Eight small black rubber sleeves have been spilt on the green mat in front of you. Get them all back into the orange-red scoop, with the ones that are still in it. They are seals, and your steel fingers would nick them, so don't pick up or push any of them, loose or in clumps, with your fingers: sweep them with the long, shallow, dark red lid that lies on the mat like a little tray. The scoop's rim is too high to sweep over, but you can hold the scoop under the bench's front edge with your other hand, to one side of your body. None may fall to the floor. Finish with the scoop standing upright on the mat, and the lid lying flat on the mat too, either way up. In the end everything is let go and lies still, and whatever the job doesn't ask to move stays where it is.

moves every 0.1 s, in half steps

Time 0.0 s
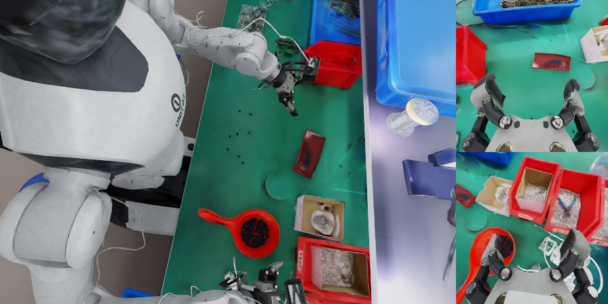C571 R542669215577563508512499401121e412641205 L564659350575561475471497404120e454646412

L487502480501502504500
L474504459500504508500
L465504440498508511500
L462504435500508510500
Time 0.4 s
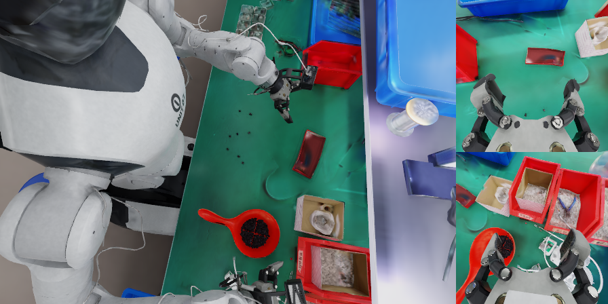C571 R542669215577563508512499401121e412641205 L558661342570566473468496405120e456647410

L462502435500508510500
L462502433498508511500
L462504435498508511500
L459504432498508511500
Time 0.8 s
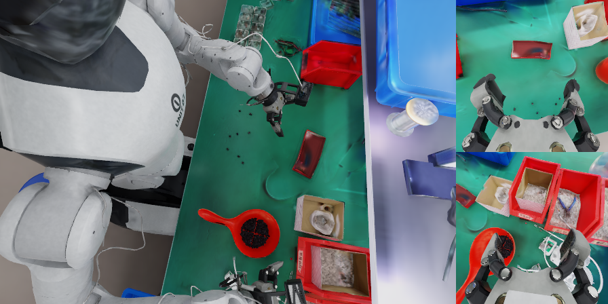C571 R542669215577563508512499401121e412641205 L550662330563572470464493407120e460649406

L475500457499506506500
L475500455499506506500e529498493
L469504446500506510500e536500487
L462506437503510512500
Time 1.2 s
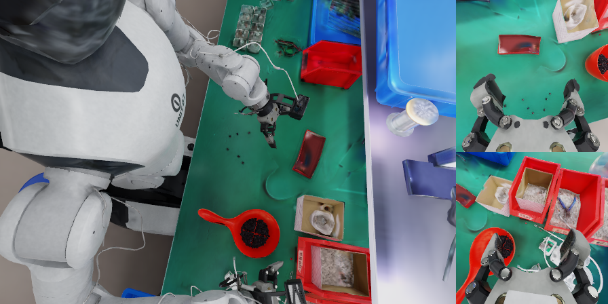C571 R542669215577563508512499401121e412641205 L544663320557576468461491408120e465650402

L478502458499506506500
L475502457499506506500
L467506446500506510500e536498479
L460504434499508513500e545498475
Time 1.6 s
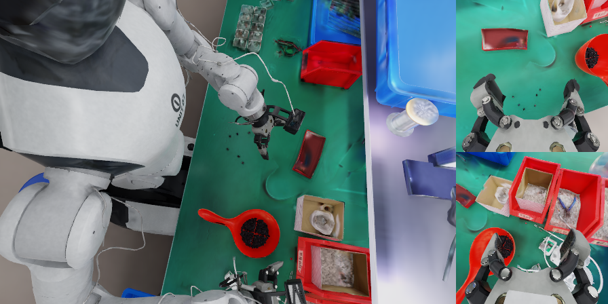C571 R542669215577563508512499401121e412641205 L537665310550580466458488410120e470651397

L478500458501506506500
L478502458501506506500
L467506446500506510500
L460506434499508513500e556486476
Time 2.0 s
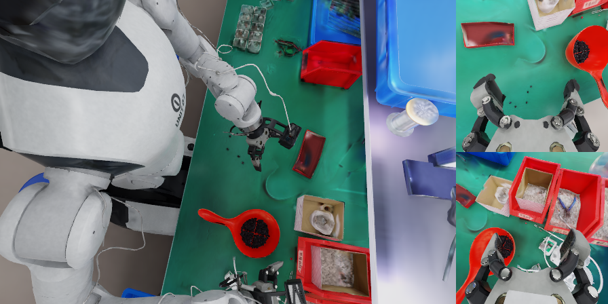C571 R542669215577563508512499401121e412641205 L531666300542583464455485412120e476651392

L476502458499506506500e550480494
L483502465503506503500
L470506450502506510500
L465506438502508510500
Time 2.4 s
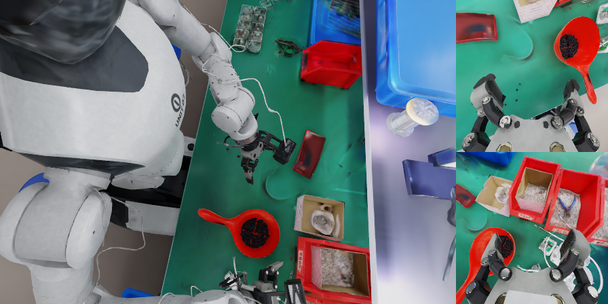C571 R542669215577563508512499401121e412641205 L525667290535586463453482414120e487646390

L481502461501506504500
L476504460501506506500
L465508449502506510500
L461508437500508508500
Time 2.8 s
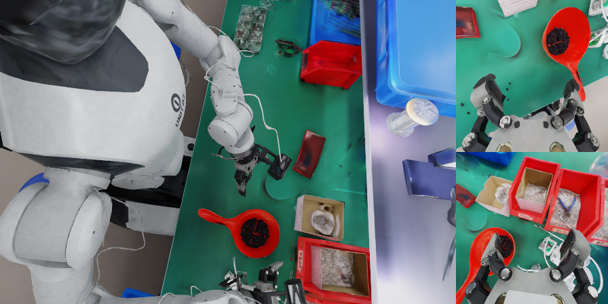C571 R542669215577563508512499401121e412641205 L519668281528588462451480416120e494643383

L459510440500506508500
L456514443500506510500
L460512446502506510500
L458516446502506510500
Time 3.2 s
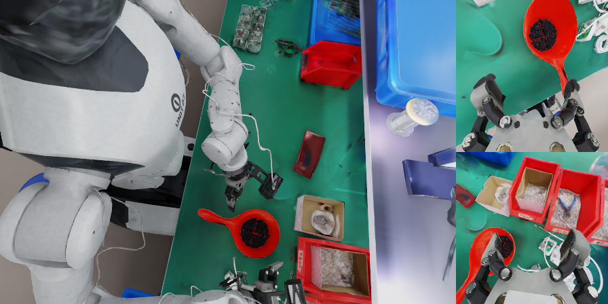C571 R542669215577563508512499401121e412641205 L510671270520590462449477417120e494644373

L458516444500506508500
L460516452499504506500
L462516462501504506500
L467514467501504506500
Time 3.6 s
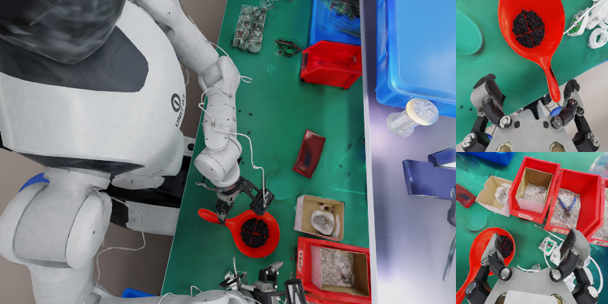C571 R542669215577563508512499401121e412641205 L503674261515591461447474419120e492644364

L472512470
L478510476499502504500
L481508482
L489506490
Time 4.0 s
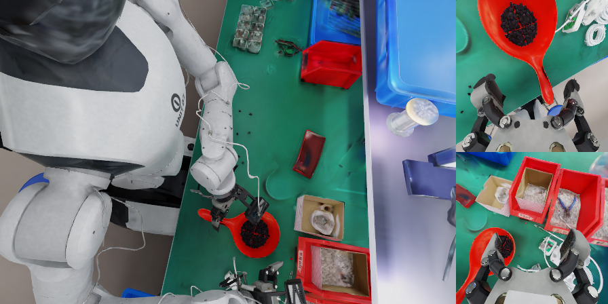C571 R542669215577563508512499401121e412641205 L499676257512591461447473420120e490645361

L491504490
L491504490500500502500
L489504488
L489506488
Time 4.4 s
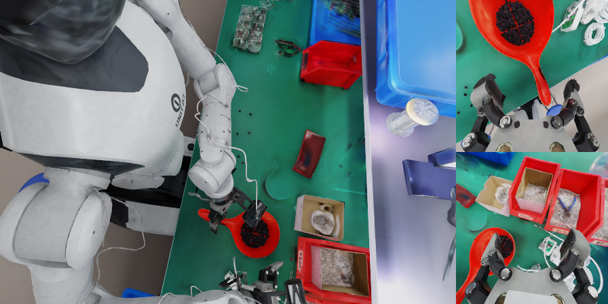C571 R542669215577563508512499401121e412641205 L497677255512591461447473420120e489645359

L489506488500502502500
L491504490
L495500495e486506493
L498500499e489506496
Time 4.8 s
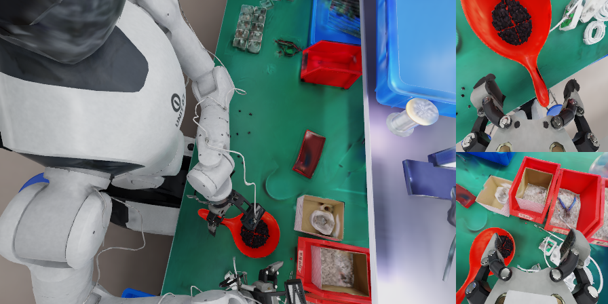C571 R542669215577563508512499401121e412641205 L496678253511592462447473420120e488646357

L496500499
hold
hold
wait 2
L500512498
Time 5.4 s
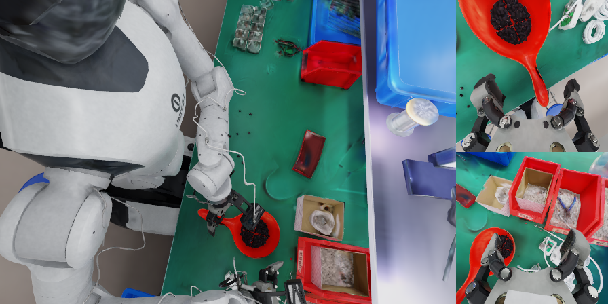C571 R542669215577563508512499401121e412641205 L496678253511591461447472420120e487646357

L500528498
L495544503
L495548503
L495548505
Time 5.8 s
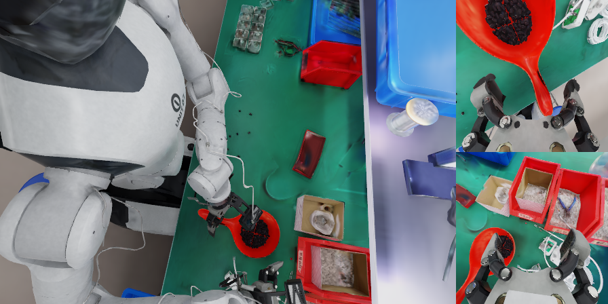C571 R542669215577563508512499401121e412641205 L495684253511591460446472420120e483648358

L497546507e464518504
L500534508e470514503
L497524507502500501500
L503508512505506497488
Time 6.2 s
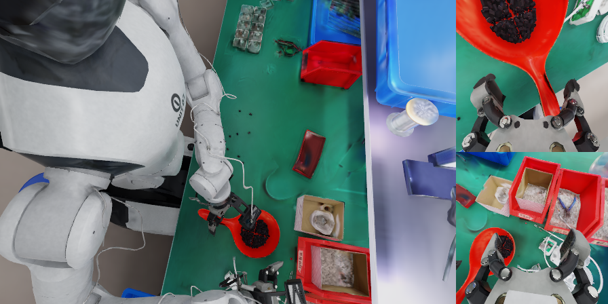C571 R542669215577563508512499401121e412641205 L495690254511592462446473420118e479651359

L504500518507510494488
L511494522508512492479
L514490525510514489485
L517488527510516489477
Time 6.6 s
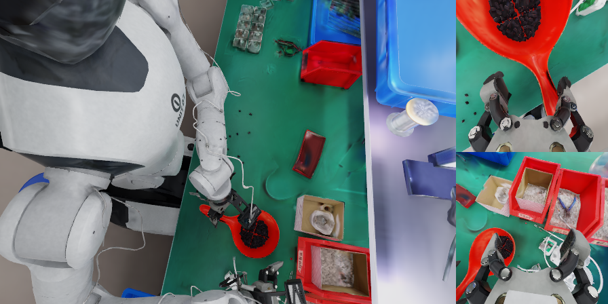C571 R542669215577563508512499401121e412641205 L496689258512593466437481424094e484649361

L517490529510518489484
L521492528509518488476
L520494524509514488483
L514496517506510492490
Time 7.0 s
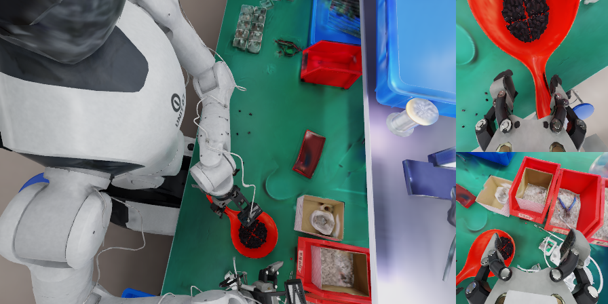C571 R542669215577563508512499401121e412641205 L498688262516594470428490431068e489646363

L511496514505508495485
L512498516505508495487e531482511
L512498516504508493492e535478510
L515498513504508493500
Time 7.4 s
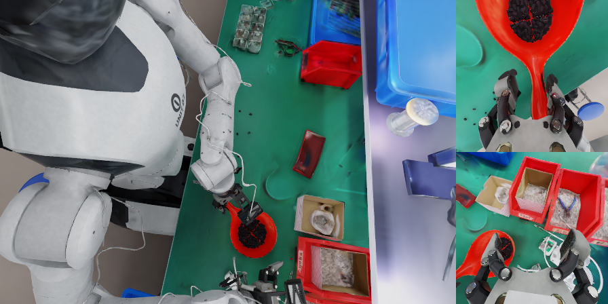C571 R542669215577563508512499401121e412641205 L499687264517594472425494435055e493644364

L511500510505508495494
L511500512505506495494
L509502510e520484508
L505502505e518488506
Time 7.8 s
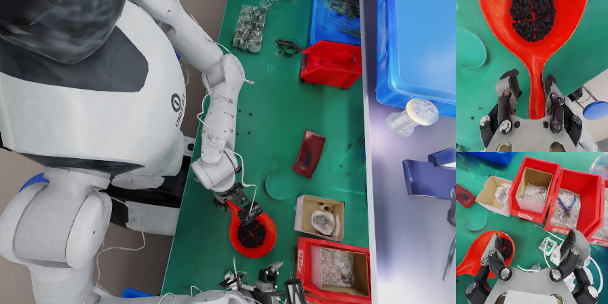C571 R542669215577563508512499401121e412641205 L500687266518594473422497438049e496642365

L507500503
L503500503
L503502503
L503502503
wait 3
L492502502
L484504502500498500500
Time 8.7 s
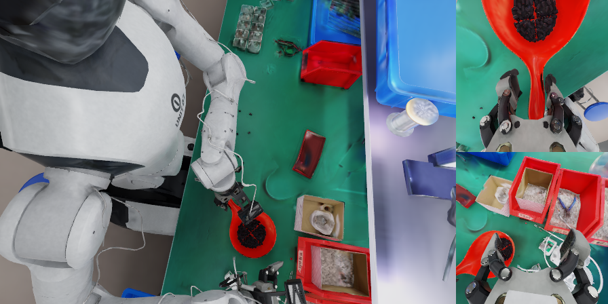C571 R542669215577563508512499401121e412641205 L500687266519594473422498437049e497641365

L482502502
L482502502
L488502501e511492502
L494502499e511490502
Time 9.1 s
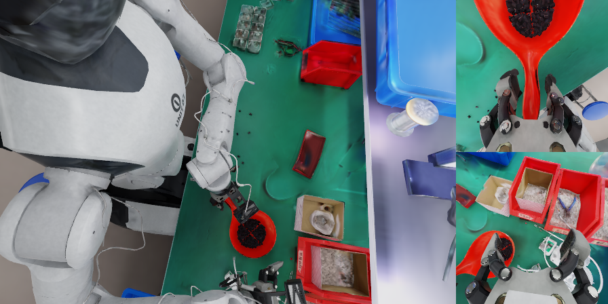C571 R542669215577563508512499401121e412641205 L497688266519595474422498437049e497641365

L504498499500500498460
L501498498498500499460
L500500498500500500464
L500498500500500500471
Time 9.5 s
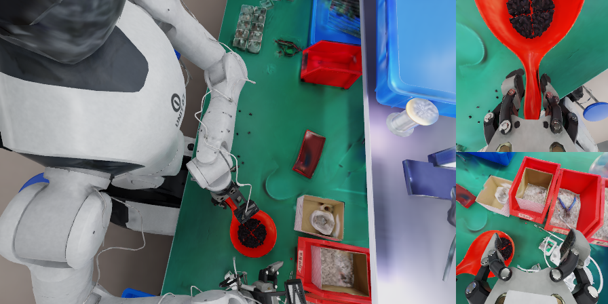C571 R542669215577563508512499401121e412641205 L498688266519594473422498437030e498640365

L498498499500500500471
L498500499500500500471
L500492498
L500484498
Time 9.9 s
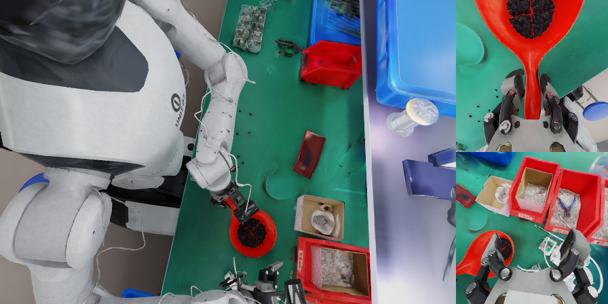C571 R542669215577563508512499401121e412641205 L498688267519595474423498437030e499640365

L502466500
L504450501
L506464499e529472499
L508486500
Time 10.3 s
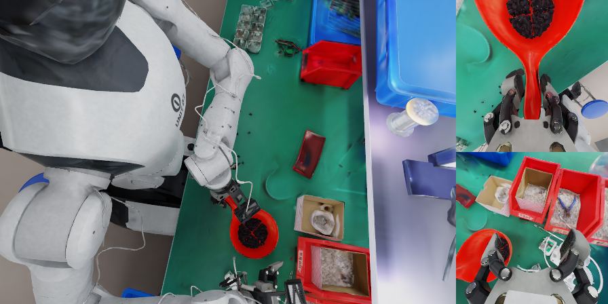C571 R542669215577563508512499401121e413641205 L498681267519594473422498437030e503636365

hold
hold
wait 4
R506504517499498502494 L504498524
R512506534499494502494 L508496550
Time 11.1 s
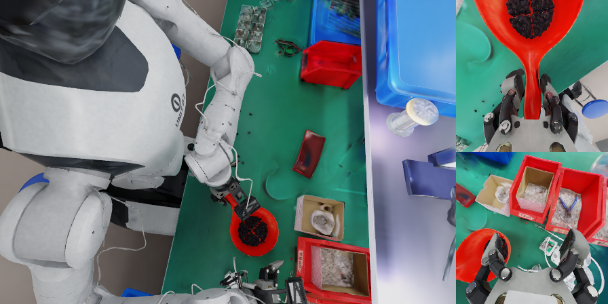C571 R543670217577564509513498401118e414641205 L498681270519594473422498437030e503635368

R517506547499490502490 L512496567
R518506549497490505493 L512494569500502500490
R520508551497492505500 L511496571e514478577
R521508553497492503493 L511496571e513474579
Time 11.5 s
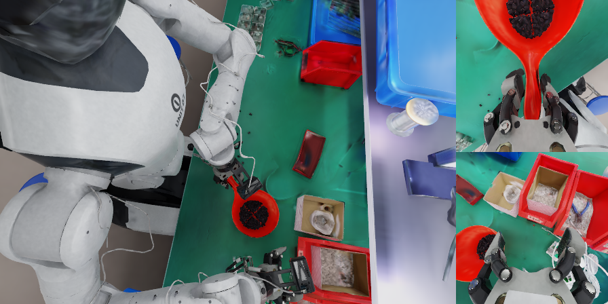C571 R546672227574566512519497402109e420642205 L500680284519595473422498437030e505633382

R521508555497490503494 L516494574
R521508555497490505500 L513494573500502498490
R515504536499494502500 L507496546
R515504538499494502494 L505498546e498476552
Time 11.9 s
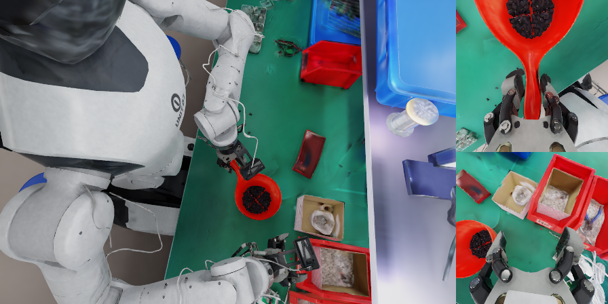C571 R549673236572568515525496403105e425644206 L503679296520594473422499438030e504630394

R519508545497492505494 L506496560498502500490e493468567
R522508557497490505500 L514496577
R515504536 L507498548
R515504536499494502493 L505498546
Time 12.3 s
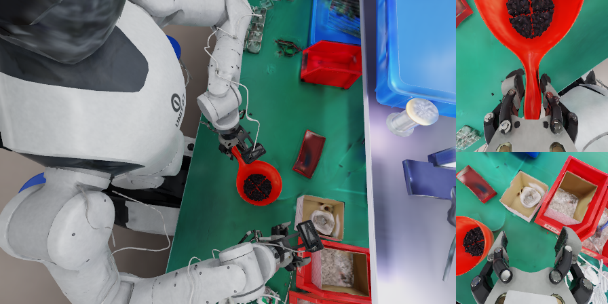C571 R552675245569570518530494405099e433647208 L504678308519594472421498439030e501624409

R518508543497494503494 L504498561500502502490
R522508557499490504500 L510498576
R513506538499494502500 L505498548e480466548
R515504536499494502493 L503500549e476464547
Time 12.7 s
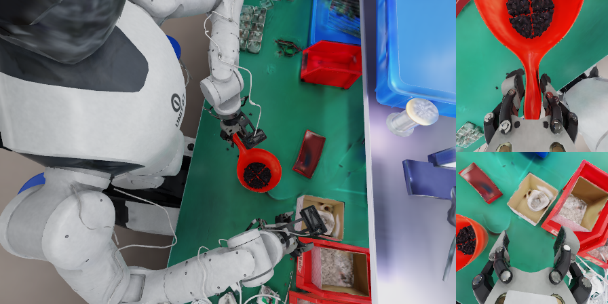C571 R555676253567572520535494406095e438648211 L505678319518594473421498439030e496618419

R517508545497492505493 L504498561
R521508555497490505500 L508500576
R515504536499494502500 L503500549
R515506536499494502494 L502500551
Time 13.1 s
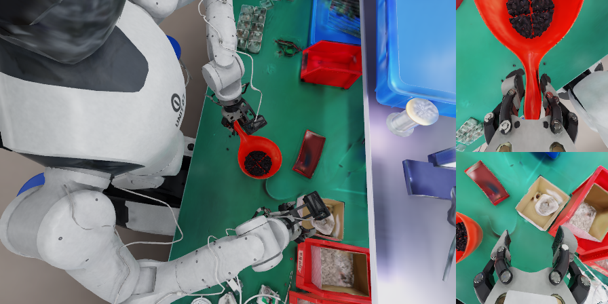C571 R558678262563574522540493408087e446650215 L506678331518594472421498439030e488609431

R517510545497492503494 L500500562
R520510557497490505500 L504502579
R513504536499494502500 L502502551
R517506535499494502494 L501500549
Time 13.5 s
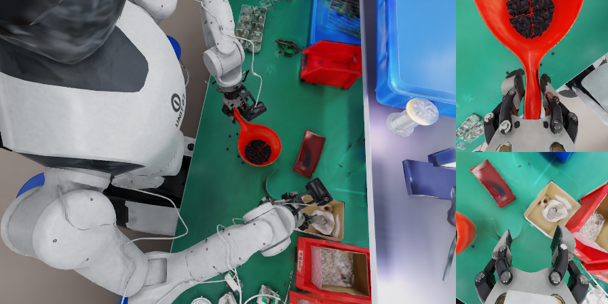C571 R560680270560576524544493411082e452651220 L507678343518594472421498439030e479599438

R518512543497492503494 L500500560
R521512553497490505500 L504502579
R514508534499494502500 L502502553
R518510531499494502494 L498502552
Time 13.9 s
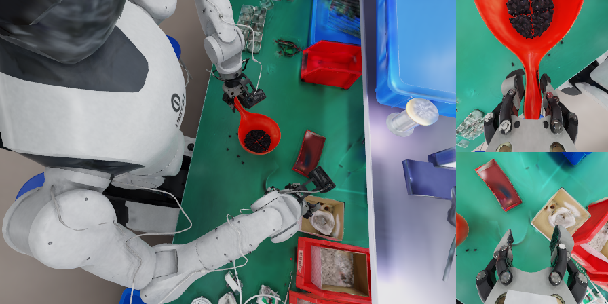C571 R564683278557578526549493413077e458651225 L507677354519594472420498439030e470588443

R521516536497494503494 L494502561
R523516546497492503500 L492504580
R514510532499494502500 L494504555
R517512529499496502494 L488504554
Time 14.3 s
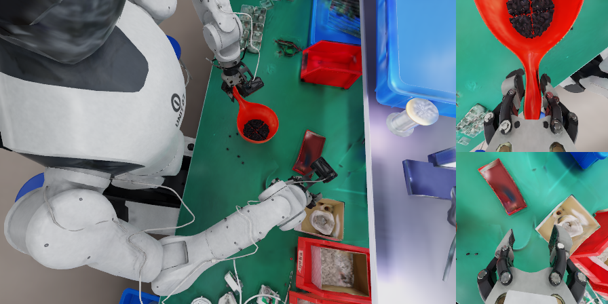C571 R567686285554580527553492415072e463650229 L506677366519594472420498439030e461578444

R522518534499494502494 L482502562
R523520544499492502500 L478504579
R517514527 L486504553
R516514525499496502494 L479504550e483456490
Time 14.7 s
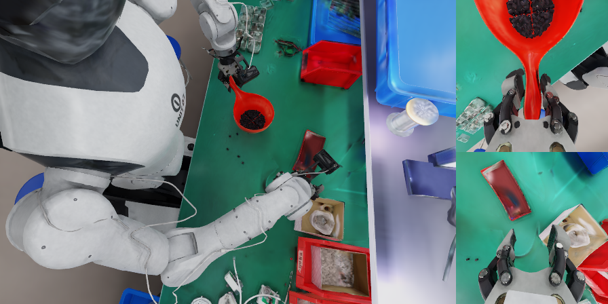C571 R570689292552581528556493417066e468649234 L503677377519594472421498439030e454568443

R521520530499496502494 L470504556e478444485
R525524537499494502500 L460506575
R516516525 L473504550
R517516521498496500500 L467504545
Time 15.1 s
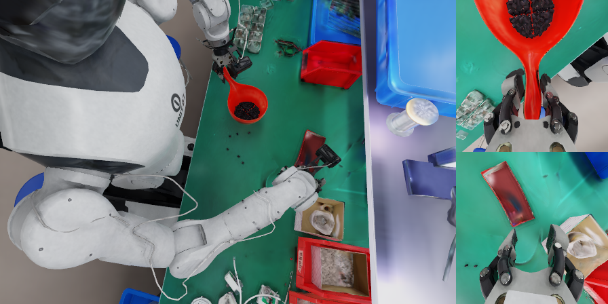C571 R574693297550582529558493419062e473647239 L498678387519594472420498439030e449559440

R521522526 L458504549
R524526531499496502500 L447506564
R515516521 L465504543
R517516519499496502500 L460504540
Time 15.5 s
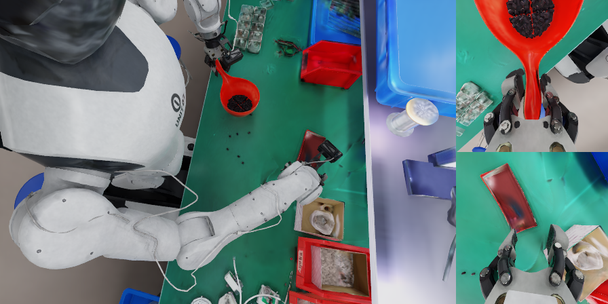C571 R578697302548583529560493420062e476646243 L491678396519594473421498439030e446553437

R522524524 L451502544
R525528527499496502500 L440504559
R515516519 L460504540
R514514515 L463504533
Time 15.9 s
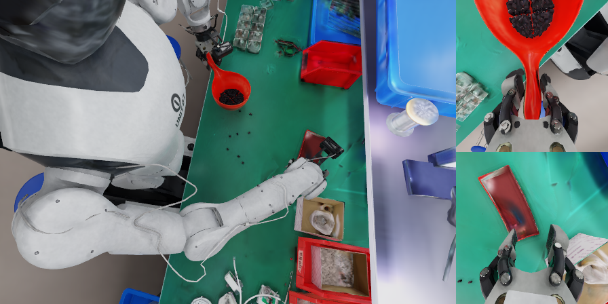C571 R582702306547583530562493422062e481642249 L482678404519594472420498439030e444548434

R516516517498498500500 L464502531
R514518517 L462504538
R513512513498496500500 L470502530
R511510510 L475502524
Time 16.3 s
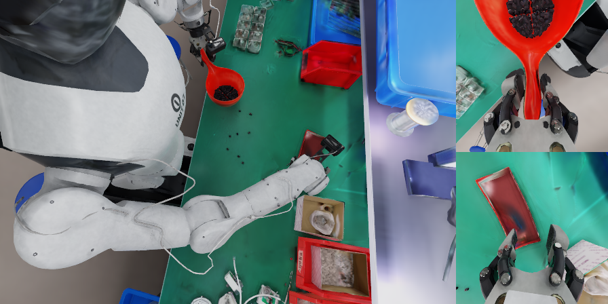C571 R584705309545584530564493423062e484639253 L476678409519594472420498439030e444546433

R508506506 L484502518e510494498
R506506507 L485502516e512494497
R506506507 L487502513
R506506507 L487502513
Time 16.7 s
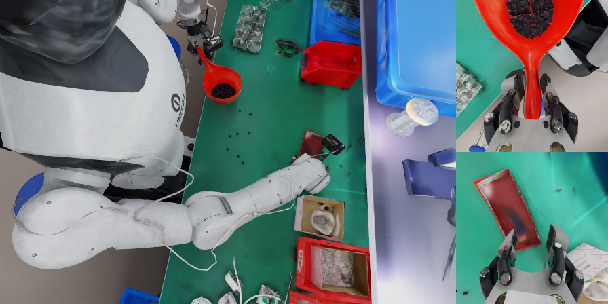C571 R585706310545584530564493423062e486637256 L473679411519594472421498439030e445545432

R506504507 L487500513
R504504507 L487500513
R506504507500498500500 L487502513
R503504503 L490502511
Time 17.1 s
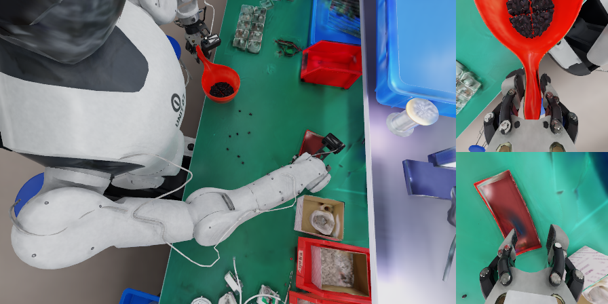C571 R586707312545584530564493424062e487636258 L472679413519594472421498439030e445545432

L494500508
L497500505
L497500505
L497500503
L497500503
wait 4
R500506502
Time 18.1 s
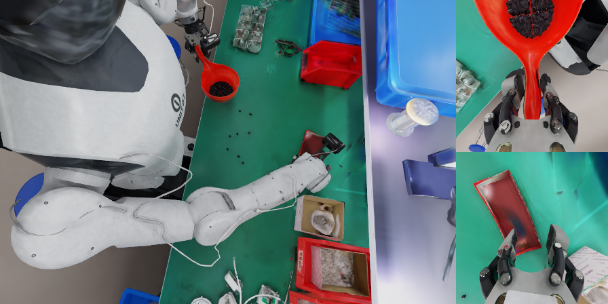C571 R586708312545584530564493424062e487635258 L471679414519594473421498439030e445545432

R502510501
R500512502
R500512502
R500514502
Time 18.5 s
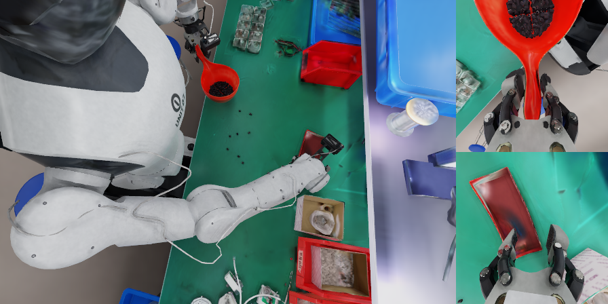C571 R587710312545584530564493424062e488635259 L471679414518594473421498439030e445545432

R500512502
R500512500
R500512502
R500512500
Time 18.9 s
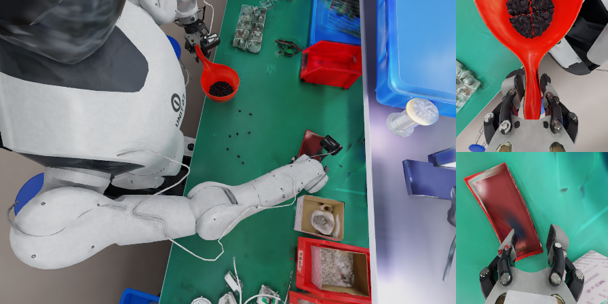C571 R587713312545584530564493424062e488634261 L471679414518594473421498439030e445545432

R500510502
R500512500
R500512502
R500512500
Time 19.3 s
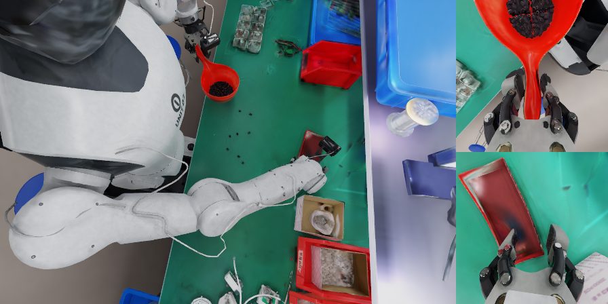C571 R587715312545584530564493424062e489632263 L471679414518594473421498439030e445545432

R500510500
R500510500
R500510500
R500510500
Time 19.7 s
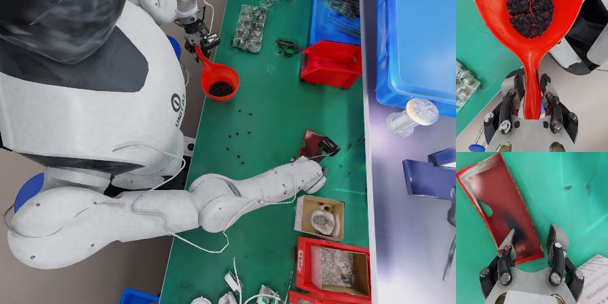C571 R587717312546583531564493424062e490630265 L471679414518594473421498439030e445545432

R498514499
R500500500500500500500
R500500500
hold
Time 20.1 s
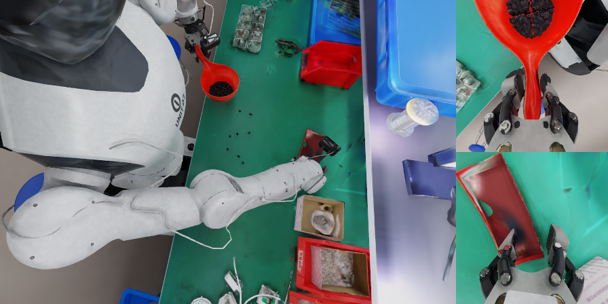C571 R588717313546583531565493424062e491628267 L471679414518594473421498439030e445545432

hold
R498500499500500500479
R498500499500500500479
R500500498500500500465
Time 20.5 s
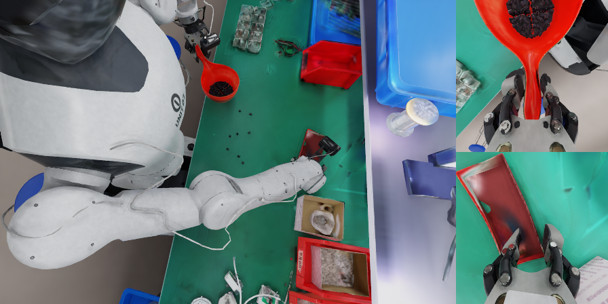C571 R588717313546583531565493424039e491628267 L471679414518594473421498439030e445545432

R500500500500500500475
R500500500500500500486
hold
hold
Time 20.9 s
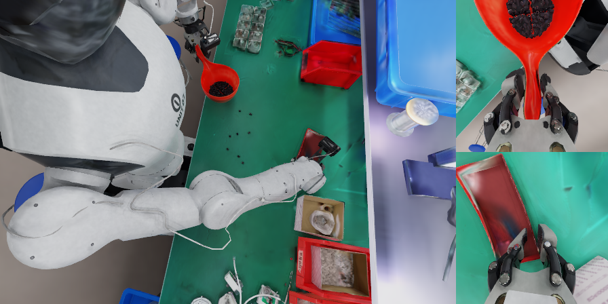C571 R588717313546583531565493424020e491628267 L471679414518594473421498439030e445545432

hold
hold
R500500498500500500480
R500500498500500500480
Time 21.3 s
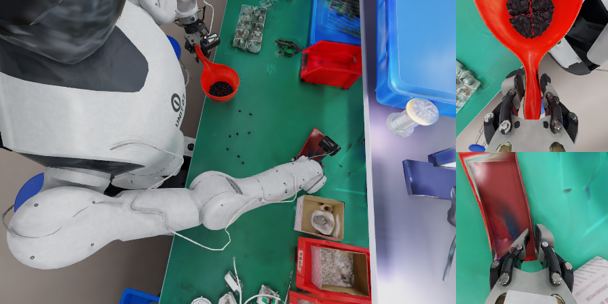C571 R588716313546583531565493424010e491628266 L471679414518594473421498439030e445545432

R500502498500502500490
hold
hold
hold
R500492500
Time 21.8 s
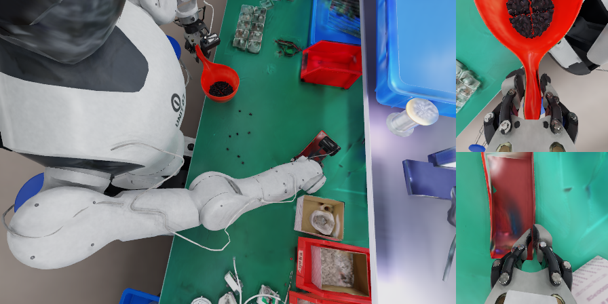C571 R588716313546583531565493424002e490629266 L471679414518594473421498439030e445545432

R500484500
R502470501
R502458501
R503470503
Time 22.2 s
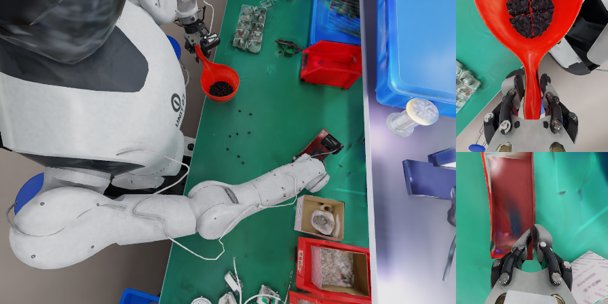C571 R588711313546583531564492424002e489633261 L471679414518594473421498439030e445545432

R501488504
hold
hold
hold
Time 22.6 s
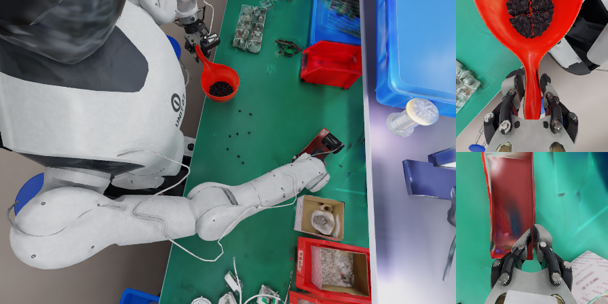C571 R588710313546583531564493424002e488634259 L471679414518594473421498439030e445545432

hold
R476494495500490500498 L472502505
R452488489499482502498 L446504507
R439486484498478500498 L427504511
R436482489498476500498 L425504512
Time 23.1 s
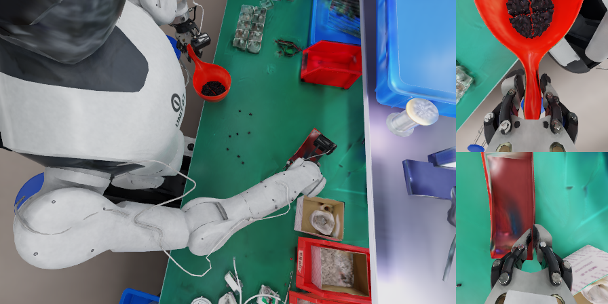C571 R578707310541584535573493432002e482641251 L461679415519594472420498440030e445544431

R433482487498476500498 L423504512
R455488492500484500498 L448502508
R456492490498484500498 L448502506
R445488486498478500498 L438502508
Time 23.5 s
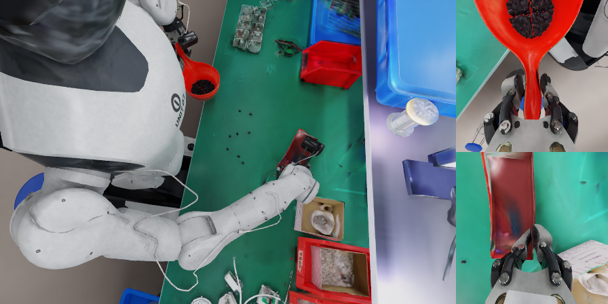C571 R567705308535585540582492443002e476645242 L449679417519594473420499439030e445545432

R440488479498476500498 L422502510
R457494483498484500498 L446502507e514512509
R456494480498482500498 L448510506e516522517
R442494473498474500498 L438518506
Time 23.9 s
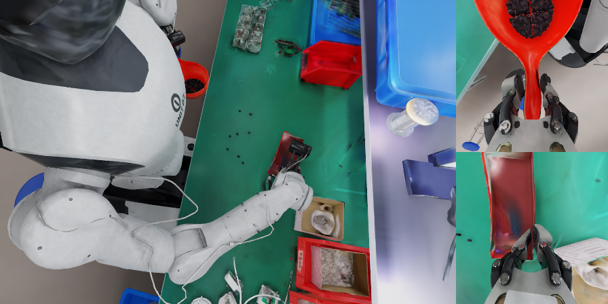C571 R556703303528585544590492457002e471647235 L437680419519594473421499439030e447548434

R443496466496476501498 L434518507
R446500463497476503498 L454534505
R445502460497472503498 L467552502
R453506458496476501498 L477550497
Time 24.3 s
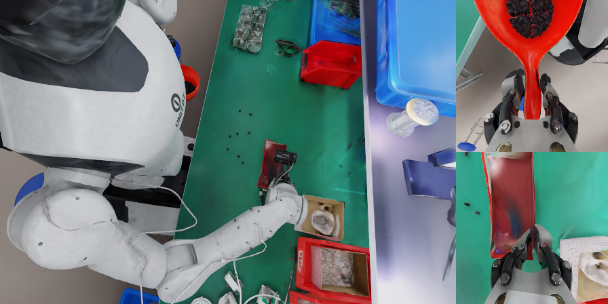C571 R546703296520587546596493472002e467647226 L428686420519595473421498439030e448557439

R455508457496476501498e490472441 L487556497
R452510454498472500498e495462433 L495568497
R460512446494474499498 L501568494
R461514448496476501498 L501568494
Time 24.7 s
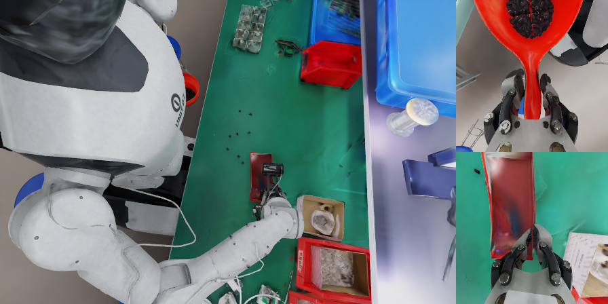C571 R535705285510588547599493492002e465640214 L426700420519595474421498438030e454574444

R459514448499474502498 L501572494
R463514447497476503498e519422432 L500566492
R469514446492478500499 L498566490
R472516451494480499499 L496570493
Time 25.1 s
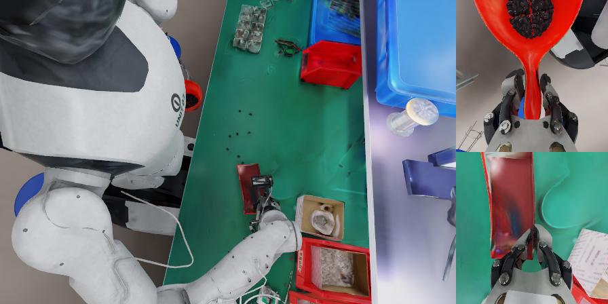C571 R528707277502588547600494507002e466630205 L428712420520595474422499438030e466593443

R475514465496484501499 L491560490
R485518479496488501499 L505548488e504546489
R491522496498490500499e519480502 L520544489e500526492
R495524512e523486509 L544528486
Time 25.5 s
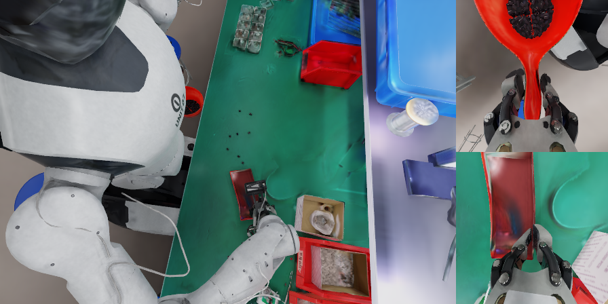C571 R524712273497589546598495517002e469624202 L430724419518595473421498439030e469604440

R500522518 L559510480
R495512540 L571500477
R487504557 L571498479
R477502569e526492516 L563498481
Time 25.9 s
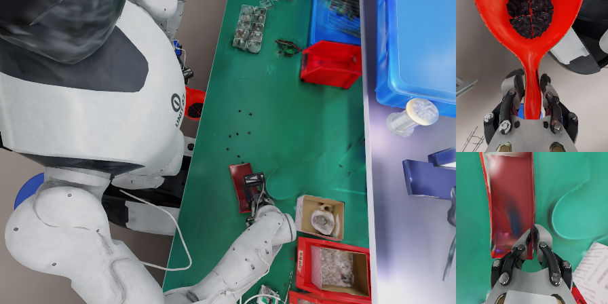C571 R523714282497589546599495516002e473624205 L441724415517595473420497439030e470599441

R473500570500500500498e529488518 L556498485
R472498564496500499498 L533498490
R468498565498502500498 L515500494
R463500554500510502498 L503500497
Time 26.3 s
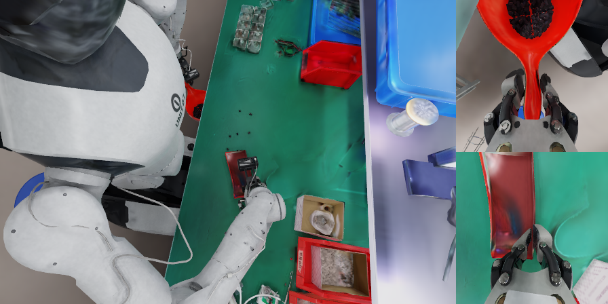C571 R518713294499589545599495513002e476624208 L446724414518594473421498439030e469596442

R460502538500516502498
R458502532500520500498 L503500497
R458500532500522500498 L501500498
R459500534500520502498
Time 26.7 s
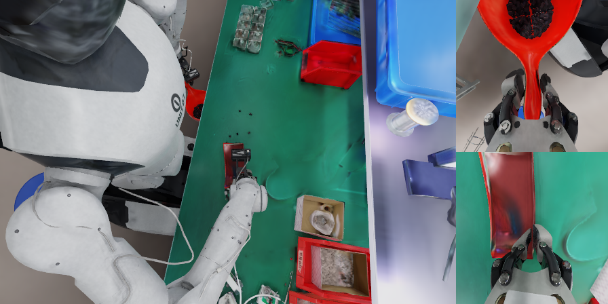C571 R511714301506590544600494497002e473627208 L447724414518594473421498439030e469596442

R463500535502520501498
R468498538502522501498
R469498542500520502498
R480498548500512500498
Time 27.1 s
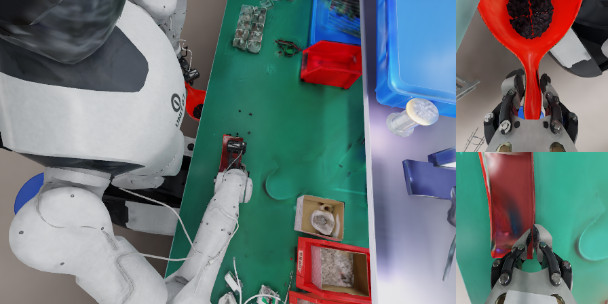C571 R507714308512590542598495482002e471631209 L447724414518594473421498439030e469596442

R489498550500506500498
R502500551
R511500555
R515500562
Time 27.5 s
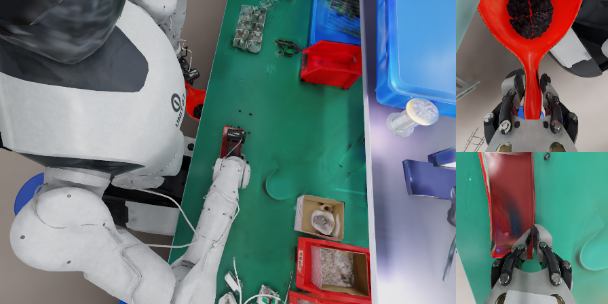C571 R506714318513590542598495480002e474635217 L447724414518594473421498439030e469596442

R517498570e519526561
R514500569e515526562
R514500567
R510492541
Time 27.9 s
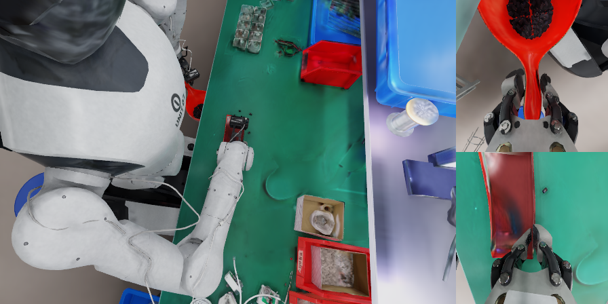C571 R509713332513590542598495480002e478639228 L447724413518594473421498439030e469596442

R505484521
R502472500502502500499
R500460492
R522476489503510497499
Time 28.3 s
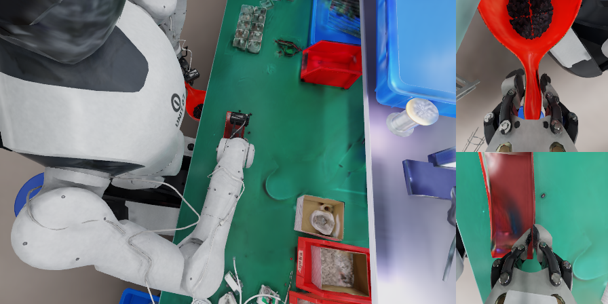C571 R510708332514589543597495478002e479638229 L447724413518594473421498439030e469596442

R542494496503520495499
R557506497501528494499
R563506497502532491499
R562506500502532491499
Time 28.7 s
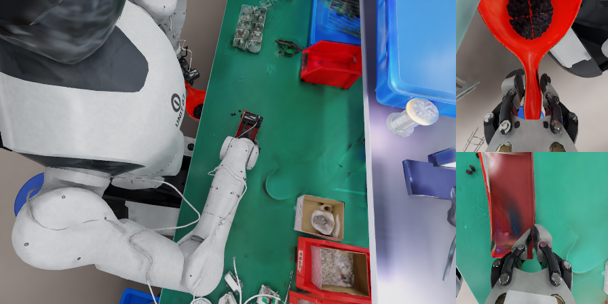C571 R523709332527588539590491458002e478640230 L447724413518594473421498439030e469596442

R553506500501528496499
R539502501501520496499e492516520
R533502498501516496499e492514516
R525504500501514498499
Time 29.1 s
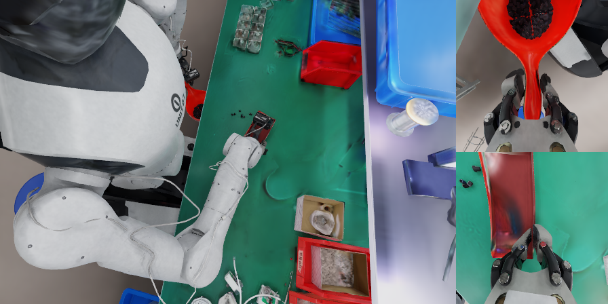C571 R531709332535587535583488445002e477642234 L447724413518594473421498439030e469596442

R525502500501512498499
R521502501501510498499
R516502500500508498499
R511500502
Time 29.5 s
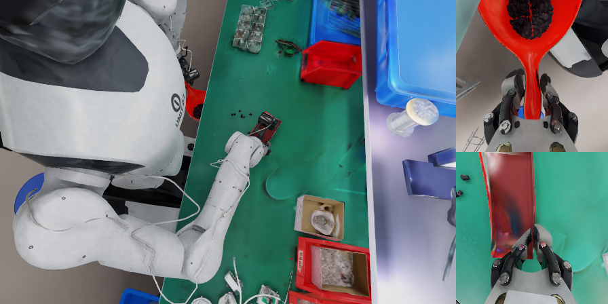C571 R535710332539586533579488440002e478643236 L447724413518594473421498439030e469596442

R511500502501504498499
R512500499501506498499
R515502501500508498499
R513500503500506498499
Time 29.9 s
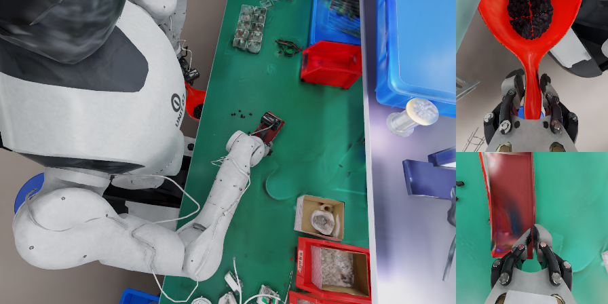C571 R537710332541586531576487436002e478643237 L447724413518594473421498439030e469596442

R507500503
hold
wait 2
R499514504
R498528509
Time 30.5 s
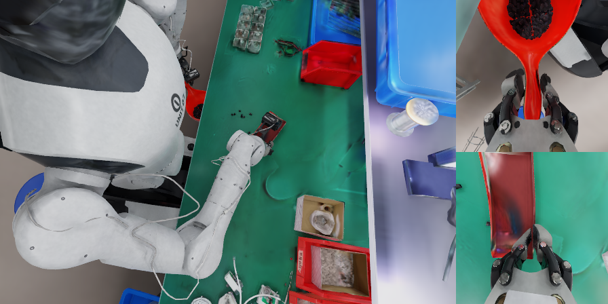C571 R538712332542585531575487435002e477643238 L447724413518594473421498439030e469596442

R494532510
R493530512
R480518527
R465506543
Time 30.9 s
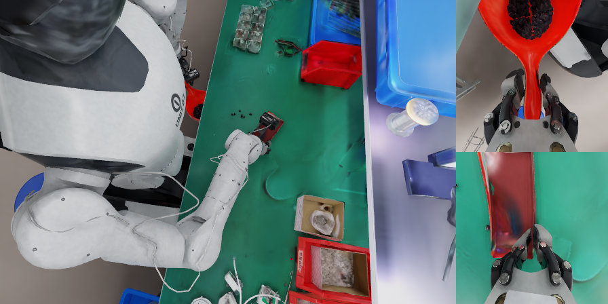C571 R537716335542585531575486435002e477645241 L447724413518594473421498439030e469596442

R454502556
R453502561500496500498
R453502562500490500498
R457502562500486502498
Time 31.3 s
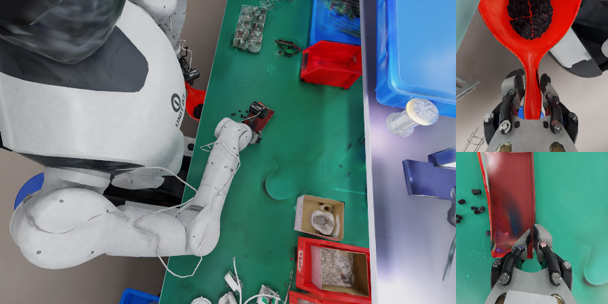C571 R527716348541585533577487438002e476647249 L447724413518594473421498439030e469596442

R461502563500480502498
R462502565500478500498
R463500560500476500498
R464500556500476500498
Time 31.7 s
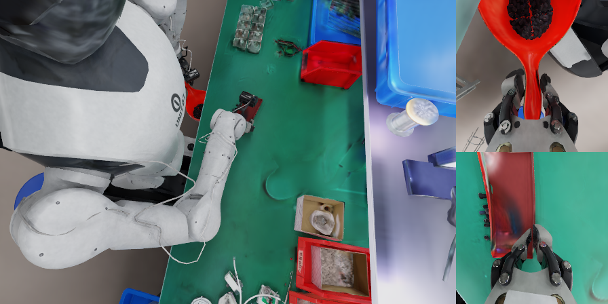C571 R519716360535585539586487451002e476646257 L447724413518594473421498439030e469596442

R469500551500476500498e497500531
R470500548500474500498
R467500545500476500498
R467500543500476500498
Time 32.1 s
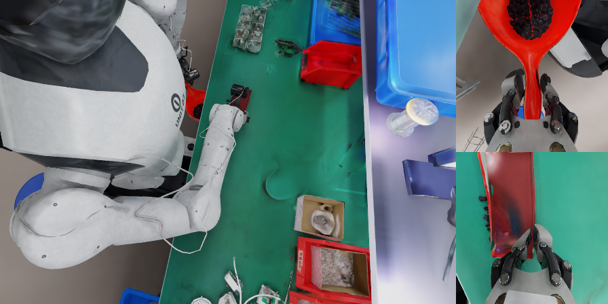C571 R512716369527585544594487467002e477645262 L447724413518594473421498439030e469596442

R465500541500474500498
R464500539500476498498
R463500533500480498498
R463500527500484500498
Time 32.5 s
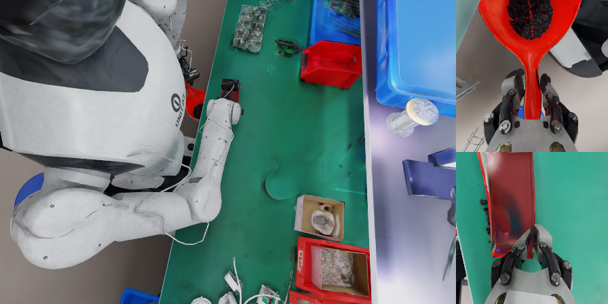C571 R505716376521585548597487482002e477644267 L447724413518594473421498439030e469596442

R470502520500486500499
R475502516500490500498
R484500510498494500498
R485500508500494500498
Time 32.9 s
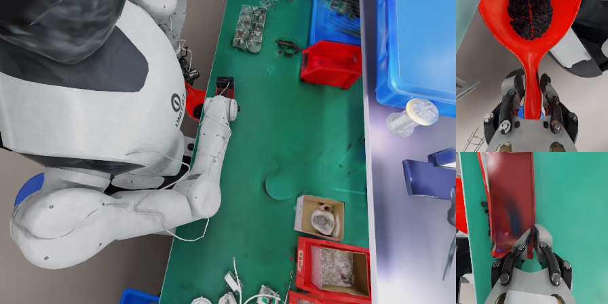C571 R501716379518585549598487488002e477644269 L447724413518594473421498439030e469596442

R485502506e489508505
R485502506500496500499e489508505
R483500508499496502499
R485500508498494500498
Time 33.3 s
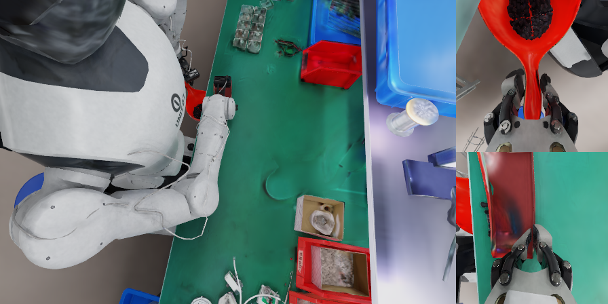C571 R498716380517585549599487490002e475645270 L447724413518594473421498439030e469596442

R485500508
R488502503
R494502501
hold
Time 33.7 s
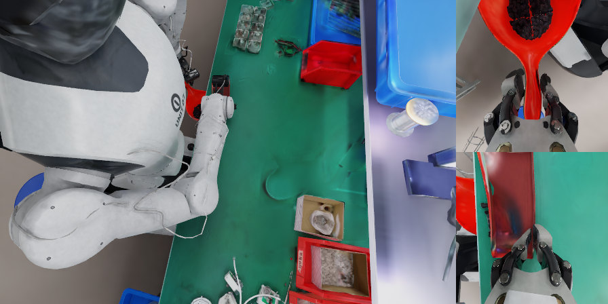C571 R497716381516585549599487491002e475645270 L447724413518594473421498439030e469596442

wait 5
R490500500 L499500486
R480500503 L496500474
R472502505 L495500468
R474502504 L494500473
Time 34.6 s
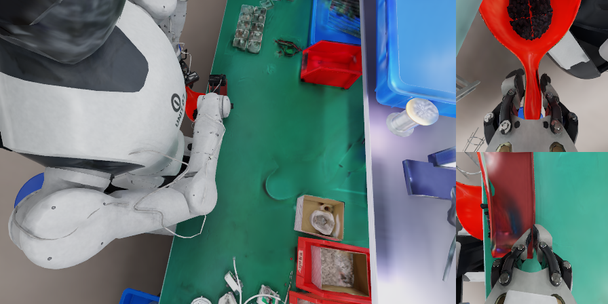C571 R493716382516585549599486492002e474646271 L446724409519594473421498439030e470597442

R474500502 L496500484
R476500502 L497500495
R474500504
R474500504
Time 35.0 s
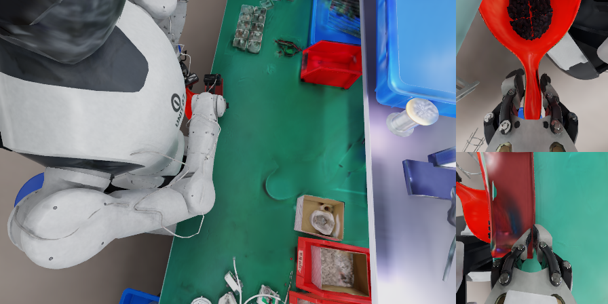C571 R488716382516586549599486492002e472647271 L446724408519594473421498439030e471597442

R474500504
R474500504e481514498
R484500502e485512497
R492500500
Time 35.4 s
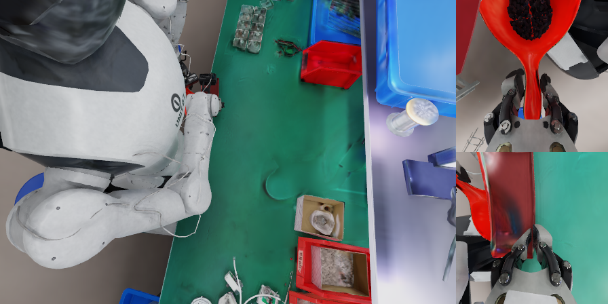C571 R484716383516586549599486492002e470648271 L446724408518594473421498439030e471597442

R507484496
R515468494
R536470485
R549482474
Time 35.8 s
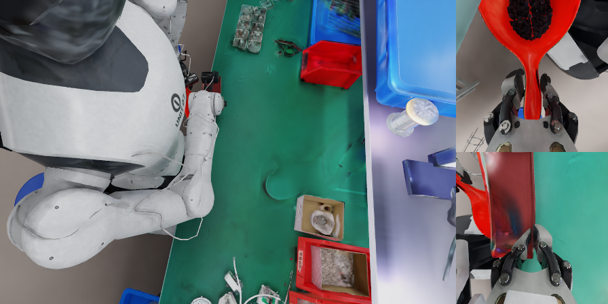C571 R488712381515586549599487492002e472647269 L446724408518594473421498439030e471597442

R562492465
R556492468
R549492474
R533492482
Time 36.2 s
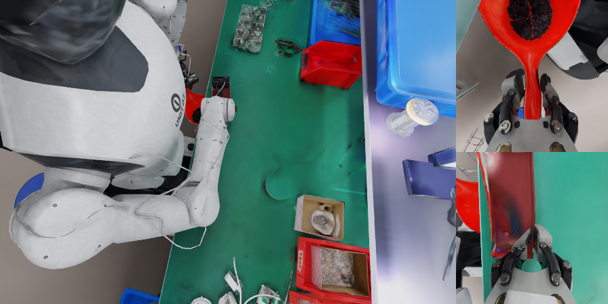C571 R498711375516586549599487492002e476646264 L446724408518594473421498439030e471597442

R527492485e501502487
R526494488e500502490
R524496488
R518498490
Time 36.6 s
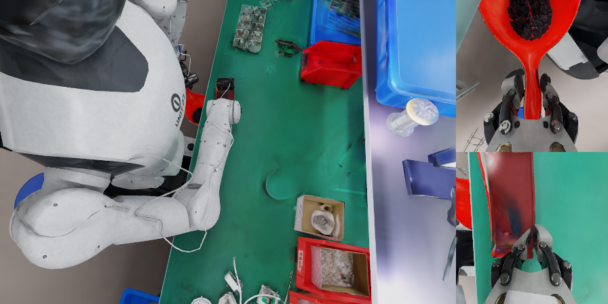C571 R502710373516586549599486492002e476646263 L446724408518594473421498439030e471597442

R516498490
R515498492
R517496492
R515496492
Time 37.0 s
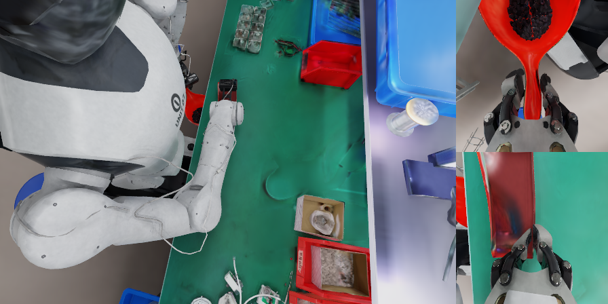C571 R505710371516586549599486492002e477645262 L446724408518594473421498439030e471597442

R515498492
R509498496
R506498499
hold
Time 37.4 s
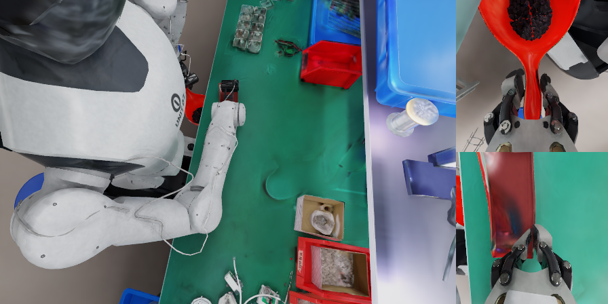C571 R506710370516586549599486492002e477645260 L446724408518594473421498439030e471598441

hold
R503498470502502501499 L481500507
R507498441503506503499 L460502512
R509502424501510504499 L450502514
R507500426501512504499 L451502512
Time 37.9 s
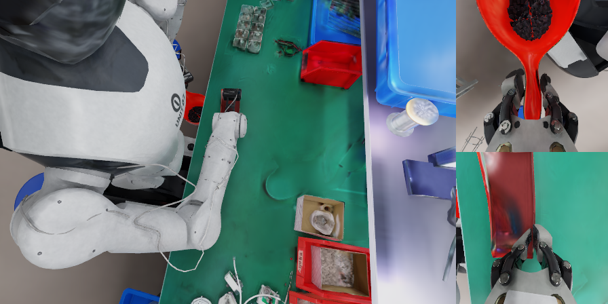C571 R507710359516585549599488487002e476646250 L439724410519594473421498439030e471601441

R504500429501510504499 L458502512
R506500429501510504499 L455500511
R505500427500510502499 L455500511
R505502427500510502499 L455500511
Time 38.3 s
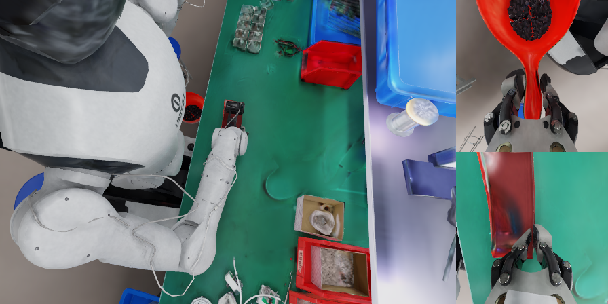C571 R508710345518586548598490481002e473647237 L431724412519594473421498439030e470606440

R503500427501510504499e467504440 L463492511
R505500427503512503499e464502443 L469482509
R504500429503512503499 L474478510
R505502427501510504499 L481462508
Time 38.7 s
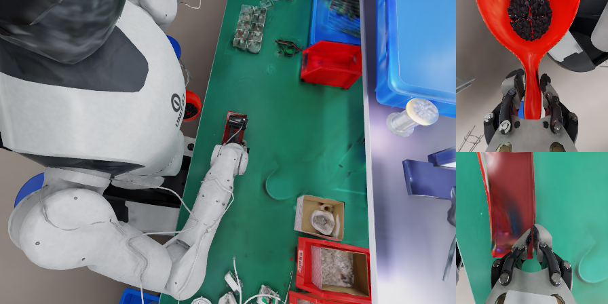C571 R509711331519586548596493473002e467646226 L426721413518594472420498439030e468605440

R506500429501510504499 L491448506
R506500439500508502499 L501452506e478436520
R503508454500506502499 L505446505e467422518
R501518461502506501499 L503434505
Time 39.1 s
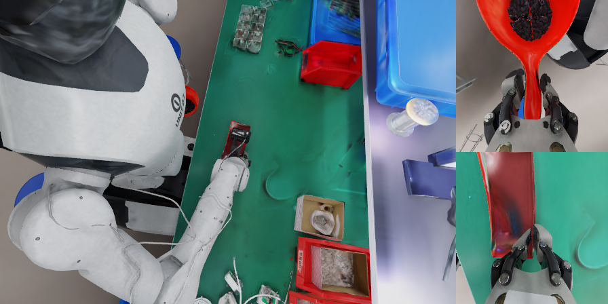C571 R510712320521586547595495468002e463644218 L425710414518594472420497440030e464592443

R500516475 L503456505
R499518488 L505456503
R501520498 L506438499
R499522496 L506440507
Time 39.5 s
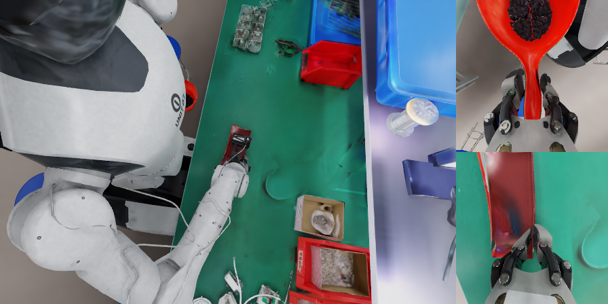C571 R511715317521586547594495466002e461644216 L425699415518594472420497440030e456575444

R498512499 L509440504
L506432501e481420480
L505432503e490424476
R498502500500500500539 L520438499500502500490
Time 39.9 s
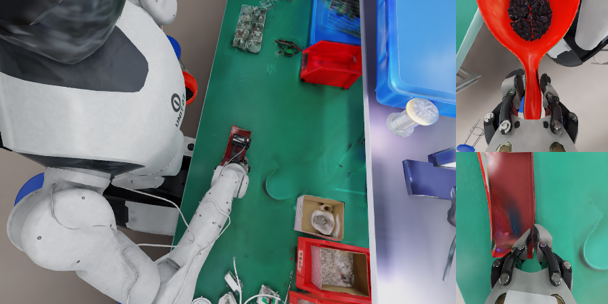C571 R510716317521586547594495467006e461644216 L427687415518594472420498440030e452560440

R498502500500500500539 L538440497
R500500500500500500530 L531462499
R502498500500500500511 L541482499502504500490
L560490494500506500490
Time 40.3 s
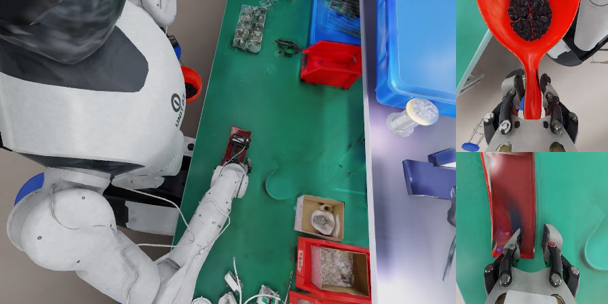C571 R510717317521586547594495467040e461645216 L434680414517595472419497441030e451549435

L572490493499508496490
L570494494500506498490
L573498495500506500490
L579498494500508498490
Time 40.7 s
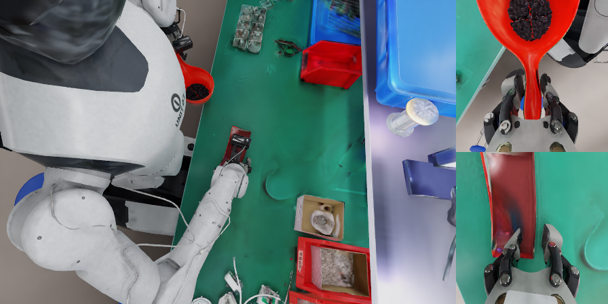C571 R510716317521586547594495467040e461644216 L446680413516594471417497444030e451545432

L554498495500506498490
R500486500 L556500495500504498490
R500472500 L567500495500506500490
R502464500 L580498491501508496490e510500500
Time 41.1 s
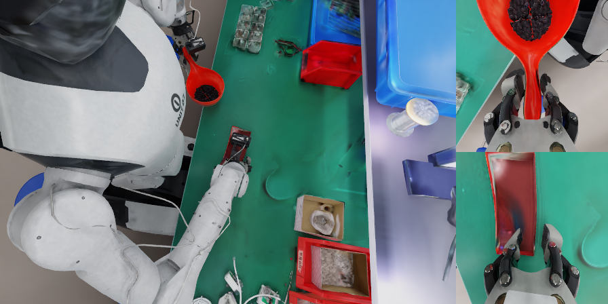C571 R510713317520586547594496467040e461644216 L460680412515594471415497448030e451545432

R504476499e496502499 L556498495501506496490e510500500
R503472493e493500496 L550500492500506500490
R498462490 L562502494499506502490
R499454488 L580500491500508498490
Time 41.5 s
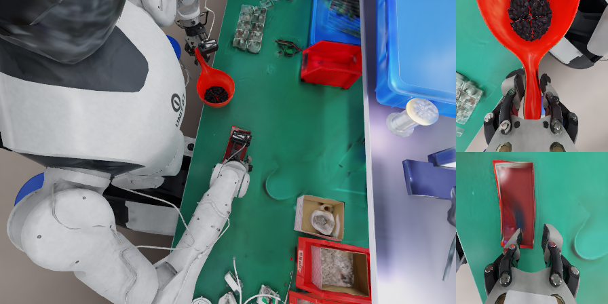C571 R510706316520586547594496467040e460643214 L471680411513595470413497451030e452546433

R502468489 L558500494499506496490
R503468477 L556498495
R499462463 L565500495500504500490
R503458460 L577500494501508498490
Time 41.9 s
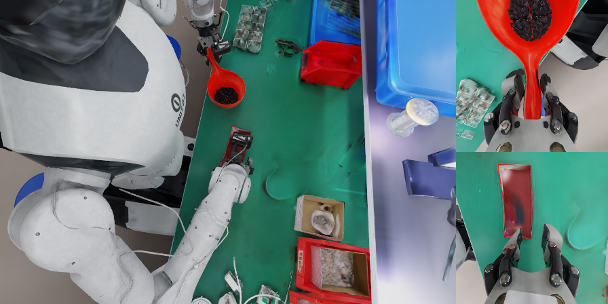C571 R510700312520586547594496467040e460640210 L481680411512595470411497454030e453548434

R503476477 L548500495500506498490
R500480475 L533506498
R499476469 L526514498500502498490
R503476469 L530514497
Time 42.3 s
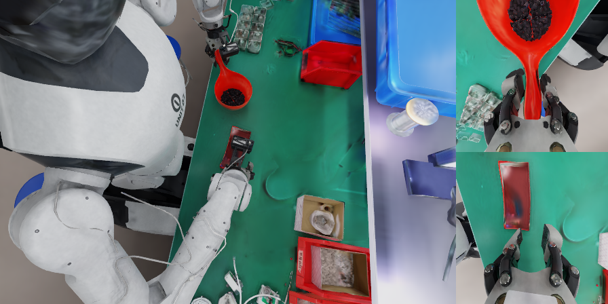C571 R510694305521586547594496467040e458637205 L490682410512594469410498457030e455553437

R502480475 L524512498500504500490
R499484480 L520508499
R501490487 L514504499
R500492490 L508506498
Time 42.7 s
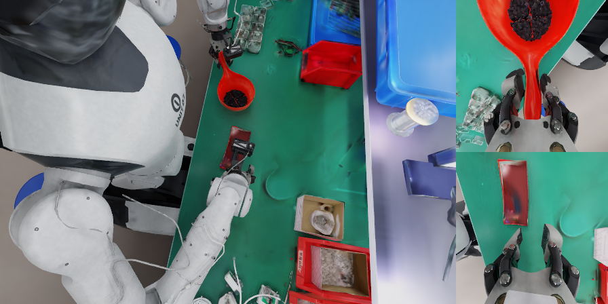C571 R510691302521586547594496467040e456634202 L493684410512594469409498458030e456556438

R499492488 L506508499
R499492488 L508510500
R499492488 L507510503
R499490488 L507512503
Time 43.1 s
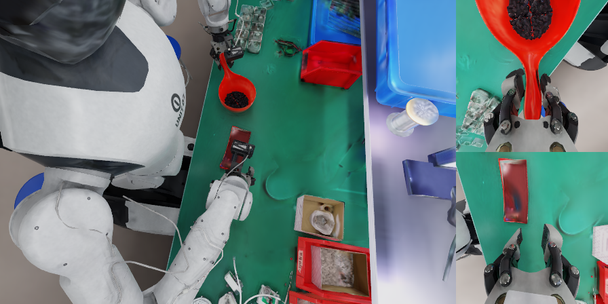C571 R510690300521586547594496467040e456633201 L494686409512594469409497458030e457558439

R502492489 L506510501500502500490
R501496494 L504506499
hold
hold
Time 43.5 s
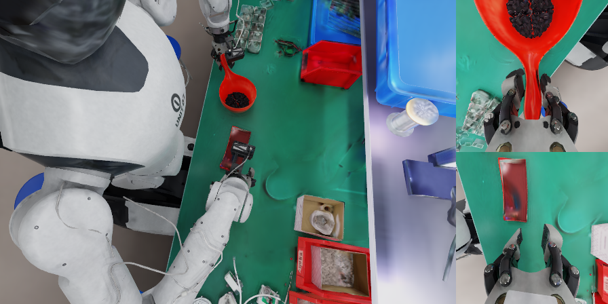C571 R510689299521586547594495467040e455632200 L494687410512594469409498459030e457559440

hold
L500500500500500500537
L500500500500500500537
L500500500500500500531
L500500500500500500512
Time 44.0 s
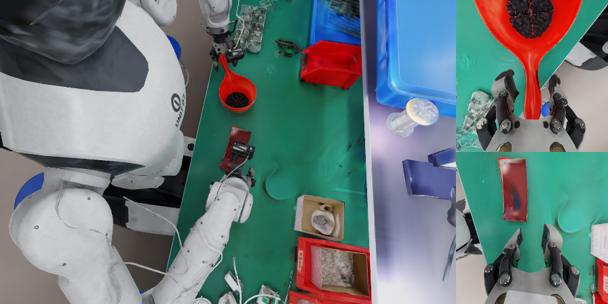C571 R510689299521586547594495467040e455632200 L494687410512594469409498459064e457559440

hold
hold
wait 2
L497478505
L496456511
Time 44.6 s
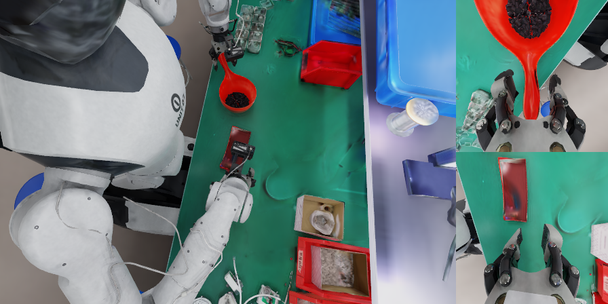C571 R510689299521586547594495467040e455632200 L494685410511594469409497459066e456557438

L496432519
L496420519
L496424519
L496432519
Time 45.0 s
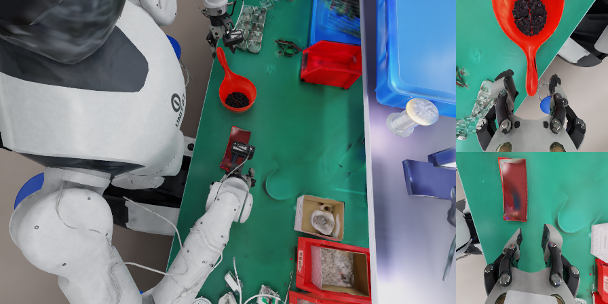C571 R510689299521586547594495467040e455632200 L493672413511594469409497459066e451546433

L498460511
L501486506
hold
hold
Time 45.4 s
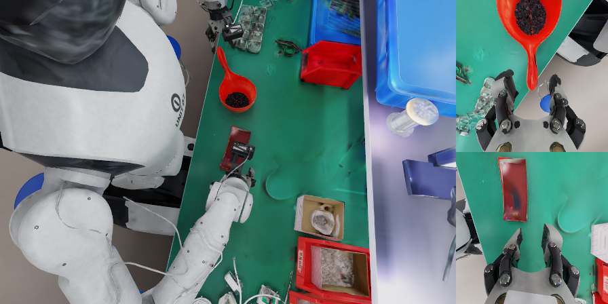C571 R510689299521586547594495467040e455632200 L492667414511594469409497459066e449542430

hold
hold
hold
hold
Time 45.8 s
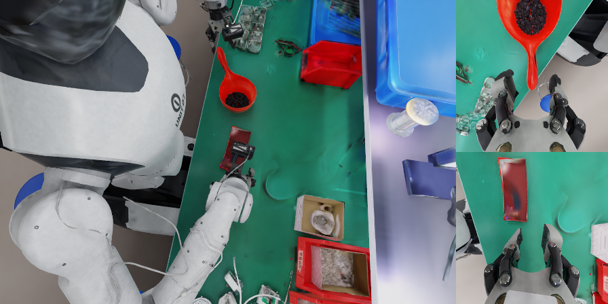C571 R510689299521586547594495467040e455632200 L492667414512594469409498459066e449542430

hold
hold
hold
hold
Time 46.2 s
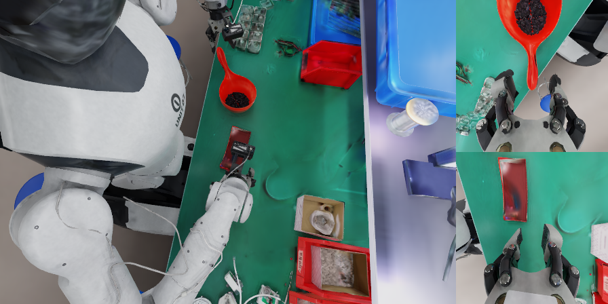C571 R510689299521586547594495467040e455632200 L492667414512594469409498459066e449542430

hold
hold
hold
hold
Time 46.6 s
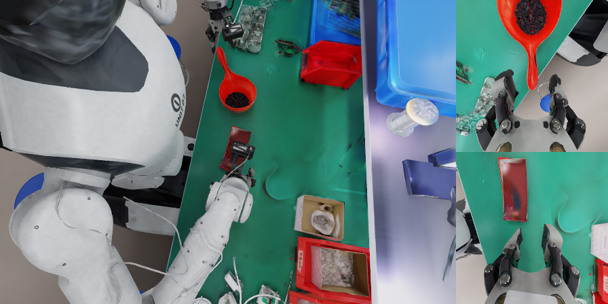C571 R510689299521586547594495467040e455632200 L492667414512594469409498459066e449542430

done
